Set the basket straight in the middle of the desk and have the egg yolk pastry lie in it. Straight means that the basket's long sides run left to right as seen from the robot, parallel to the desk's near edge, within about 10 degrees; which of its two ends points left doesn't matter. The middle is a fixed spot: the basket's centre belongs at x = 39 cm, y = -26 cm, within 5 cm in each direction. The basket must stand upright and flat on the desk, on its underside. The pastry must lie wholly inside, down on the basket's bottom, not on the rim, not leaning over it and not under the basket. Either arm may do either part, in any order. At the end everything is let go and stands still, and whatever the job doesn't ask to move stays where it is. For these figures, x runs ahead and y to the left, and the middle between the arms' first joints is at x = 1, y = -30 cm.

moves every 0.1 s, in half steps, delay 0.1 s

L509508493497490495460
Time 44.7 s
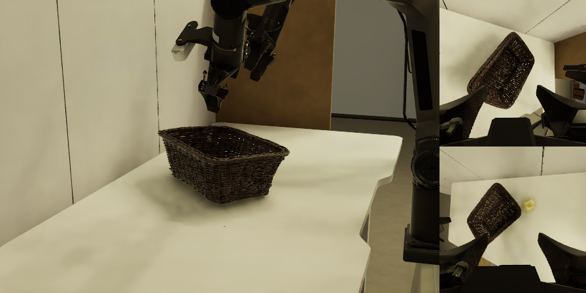C515 R517550596462589474518535592100 L503551533492580559540448576092

L516518486493480491460
L526526478492466489470
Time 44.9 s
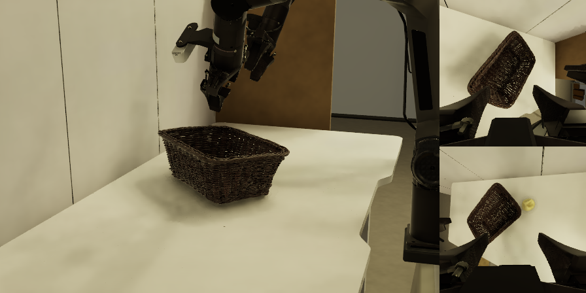C515 R517550596462589474518535592100 L503553532492582557536449578065

L530524474490460488490
L532522475490458488500
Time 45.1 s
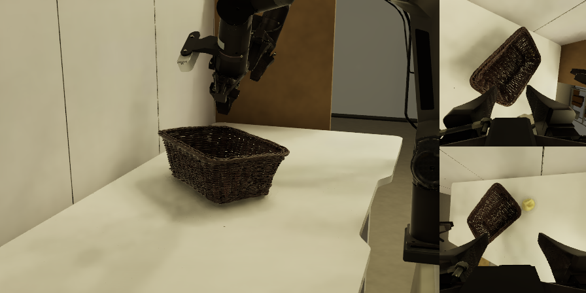C515 R517550596462589474518535592100 L507557529490585552522451585056

L533524473490456486500
L533526473490456486500
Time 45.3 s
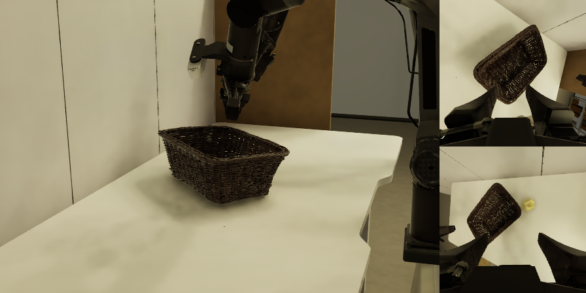C515 R517550596462589474518535592100 L510560527488587547509454588056

L533528473490454486500
L530528476490456488500
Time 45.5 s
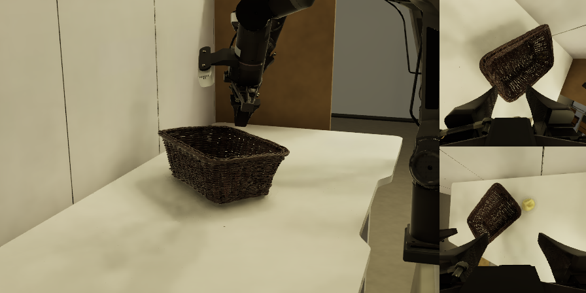C515 R517550596462589474518535592100 L512562525487589543498456590056

L528528478490456488500
L518518487493470493500
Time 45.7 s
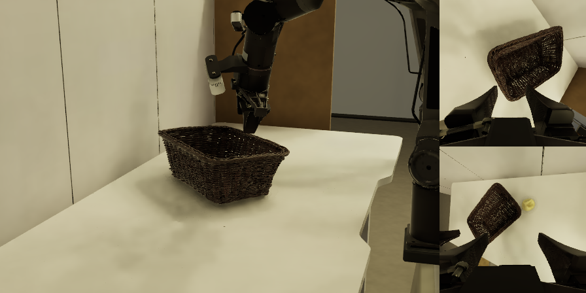C515 R517550596462589474518535592100 L515565523486592538485461591056

L514516490495474495500
L511514492497478495500
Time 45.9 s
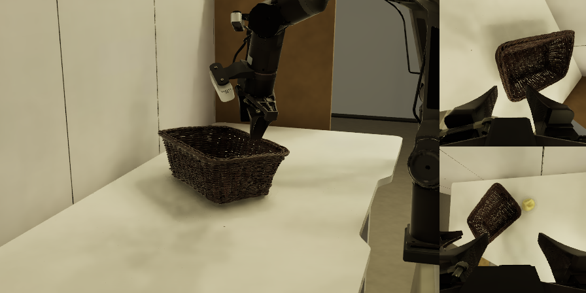C515 R517550596462589474518535592100 L516567522486593534477463590056

L513516494497478495500
L509510495496482497500
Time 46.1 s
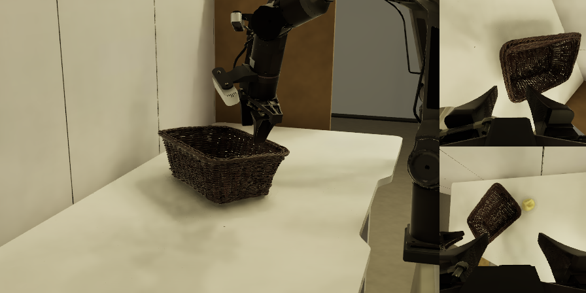C515 R517550596462589474518535592100 L517569521486594531469466589056

L504508501498486500500
L502510502498488500500
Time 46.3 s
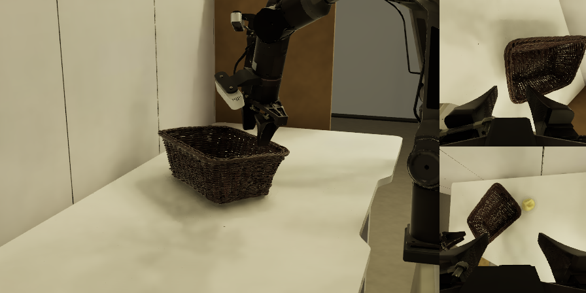C515 R517550596462589474518535592100 L518570521485594530466467588056

L499512504498490500500
L501516504498490498500
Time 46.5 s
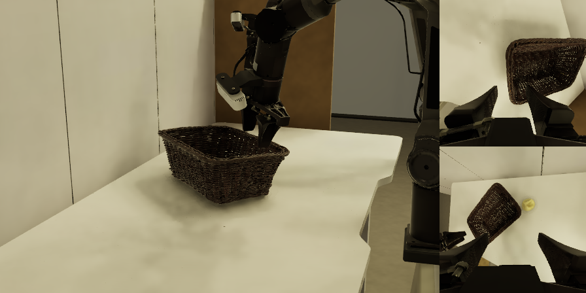C515 R517550596462589474518535592100 L518571521485595529463467587056

L501518504498490498500
L501514504498494498500
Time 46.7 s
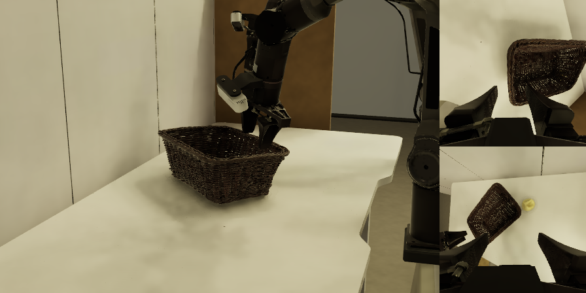C515 R517550596462589474518535592100 L518572521485595528460468586056

L500510502
L500504502
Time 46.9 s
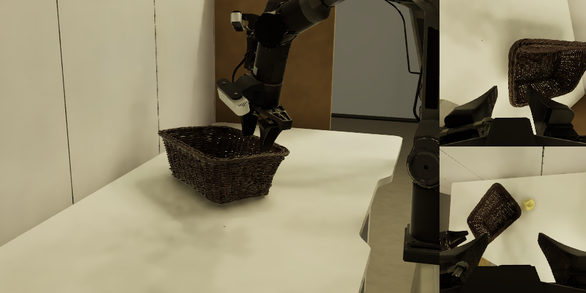C515 R517550596462589474518535592100 L518573521485595527458469586056

hold
hold
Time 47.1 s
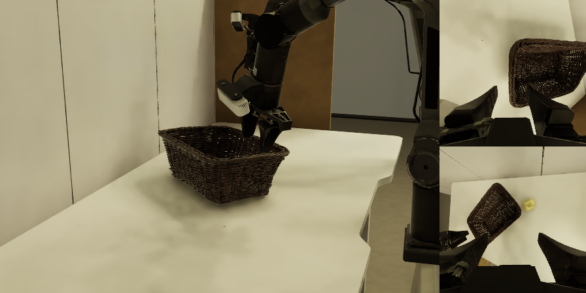C515 R517550596462589474518535592100 L518573521485595527458469586056

hold
hold
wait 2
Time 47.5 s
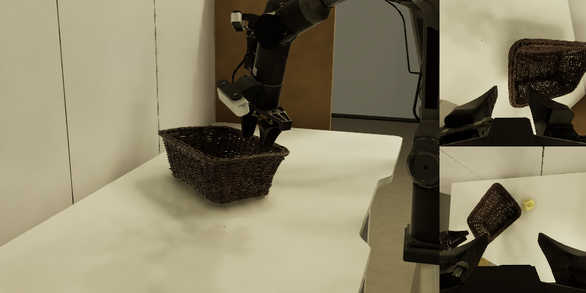C515 R517550596462589474518535592100 L518573521485595527459469586056

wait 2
L497524506
L494540511
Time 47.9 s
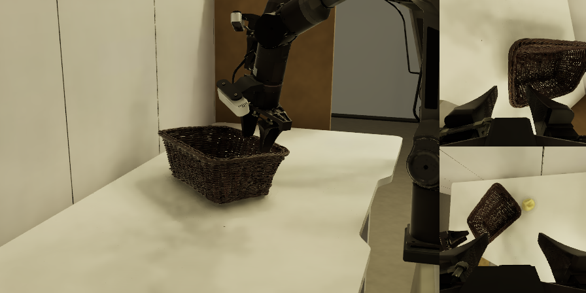C515 R517550596462589474518535592100 L518574522485595527459469586056

L494548513
L494538511
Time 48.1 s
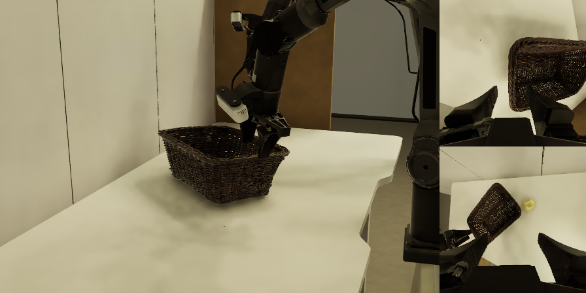C515 R517550596462589474518535592100 L517579522485595526459470586056

L496530512
L497524510
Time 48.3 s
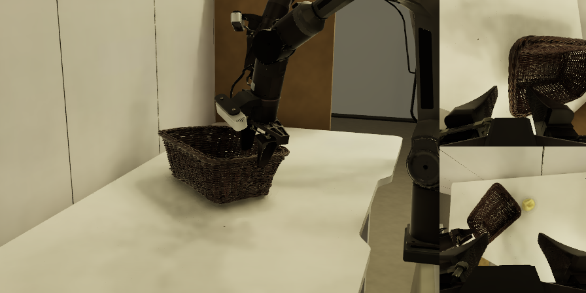C515 R517550596462589474518535592100 L517582523485595526459470586056

L497522510
L499518508
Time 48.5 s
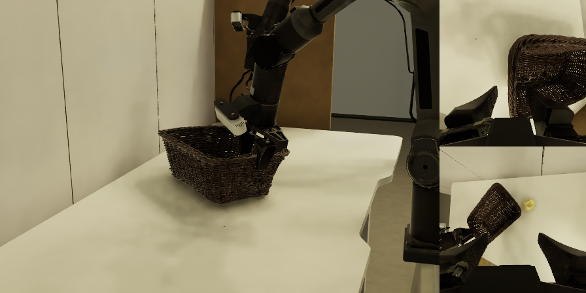C515 R517550596462589474518535592100 L516583523485595526459470586056

L499516508
L499516508
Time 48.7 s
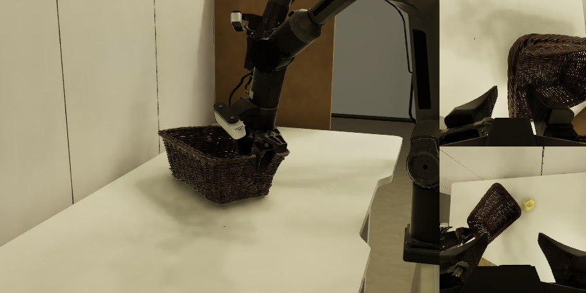C515 R517550596462589474518535592100 L516585524484595526459470586056

L499516508
L501512508
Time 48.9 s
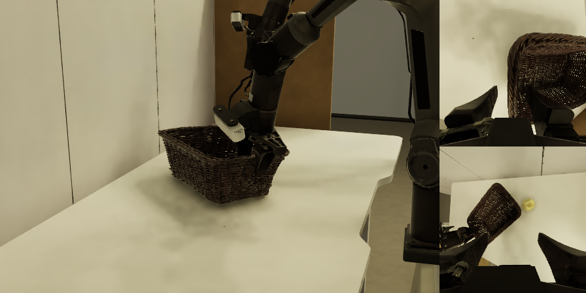C515 R517550596462589474518535592100 L516586524484595526458470586056

L501508506
L501502504
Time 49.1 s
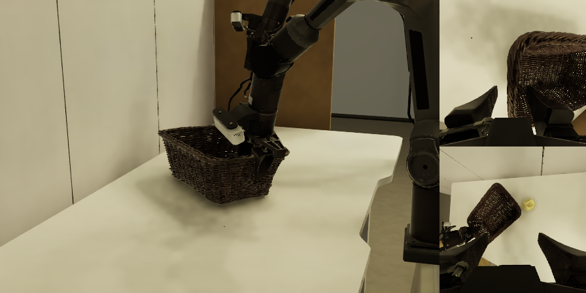C515 R517550596462589474518535592100 L516587525484595526459470586056

hold
hold
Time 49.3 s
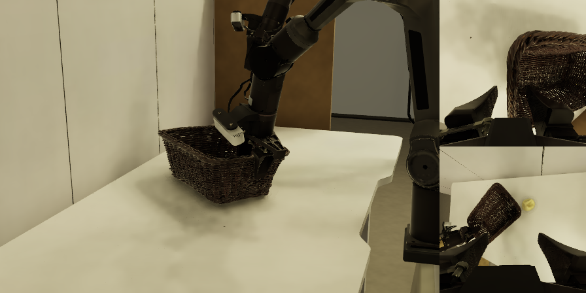C515 R517550596462589474518535592100 L516587525484595526459470586056

hold
hold
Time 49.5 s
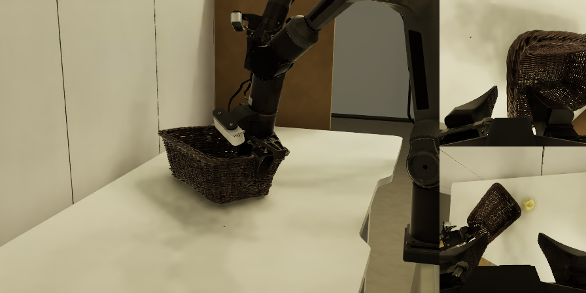C515 R517550596462589474518535592100 L516587525485595527459469586056

hold
hold
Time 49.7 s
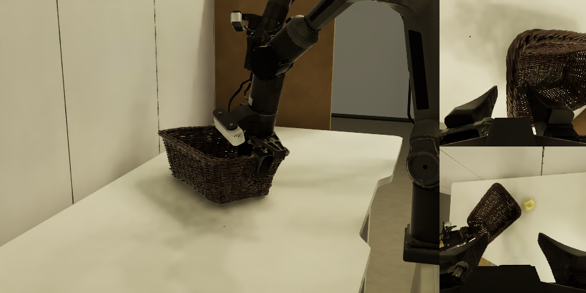C515 R517550596462589474518535592100 L516587525485595527459469586056

hold
L500500500500500500460
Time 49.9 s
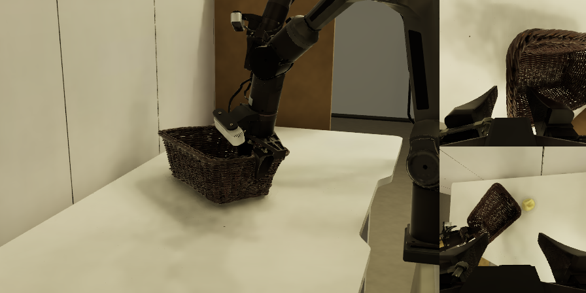C515 R517550596462589474518535592100 L516587525485595527459469586056

L500500500500500500460
L500500498500500500460
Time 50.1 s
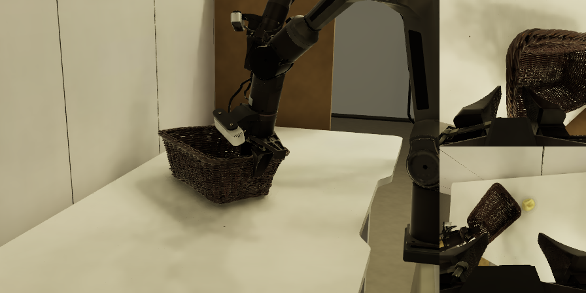C515 R517550596462589474518535592100 L516587525485595527459469586017

L500500500500500500478
L500500500500500500489
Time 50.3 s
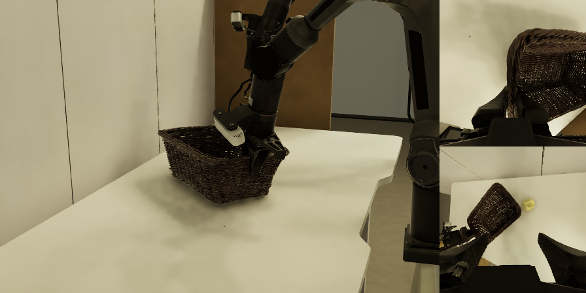C515 R517550596462589474518535592100 L516587525485595527459469586012

L500500500500500500489
L500500500500500500489
L498488490500508502490
L495476479500518502490
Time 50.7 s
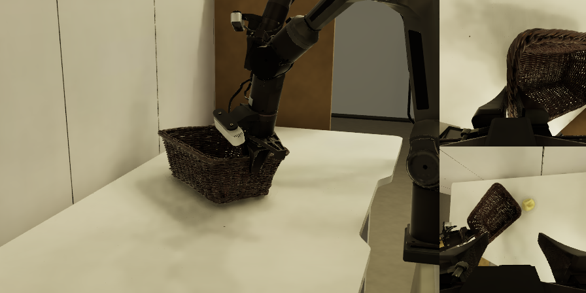C515 R517550596462589474518535592100 L516587524486595527461469587012

L491472464500534502490
L486468457500544502490
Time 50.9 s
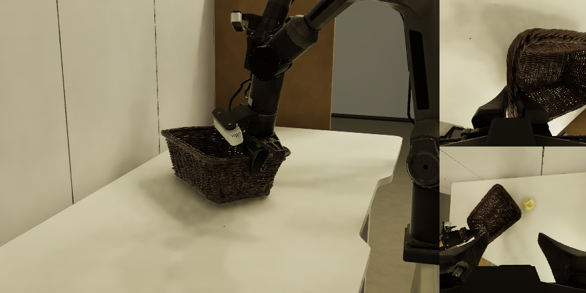C515 R517550596462589474518535592100 L516587522488596527466471589012

L482470459502548502490
L479472464504550503490
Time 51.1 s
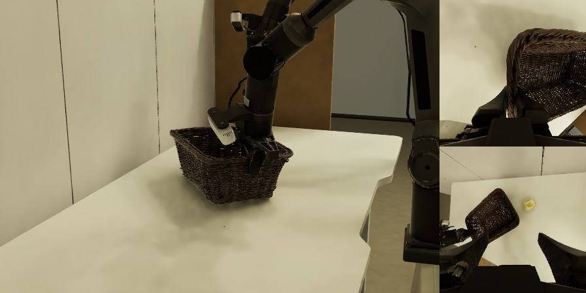C515 R517550596462589474518535592100 L516586517493596527477472593012

R488520502507504497500 L476474470506552503490
R473540504511510494500 L471476475505552505490
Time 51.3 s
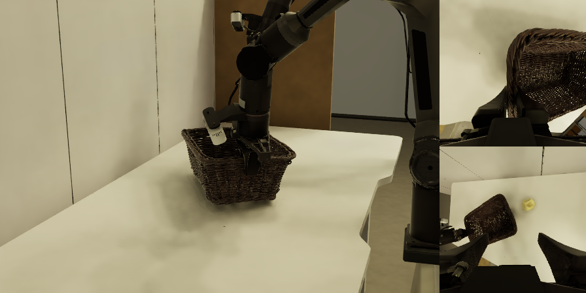C515 R516552595464590475520534592100 L515585512499596529495471596012

R457558506518514491500 L470482483505548505490
R446562508521518493500 L474486488505544505490
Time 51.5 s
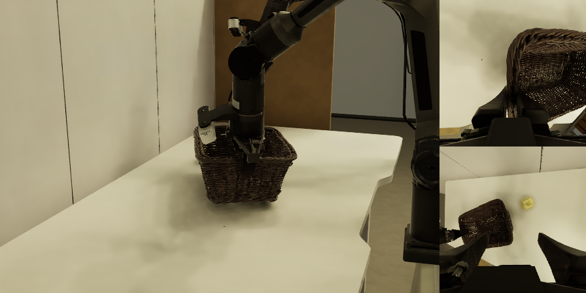C515 R515557596467592479523530593100 L513585511501596529505471596012

R450548509519516497500 L479488493506534503490
R450548509519516497500 L481492495506530503490
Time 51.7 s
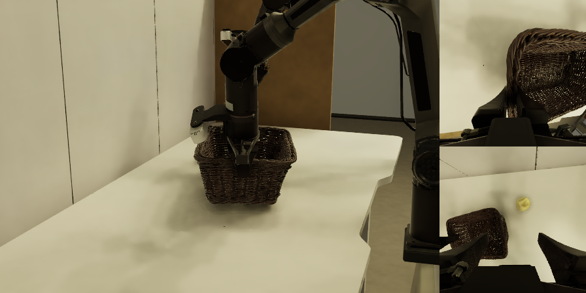C515 R511564596470594487530522593100 L512585509505596529518470594012

R446552510521518497500 L482494497506530503490
R450544509519516497500 L484494500504526501490
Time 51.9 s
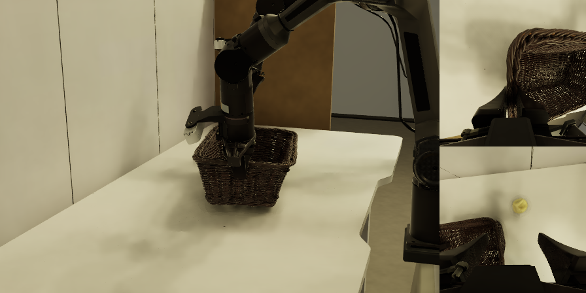C515 R507569597472596494534516593100 L510586508506595529525470592012

R452550509519516497500 L488500502504520501490
R452554511519516495500 L490506502504516501490
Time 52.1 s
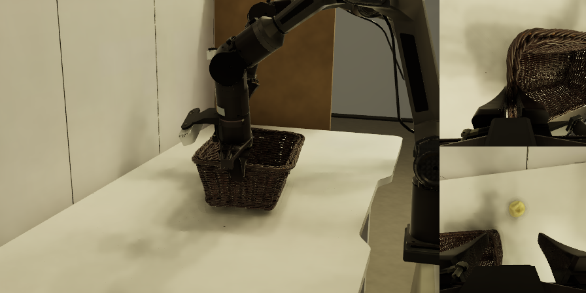C515 R503574597473596500538511592100 L510587507508595529531470590012

R460548510517514495500 L490508502504512501490
R468546509517514495500 L491502503504506501490
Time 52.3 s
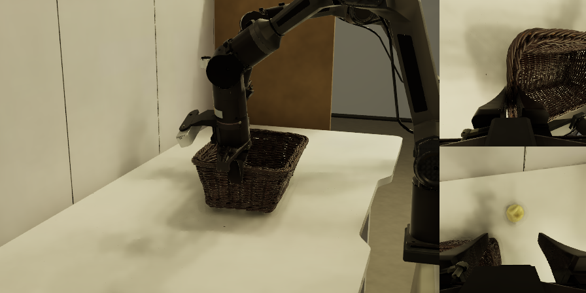C515 R500579598475597505542506591100 L509588507509595530534469589012

R476540509515512494500 L495502503
R481534507513510496500
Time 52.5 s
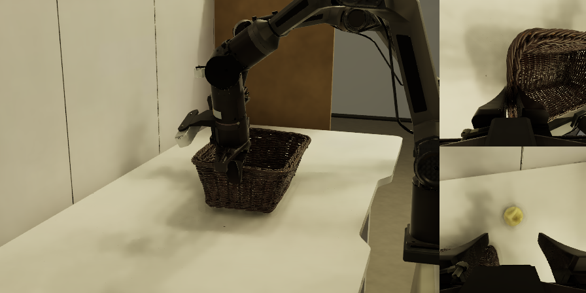C515 R499582598477597509544502590100 L509588507509595530534469589012

R485526506511508496500
R487520506509506497500
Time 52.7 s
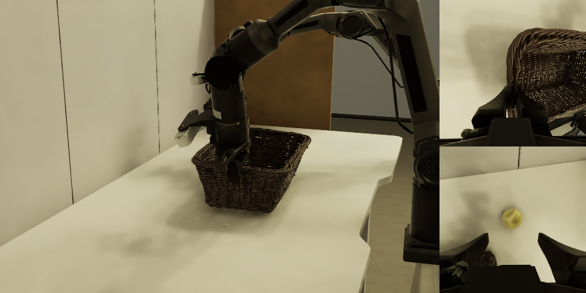C515 R498586599479597513546498589100 L509588507509595530534469589012

R489514506506504499500
R491510505
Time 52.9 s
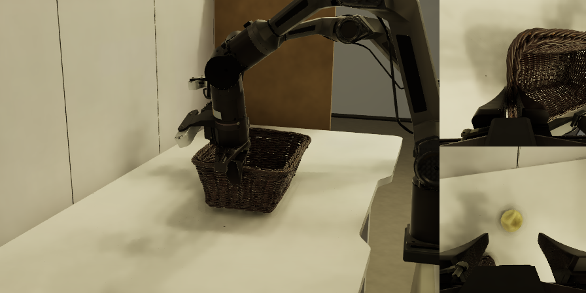C515 R497588599480597514547497588100 L509588507509595530534468589012

R493508505
R491506503
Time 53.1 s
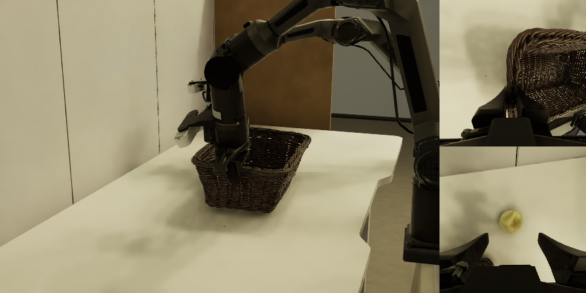C515 R497589599481597515547496588100 L509588507509595530534468588012

R490506502
R489504504
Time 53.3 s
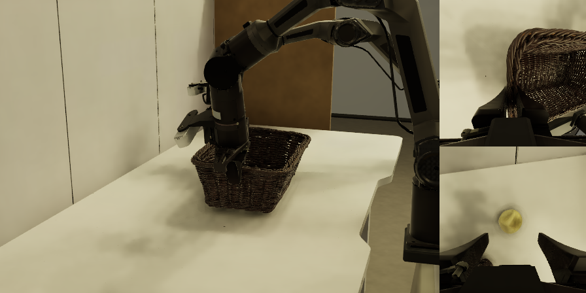C515 R497591599482597515547495588100 L509588507509595531534468588012

R489498504
R487494504
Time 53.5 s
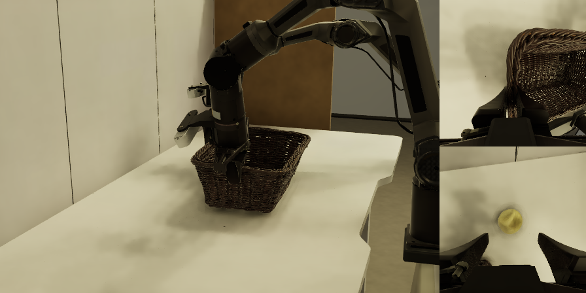C515 R497592599482597515547495588100 L509588507509595531534468588012

R489492504
R489492504
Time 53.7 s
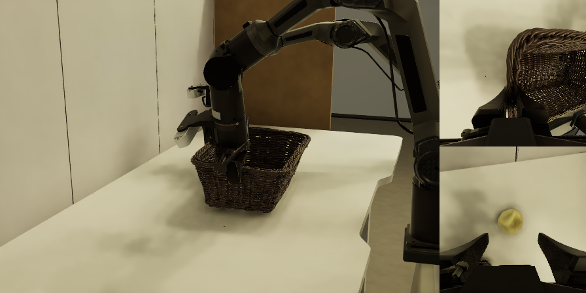C515 R497592599481597515547495588100 L509588507509595531534468588012

R489490504
R489490504
R491492503
R493494503
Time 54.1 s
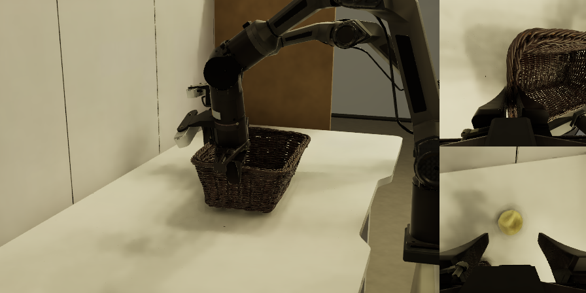C515 R496591599480597515547496588100 L509588507509595531534468588012

R496496501
R498496502
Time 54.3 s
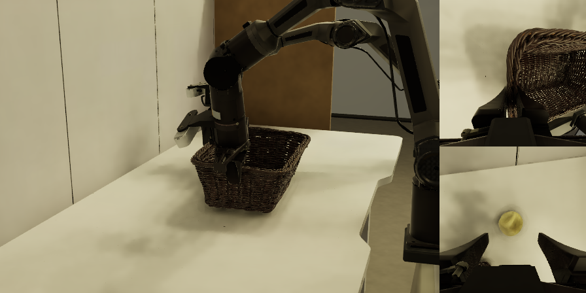C515 R496591599480597515547496588100 L509588507509595531534468588012

hold
hold
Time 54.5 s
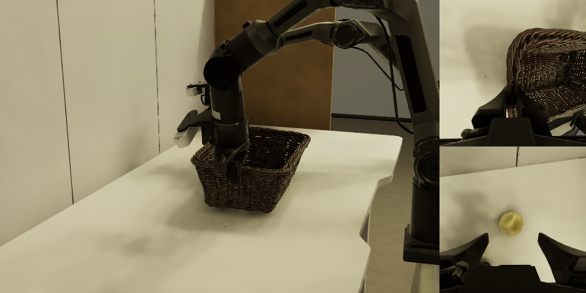C515 R496591599480597515547496588100 L509588507509595531534468588012

hold
L500500500500502500535
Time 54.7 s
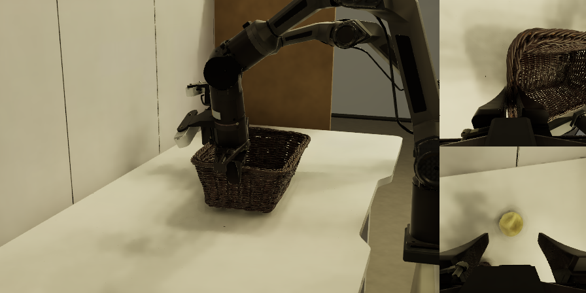C515 R496591599480597515547496588100 L509588507510595531534468588016

L500500500500502500535
L500498500500500500526
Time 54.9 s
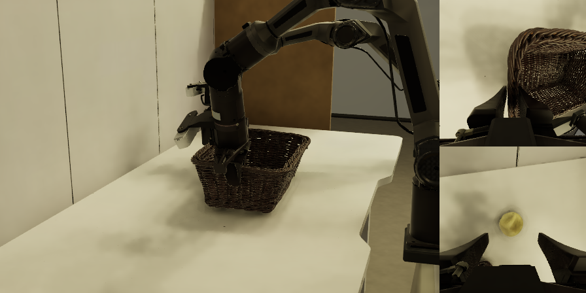C515 R496591599480597515547496588100 L509589508511595531533468589039

L498492500500500502506
L498492500
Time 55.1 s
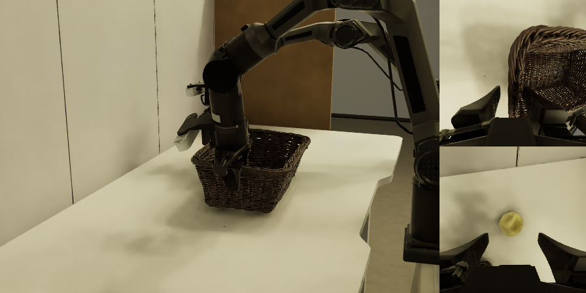C515 R496591599480597515547496588100 L509589508511595531533468589045

L496492499
L496492499
R494520501 L495468491
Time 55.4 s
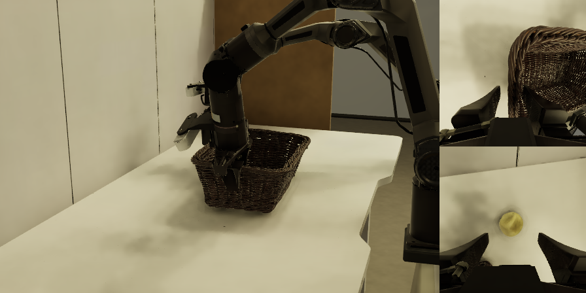C515 R496591599480597515547496588100 L509589508510595531533468589045

R487538504 L494446485501502504500
R485552506 L494430475501502506500
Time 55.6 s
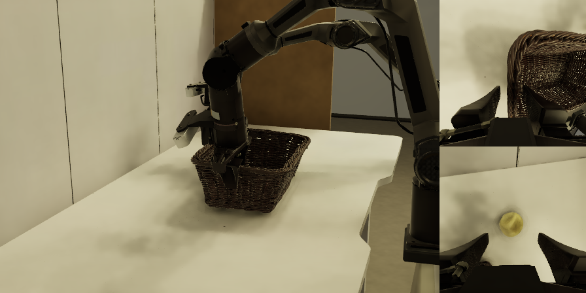C515 R495592599480597515547496588100 L508585507509594532534467588045

R483552505 L494432471501502506500
R485542508 L496440471501500506500
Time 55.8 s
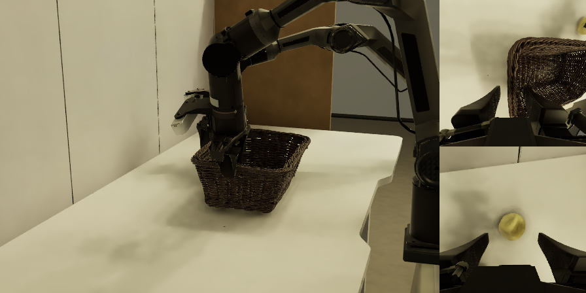C515 R494597599480597515547496588100 L507579506506594533535467588045

R487530508 L500456476
R489522508 L498470473502502502500
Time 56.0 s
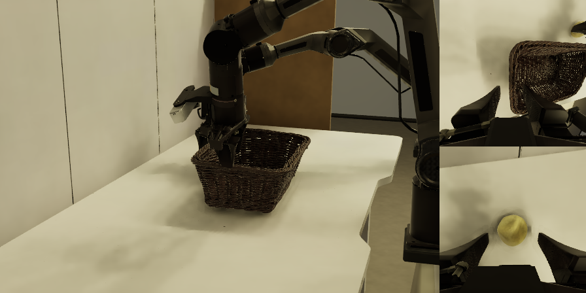C515 R494600600481597515547496588100 L507575504504594533535467588045

R489518506 L496480473
R491516505 L496484473500502502500
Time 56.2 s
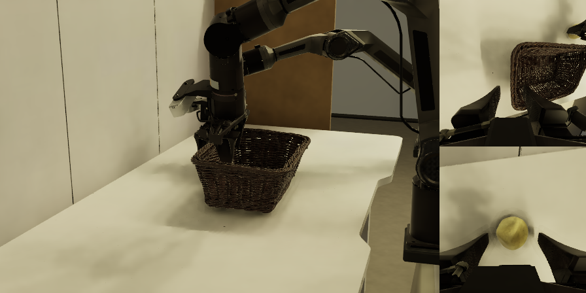C515 R493602600480597515547496588100 L506573501504594534535467588045

R493514505 L497486479
R493514505 L499488482502502502500
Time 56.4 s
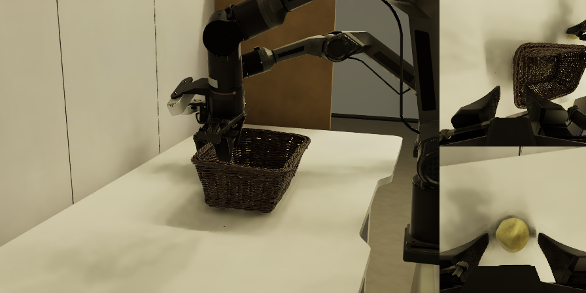C515 R493603600480597515547496588100 L505572500503594534535467588045

R493512505 L499490482
R493512505 L499490482
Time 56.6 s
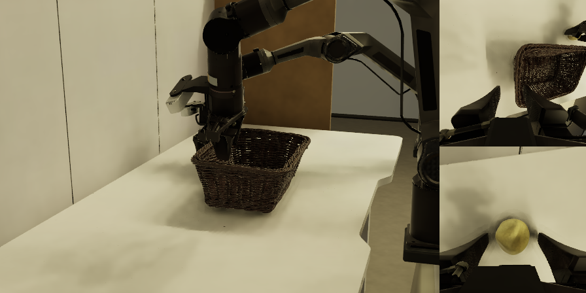C515 R492604600480597515547496588100 L505571498502594534536467588045

R495512505 L502490484500502500500
R495508505 L503492490
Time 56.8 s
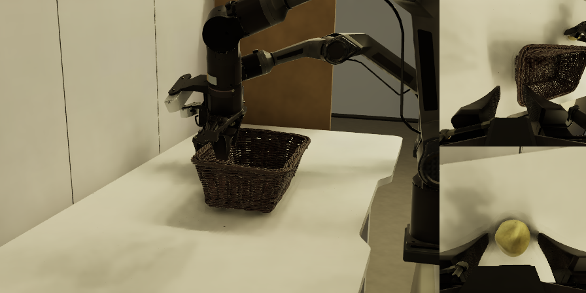C515 R492604600480597515547496588100 L504570497502594534536467588045

R497508504 L503494494
R499508504 L503498496
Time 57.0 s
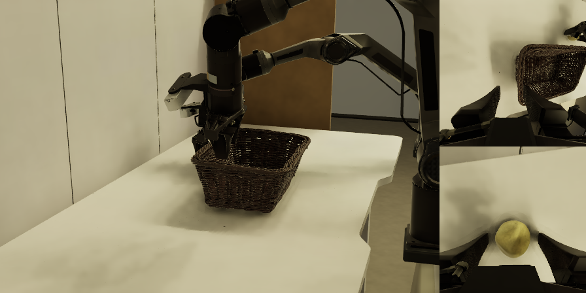C515 R492604600480597515547496588100 L504570497502594534536467588045

R499508504 L502498498
R499508504 L504498499
R499508504 L504498499
R499506504
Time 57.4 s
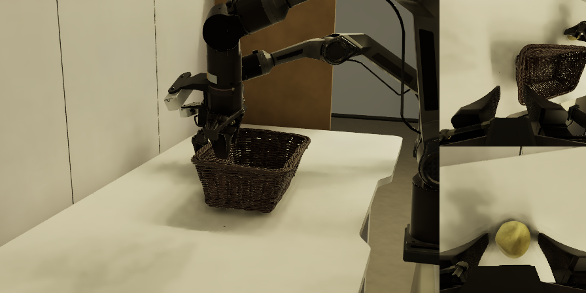C515 R491604601479597515548496588100 L505570497502594534536467587045

R502506502
R502506502
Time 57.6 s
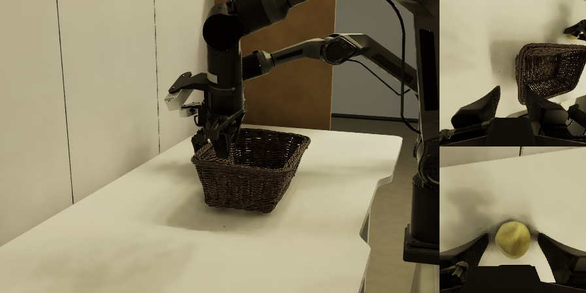C515 R491604601479597515547497588100 L505570497502594534536467587045

R502506500
R504506501
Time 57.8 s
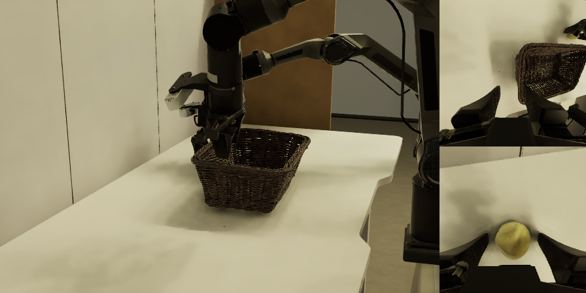C515 R491604601479597515547497588100 L505570496502594534536467587045

R504504501
R502504500500500498460
R504504501500500498460
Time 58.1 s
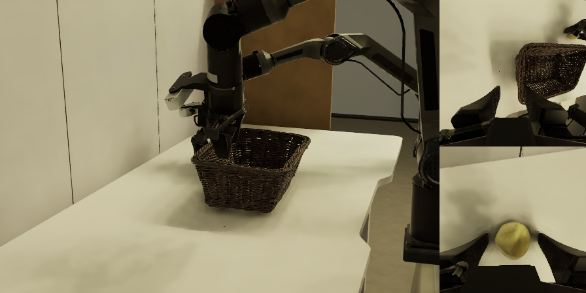C515 R491604601478596515547497588085 L505570496502594534536467587045

R504504501500500498460
R506504501500500498477
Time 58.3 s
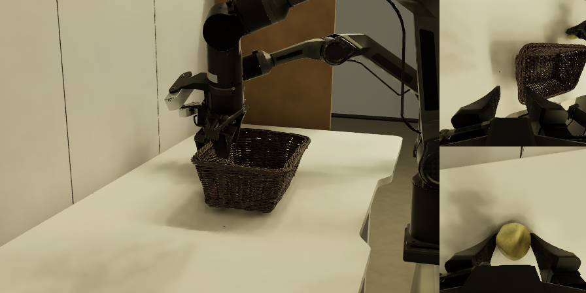C515 R491604601478596515547497588061 L505570496502594534536467587045

R506504501500500498482
R506504501500500498483
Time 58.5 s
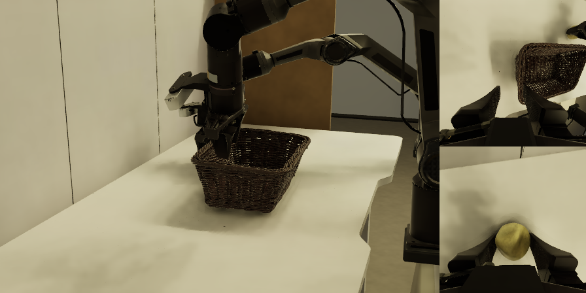C515 R491604601478596515547497588061 L505570496502594534536467587045

R506504501500500498483
R506470501
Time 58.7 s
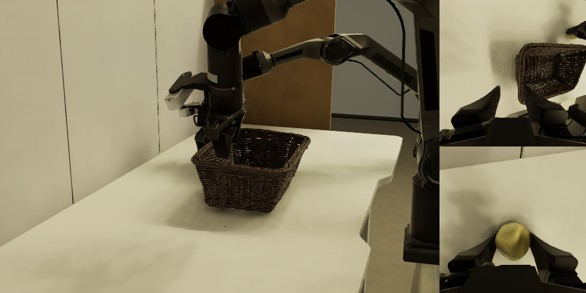C515 R491604601478596515547497588061 L505570496502594534536467587045

R506436501500500502490
R504392501501498508490
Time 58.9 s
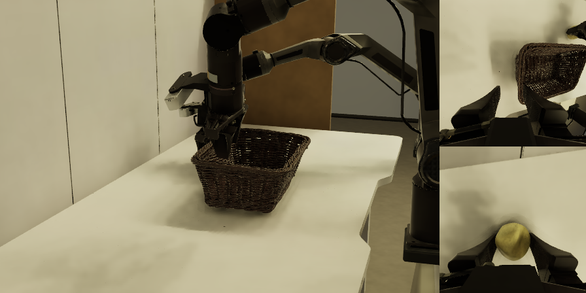C515 R492603601481597515547495588061 L505570496502594534536467587045

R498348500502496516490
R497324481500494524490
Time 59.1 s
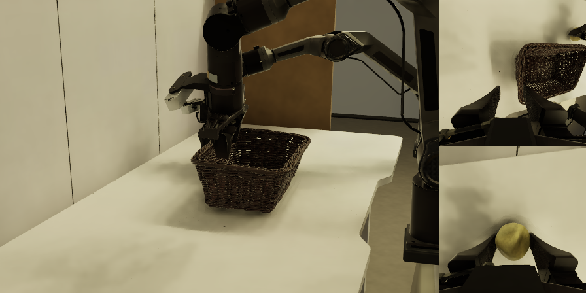C515 R493596602480597516547495588061 L505570496502594534536467587045

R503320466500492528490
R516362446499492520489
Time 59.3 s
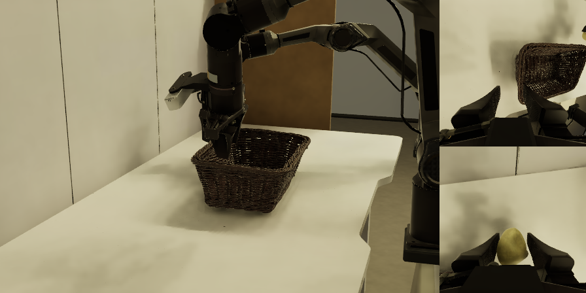C515 R493580601472595516546499589045 L505570496502594534536467587045

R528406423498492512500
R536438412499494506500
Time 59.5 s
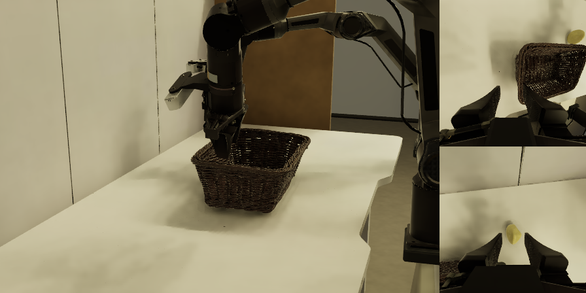C515 R495575595470594515543499590044 L505570496502594534536467587045

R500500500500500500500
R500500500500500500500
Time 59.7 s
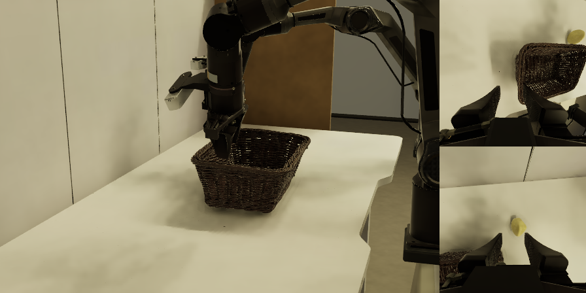C515 R497576593471595515542498591044 L505570496502594534536467587045

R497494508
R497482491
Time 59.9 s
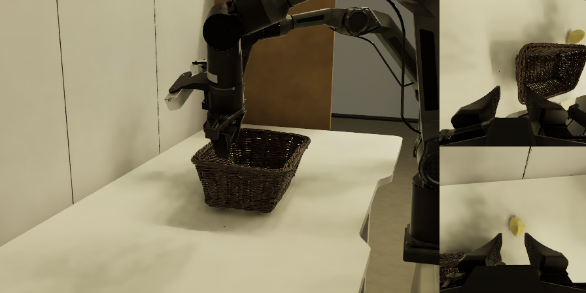C515 R497578595473595516543497590044 L505570496502594534536467587045

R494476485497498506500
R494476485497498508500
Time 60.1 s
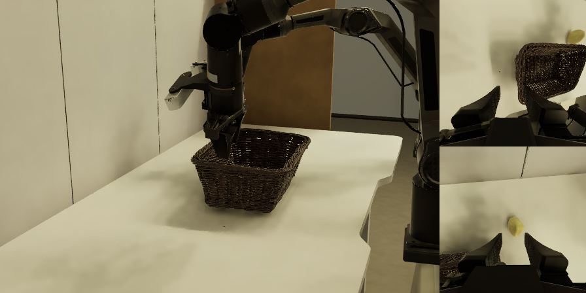C515 R498578595474595516543497590044 L505570496502594534536467587045

R494474487497498508500
R492474487497498508500
R490472486499500508500
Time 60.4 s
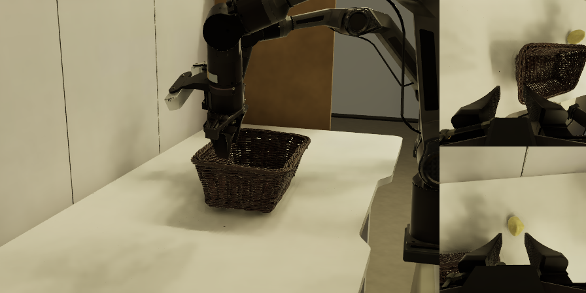C515 R498577594473595516543497590044 L505570496502594534536467587045

R492476489499500506500
R493482493
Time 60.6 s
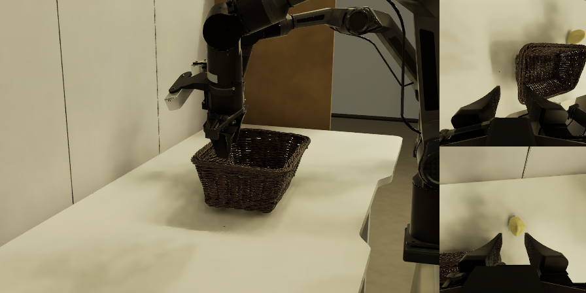C515 R497576593472595516542498591044 L505570496502594534536467587045

R496490499
R500496502
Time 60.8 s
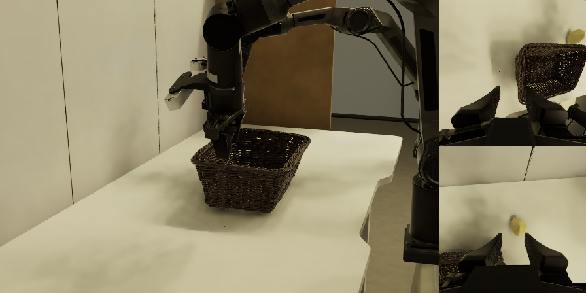C515 R496575593470594515542498591044 L505570496502594534536467587045

hold
R504502503
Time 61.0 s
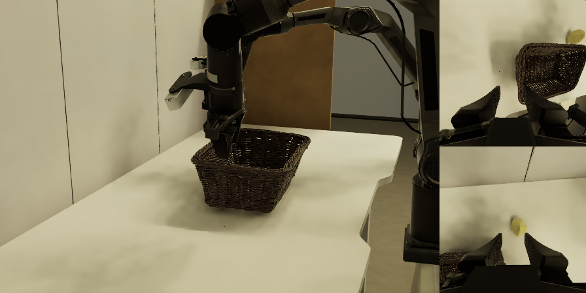C515 R496575593470594515542498591044 L505570496502594534536467587045

hold
hold
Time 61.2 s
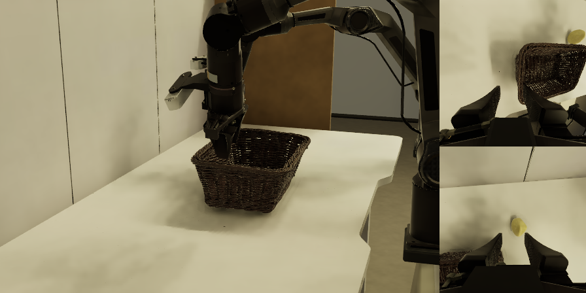C515 R496575593471594515542498591044 L505570496502594534536467587045

hold
R503502505500488502540
R505504509499478504540
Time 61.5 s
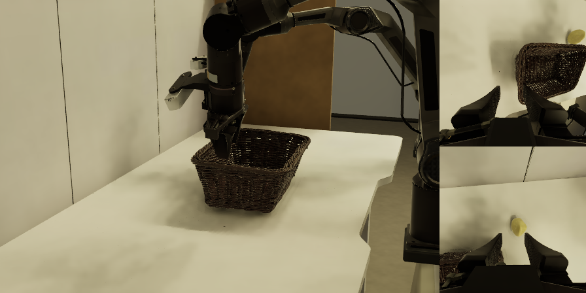C515 R497574593471594515540498592068 L505570496502594534536467587045

R502504510501464506537
R500506514500456510518
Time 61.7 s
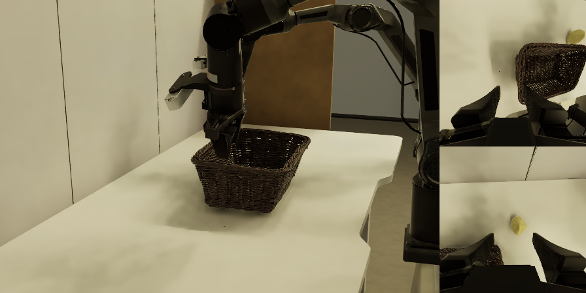C515 R498575593469594513534499594089 L505570496502594534536467587045

R500506516502452510506
R500504516500450512500
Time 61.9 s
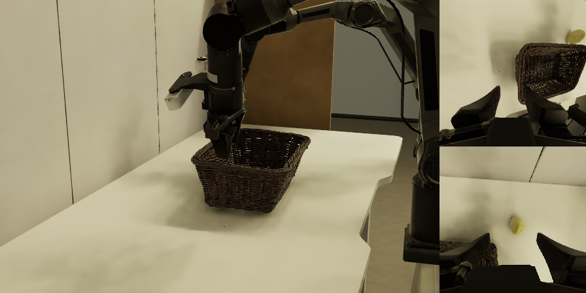C515 R498575595465594507518499598094 L505570496502594534536467587045

R500504514500450512500
R500504514500450512500
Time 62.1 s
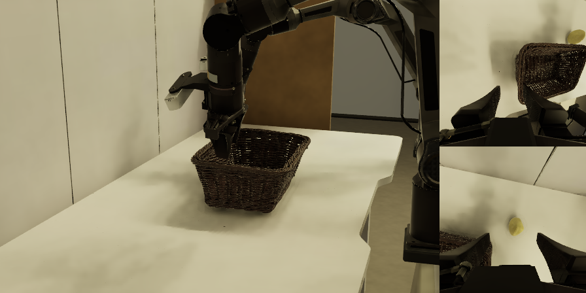C515 R499575596463593503508500600094 L505570496502594534536467587045

R500504514502450512500
R500504514502450512500
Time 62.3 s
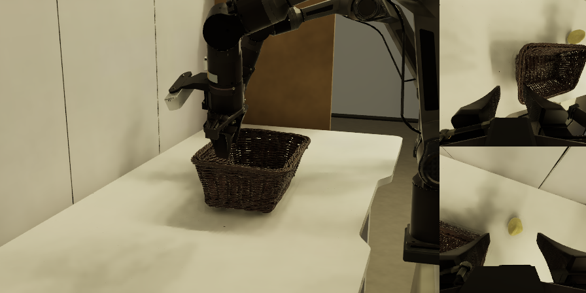C515 R499575597461592497494500600094 L505570496502594534536467587045

R500502516502450512500
R502502516502450512500
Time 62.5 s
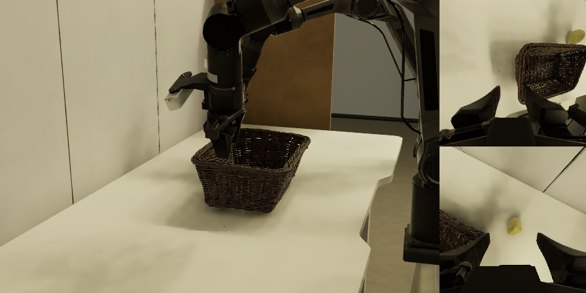C515 R499576598460591492480500598094 L505570496502594534536467587045

R502504516500450512500
R502504514500450510500
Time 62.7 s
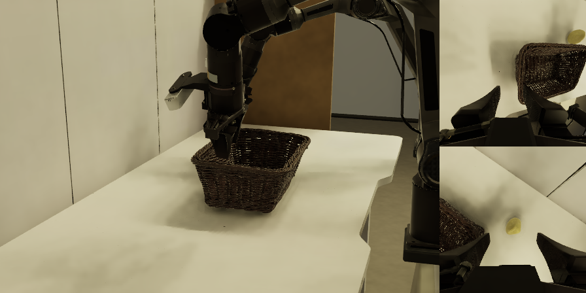C515 R499576599459590486466499594094 L505570496502594534536467587045

R504508515500450510500
R506514513501450508500
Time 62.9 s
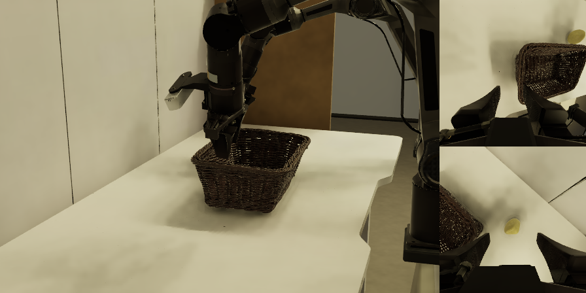C515 R500575601459588479450498587094 L505570496502594534536467587045

R504518511501450508500
R503522509501450506500
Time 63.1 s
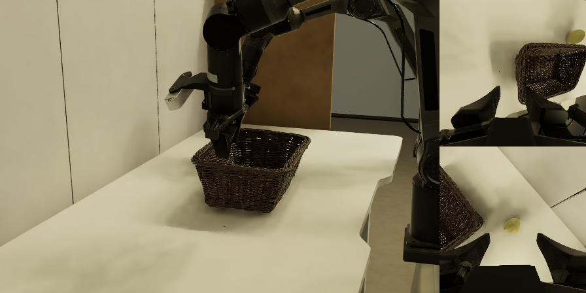C515 R500575602459588475442497581094 L505570496502594534536467587045

R501526504501450506500
R502528502501450506500
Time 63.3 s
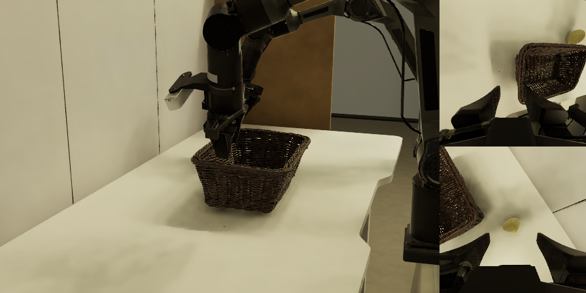C515 R500576602461587470431494573094 L505570496502594534536467587045

R500528498499452506500
R499528496499454506500
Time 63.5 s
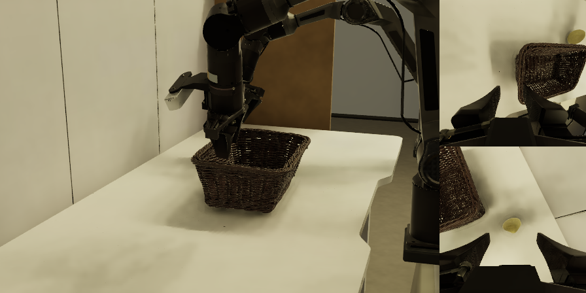C515 R500578602464586465422493562094 L505570496502594534536467587045

R497526493499464506500
R497526493497474504500
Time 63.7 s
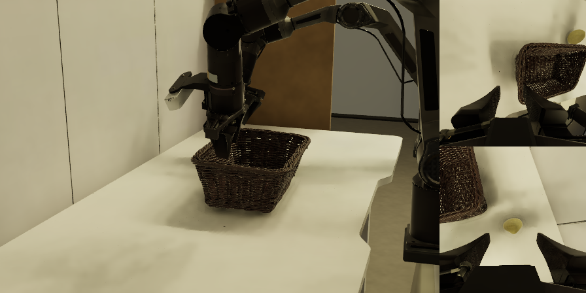C515 R499580601467586461415491552094 L505570496502594534536467587045

R495524493498480502500
R497520495498488500500
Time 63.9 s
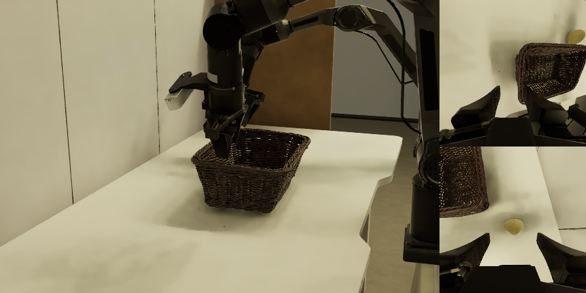C515 R499580601468585459413490548094 L505570496502594534536467587045

R498516498498494500500
R498512498
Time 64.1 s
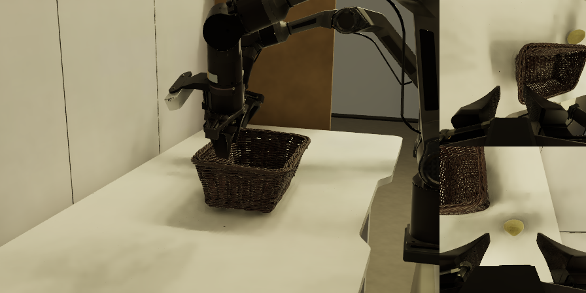C515 R499581601469585459412490546094 L505570496502594534536467587045

R498510498
R498510498
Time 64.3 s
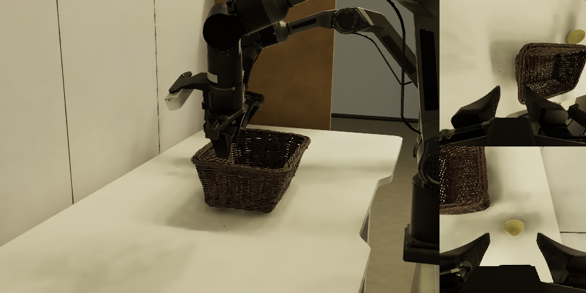C515 R499581601469585458412490546094 L505570496502594534536467587045

R498510498
R500510500
R500506500
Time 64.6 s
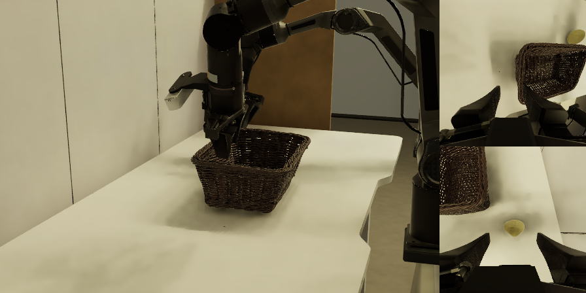C515 R499582600469585458412491546094 L505570496502594534536467587045

hold
hold
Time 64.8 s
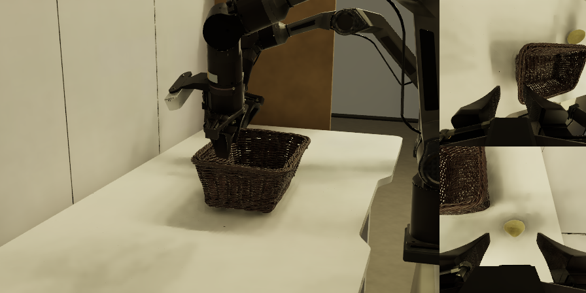C515 R499582600469585457412491546094 L505570496502594534536467587045

hold
R493524495
R484548487502500500500
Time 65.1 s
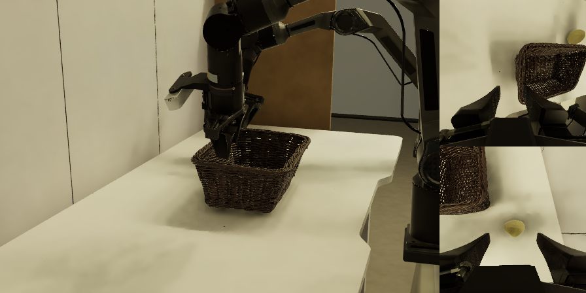C515 R499583600469585457411491546094 L505570496502594534536467587045

R478562483
R474560482504500503500
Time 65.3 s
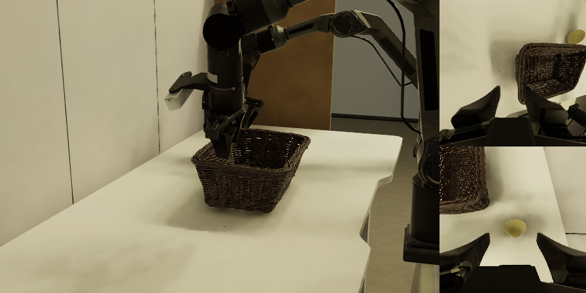C515 R498588600471585457412493546094 L505570496502594534536467587045

R478540483
R480530485
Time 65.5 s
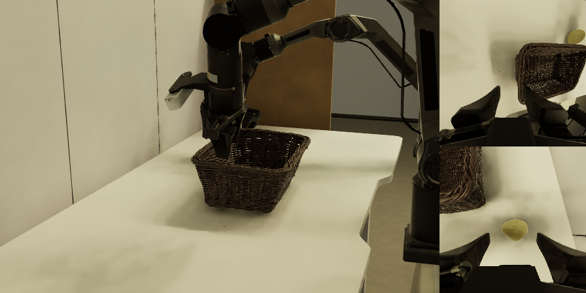C515 R497593598471586458411493546094 L505570496502594534536467587045

R482524487
R482520487
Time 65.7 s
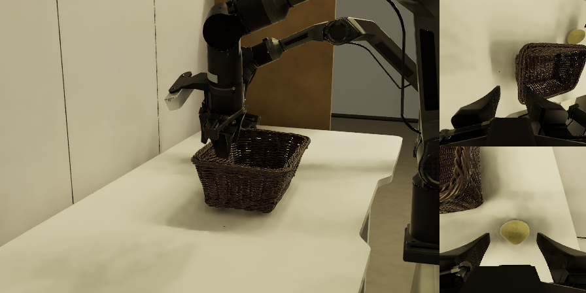C515 R496596598471586458411492546094 L505570496502594534536467587045

R484518487
R486514488
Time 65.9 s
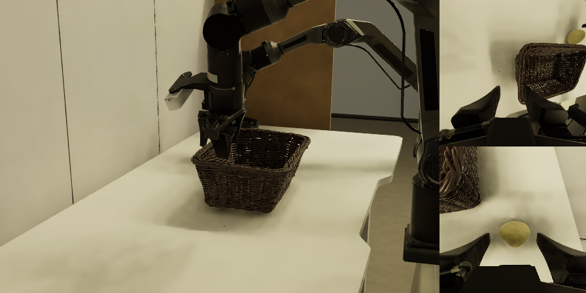C515 R496598597471586458411492546094 L505570496502594534536467587045

R485512490
R485512490
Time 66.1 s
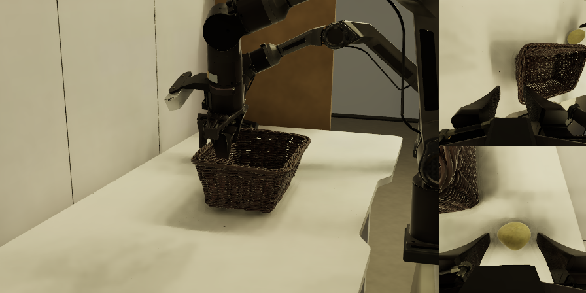C515 R495599597471586458411492546094 L505570496502594534536467587045

R485512490
R487512490
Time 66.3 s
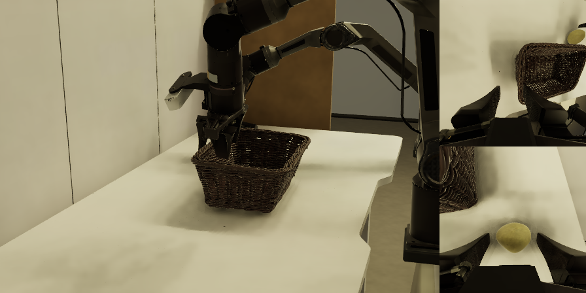C515 R495601596471586458411492546094 L505570496502594534536467587045

R489506490
R491500493
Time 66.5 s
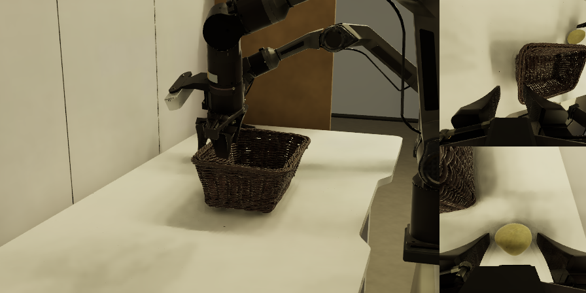C515 R495602596471586458411492546094 L505570496502594534536467587045

R491498495
R491496495
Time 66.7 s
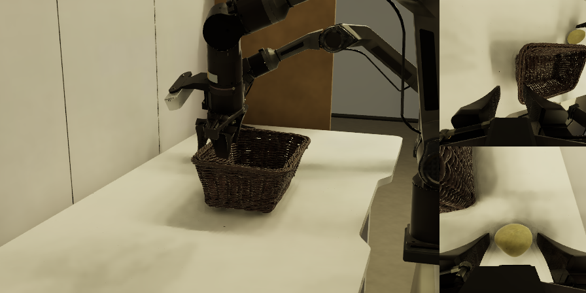C515 R494601596471586458411492546094 L505570496502594534536467587045

R493496495
R496500497
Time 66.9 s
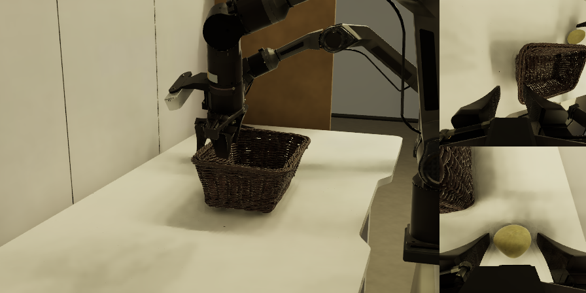C515 R494601595470586458411491545094 L505570496502594534536467587045

hold
hold
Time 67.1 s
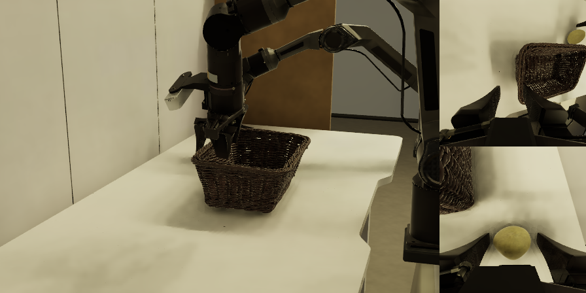C515 R493601595469586458411490545094 L505570496502594534536467587045

hold
hold
R500500500502500500460
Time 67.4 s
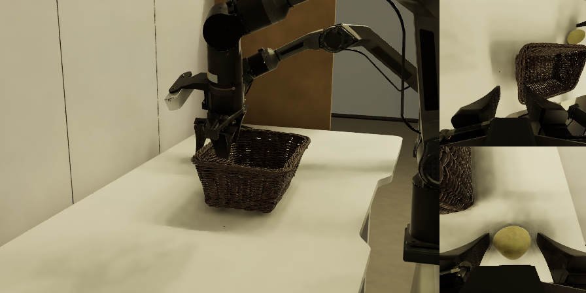C515 R493601595469586458411490545088 L505570496502594534536467587045

R500500500502500500460
R500500500500500500460
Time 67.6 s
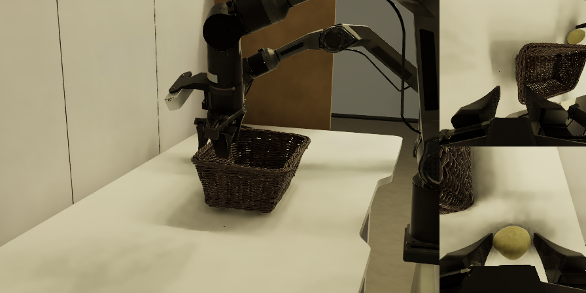C515 R493601595469586458411490545061 L505570496502594534536467587045

R502500500500500498469
R502500500500500498471
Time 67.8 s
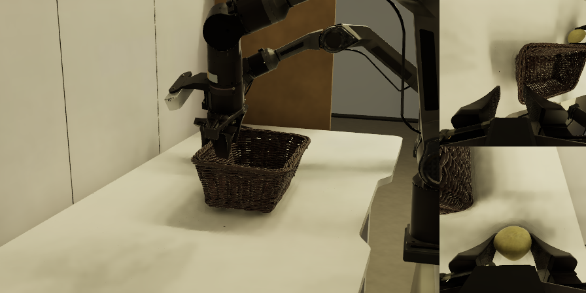C515 R493601595469586458412490545060 L505570496502594534536467587045

R502498500500500498471
R502498500500498500471
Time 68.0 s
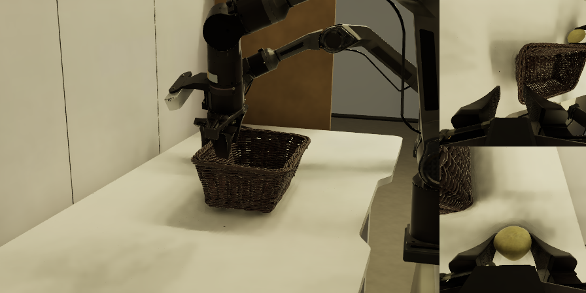C515 R493601595469586459411490545060 L505570496502594534536467587045

R502470500
R502442500
R504414501500510498490
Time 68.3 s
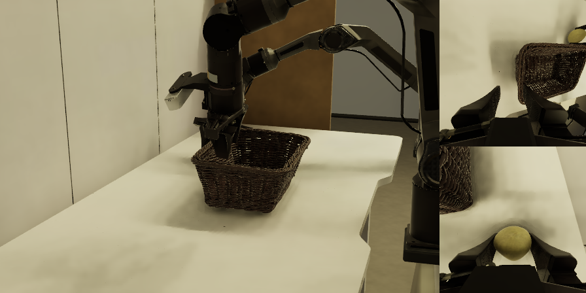C515 R493598596469586459412490546060 L505570496502594534536467587045

R504390501498518498490
R505384495498532498490
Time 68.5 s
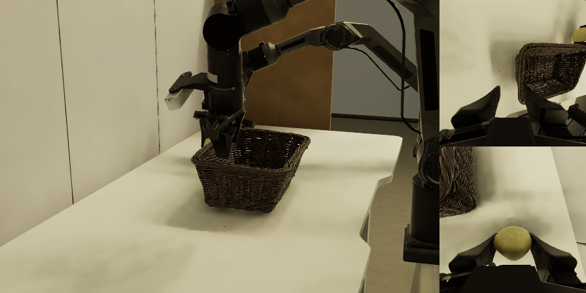C515 R493590596467586461414490551060 L505570496502594534536467587045

R507390491496540497490
R516402476497546495490
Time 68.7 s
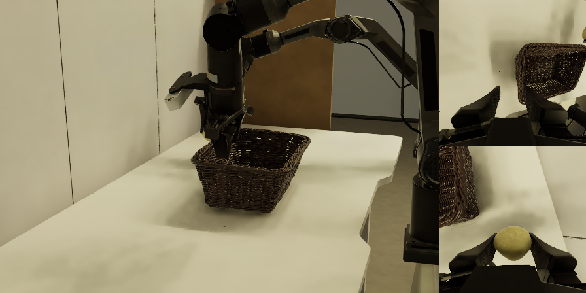C515 R492583596464586464419491558060 L505570496502594534536467587045

R523416467497548493490
R527434454497550493490
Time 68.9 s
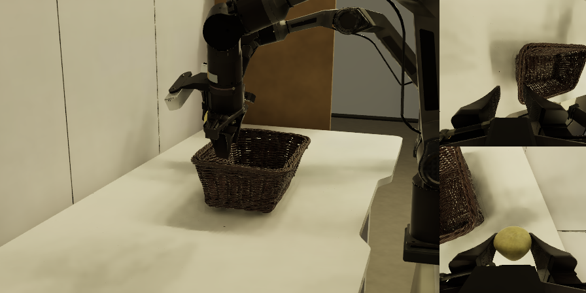C515 R495575592462587469429494570060 L505570496502594534536467587045

R531444444497550495490
R534460436496550497490
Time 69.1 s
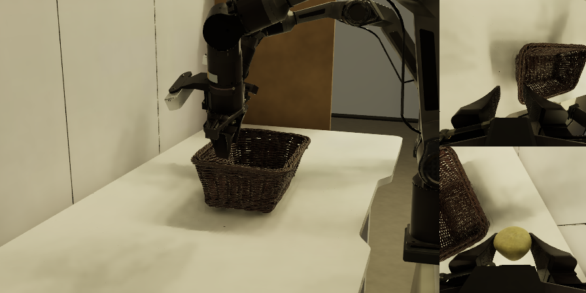C515 R497572588461588473436495577060 L505570496502594534536467587045

R535470430498550498490
R535478428498552498490
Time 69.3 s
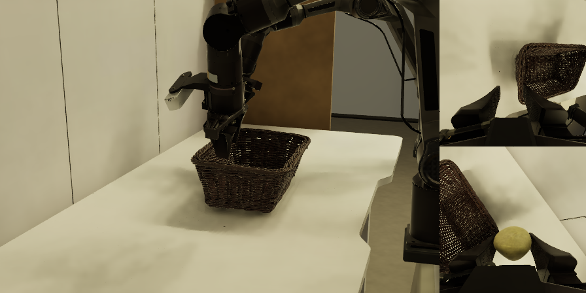C515 R501569581459589480450496586060 L505570496502594534536467587045

R537482429498552500490
R537484431498552500490
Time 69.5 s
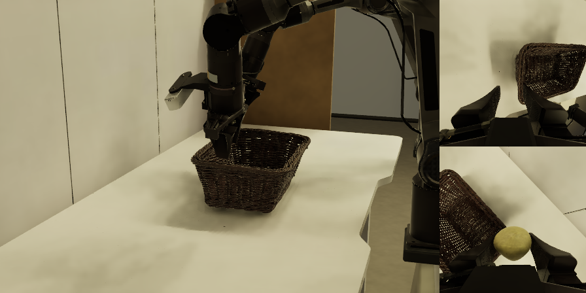C515 R505569574458590487462496592060 L505570496502594534536467587045

R537484433496552499490
R537484433496552499490
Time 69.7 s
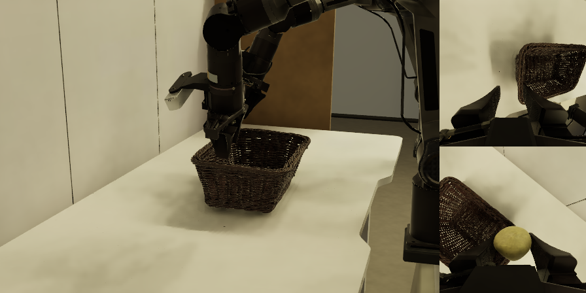C515 R507568570457590491472496596060 L505570496502594534536467587045

R537484433498552500490
R539488431498550498490
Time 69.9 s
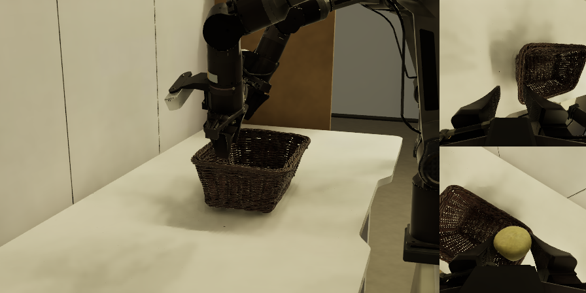C515 R510567563456590497486497599060 L505570496502594534536467587045

R542492434499550496490
R536504435498552498490
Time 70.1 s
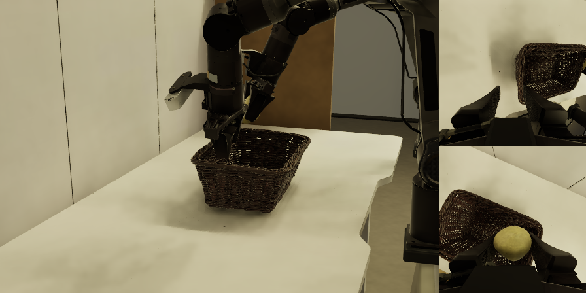C515 R515566555457590504502497600060 L505570496502594534536467587045

R532520436499552496490
R522548451501548496490
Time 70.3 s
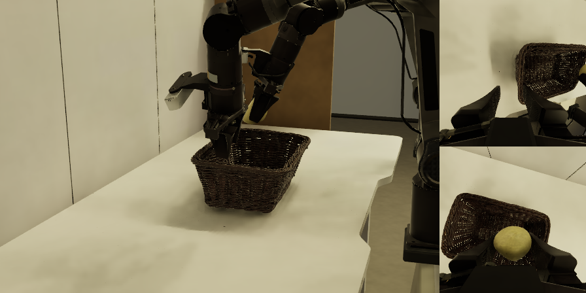C515 R518568549459591509516498599060 L505570496502594534536467587045

R514566464501544496490
R504552484501530496490
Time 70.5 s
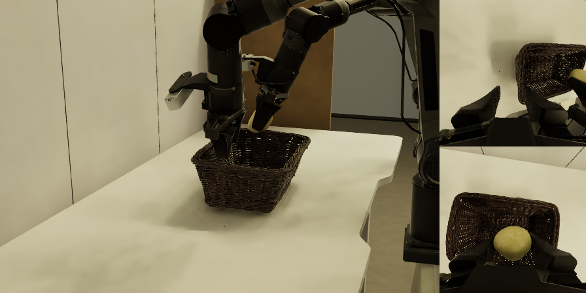C515 R519573546461591513525497597060 L505570496502594534536467587045

R494558497502518498490
R487564506502508500490
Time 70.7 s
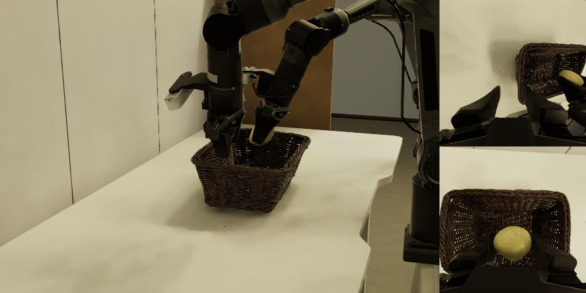C515 R520578545463592515531497595060 L505570496502594534536467587045

R485568508
R485568508
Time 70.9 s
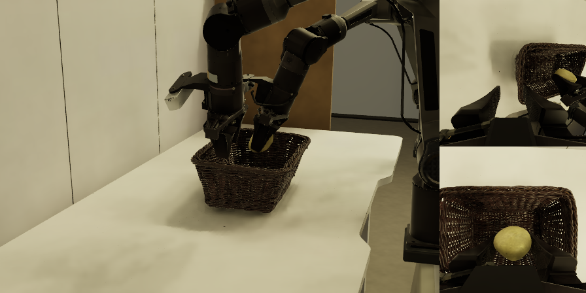C515 R519583545463592516532497595060 L505570496502594534536467587045

R484562510
R486552512
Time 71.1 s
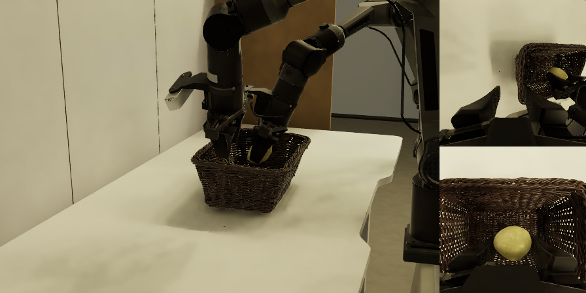C515 R518589545463592516532497595060 L505570496502594534536467587045

R486542512
R490528513
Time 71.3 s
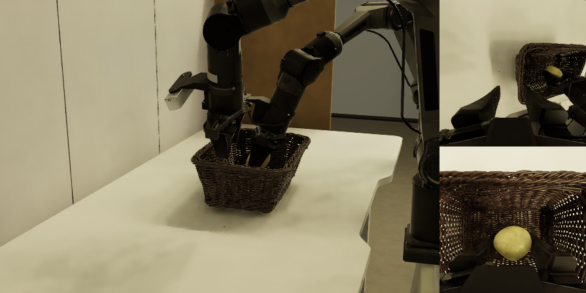C515 R517592545463592516532497595060 L505570496502594534536467587045

R492524511
R494522511
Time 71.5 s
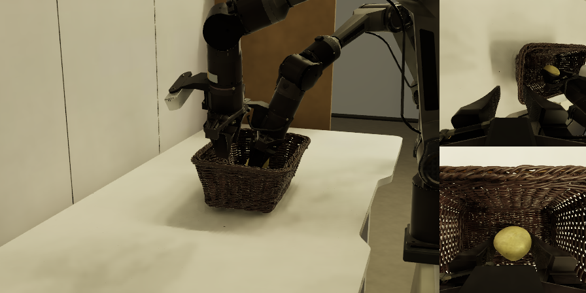C515 R517593545463591515532497595059 L505570496502594534536467587045

R494524511
R494524513
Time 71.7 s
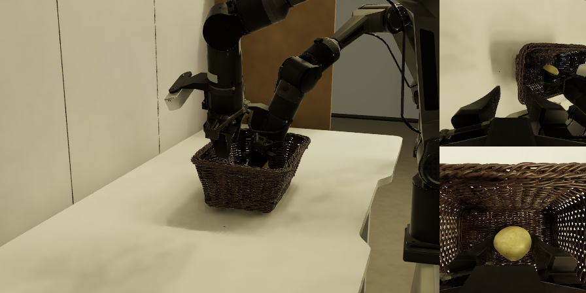C515 R516595545462591515532497595059 L505570496502594534536467587045

R494524513
R494524513
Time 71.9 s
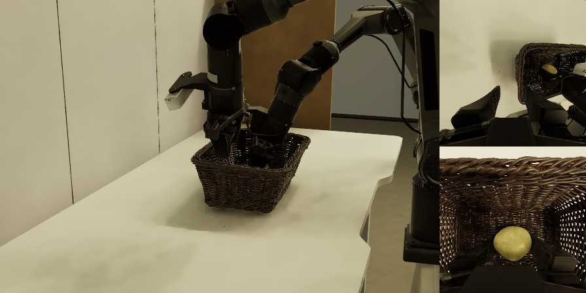C515 R516596545463591515532497595059 L505570496502594534536467587045

R494518511
R496512512
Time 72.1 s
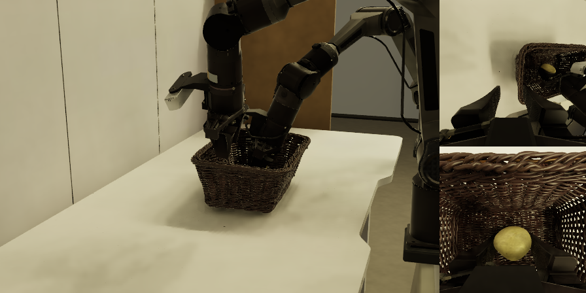C515 R516598545463591515532497595059 L505570496502594534536467587045

R498508512
R497504510
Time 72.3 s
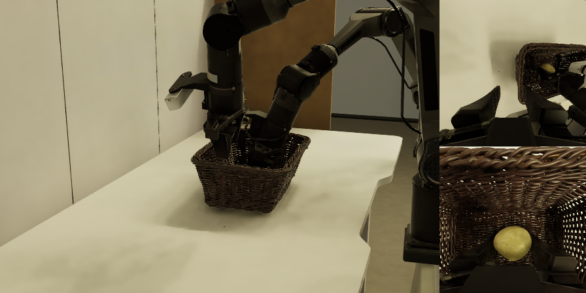C515 R516598545463591515532497595059 L505570496502594534536467587045

R498504510
R498504510
R498504510
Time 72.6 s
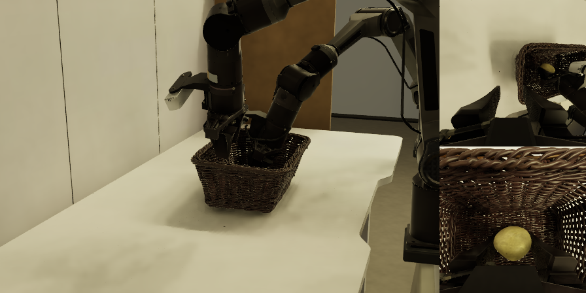C515 R516598546462591516532497595059 L505570496502594534536467587045

R499504506
hold
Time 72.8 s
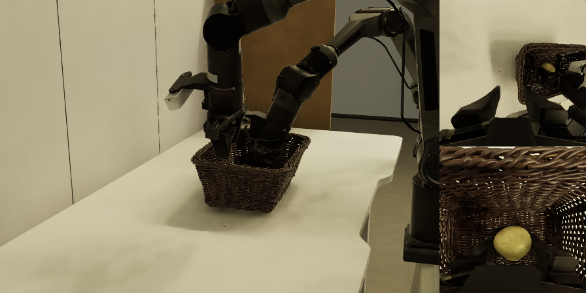C515 R516598547463591516532496595059 L505570496502594534536467587045

hold
hold
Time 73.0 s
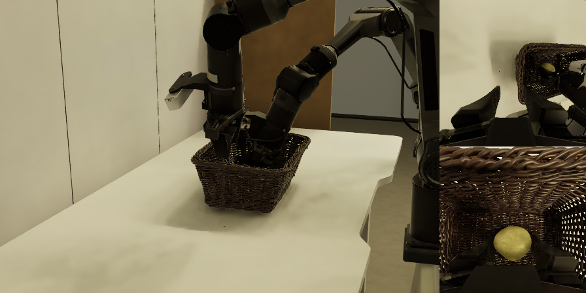C515 R516598547462591516532496595059 L505570496502594534536467587045

R500500500500500500523
R500500500500500500523
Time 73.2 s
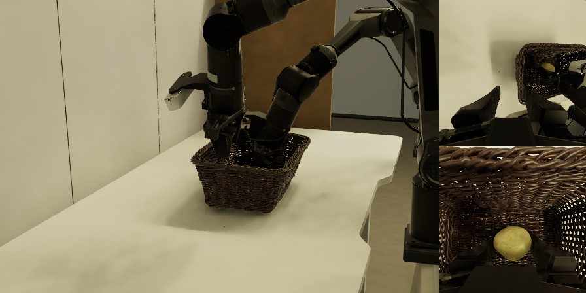C515 R516598547462591516532496595071 L505570496502594534536467587045

R500500500500500500518
hold
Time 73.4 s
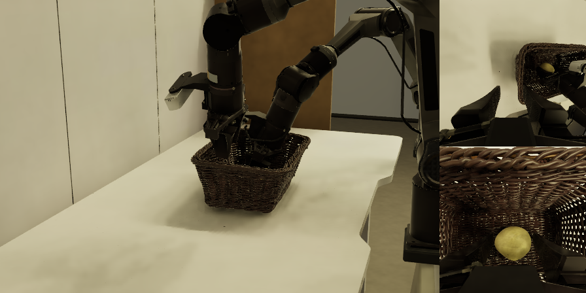C515 R516598547462591516532496595081 L505570496502594534536467587045

hold
hold
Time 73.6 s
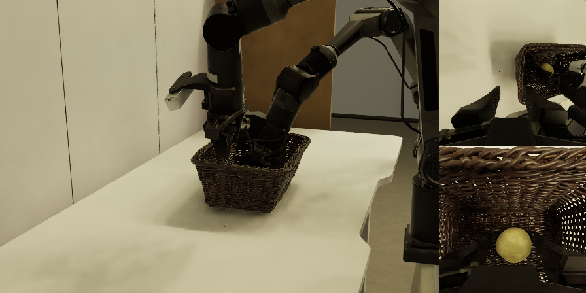C515 R516598547462591516532496595081 L505570496502594534536467587045

hold
R510474498
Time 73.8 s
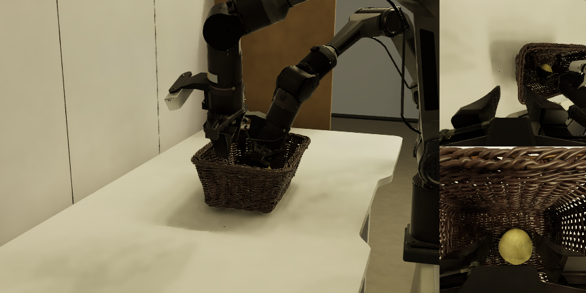C515 R516598547462591516532496595081 L505570496502594534536467587045

R521448493
R536414491
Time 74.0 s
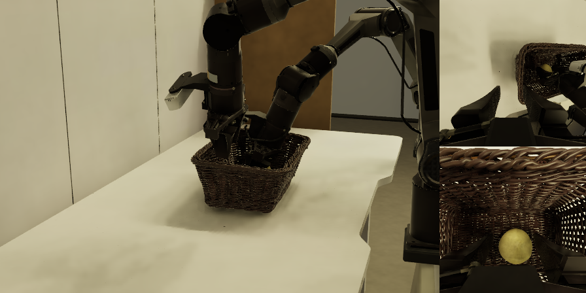C515 R516594547461591516533497595081 L505570496502594534536467587045

R548390487
R560384489
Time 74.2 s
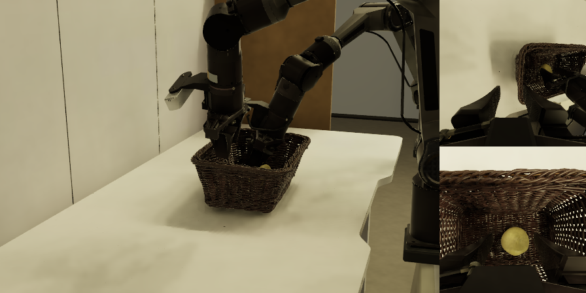C515 R518588546460590516533498594081 L505570496502594534536467587045

R565386496
R567402514
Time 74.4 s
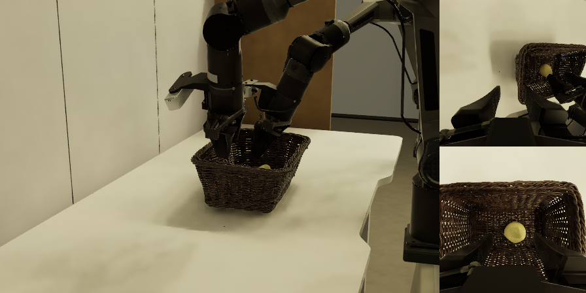C515 R522578545460590516533498594081 L505570496502594534536467587045

R568418529
R549452524503498494500
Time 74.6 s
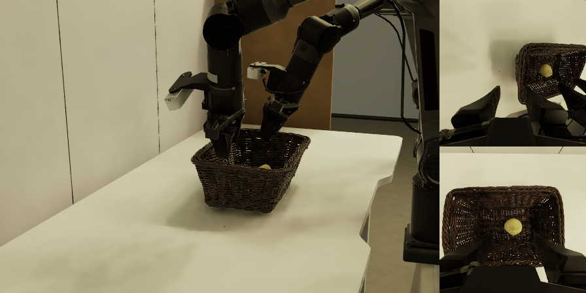C515 R527569547460590516533498594081 L505570496502594534536467587045

R530478513
R518494503
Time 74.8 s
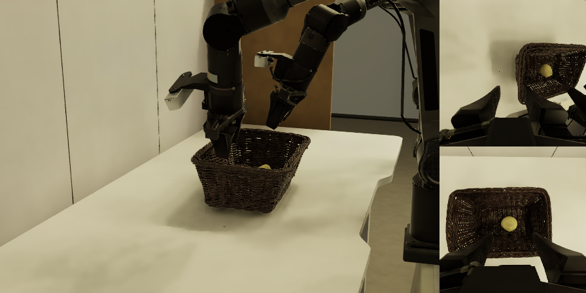C515 R528567548460590516533498594081 L505570496502594534536467587045

R514498498
R512498498
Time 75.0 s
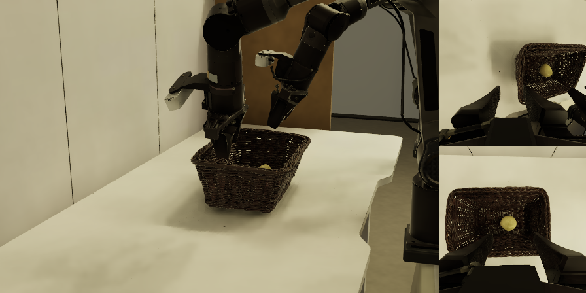C515 R528568549460590516533497594081 L505570496502594534536467587045

R512498498
R510496498
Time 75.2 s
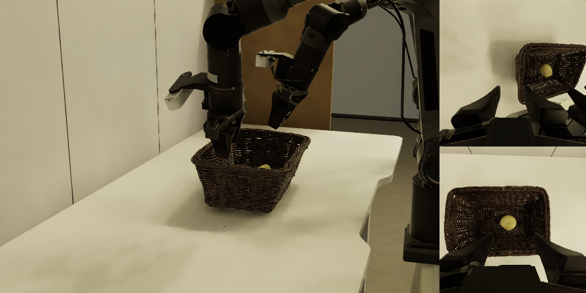C515 R529568548461591516533497594081 L505570496502594534536467587045

R506496499
R504498501
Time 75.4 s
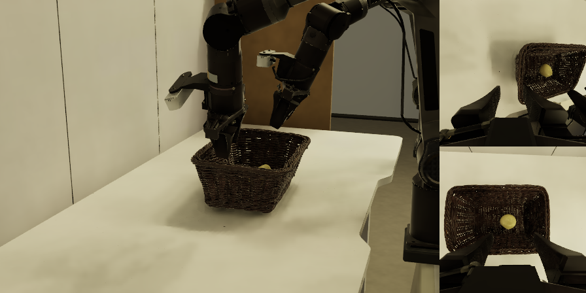C515 R530567548462591516532497595081 L505570496502594534536467587045

hold
hold
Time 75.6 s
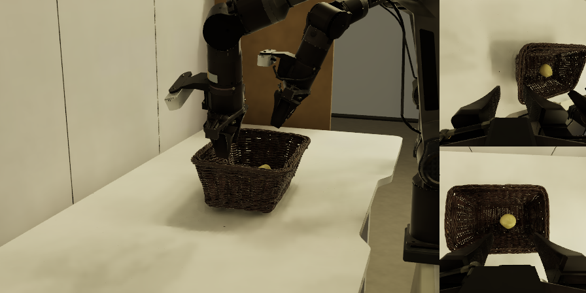C515 R530567548462591516532497595081 L505570496502594534536467587045

hold
hold
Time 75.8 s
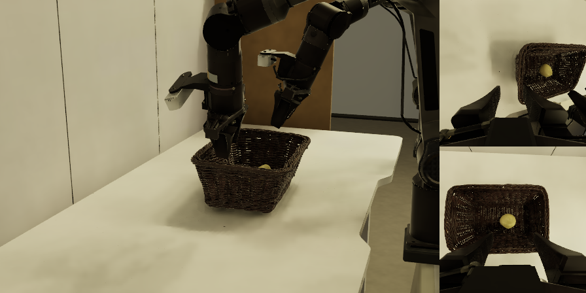C515 R530567548462591516532496595081 L505570496502594534536467587045

hold
hold
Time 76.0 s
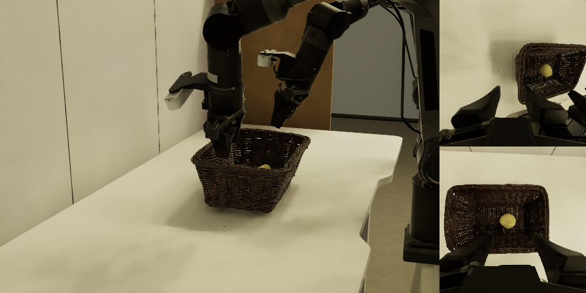C515 R530567548462591516532496595081 L505570496502594534536467587045

hold
hold
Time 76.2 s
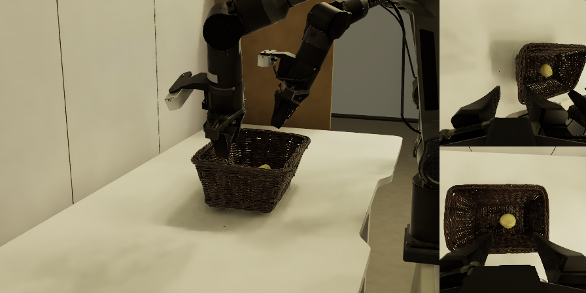C515 R530567548462591516532496595081 L505570496502594534536467587045

hold
hold
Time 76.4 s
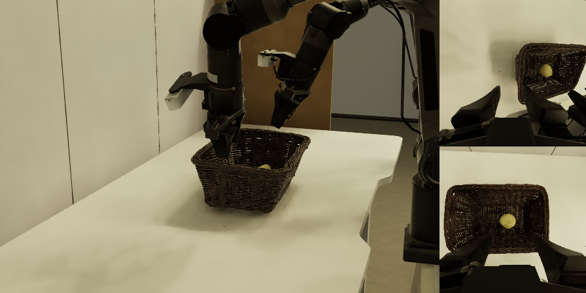C515 R530567548462591516532496595081 L505570496502594534536467587045

hold
hold
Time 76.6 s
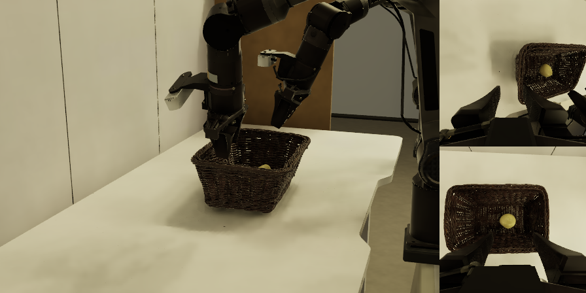C515 R530567548462591516532496595081 L505570496502594534536467587045

done
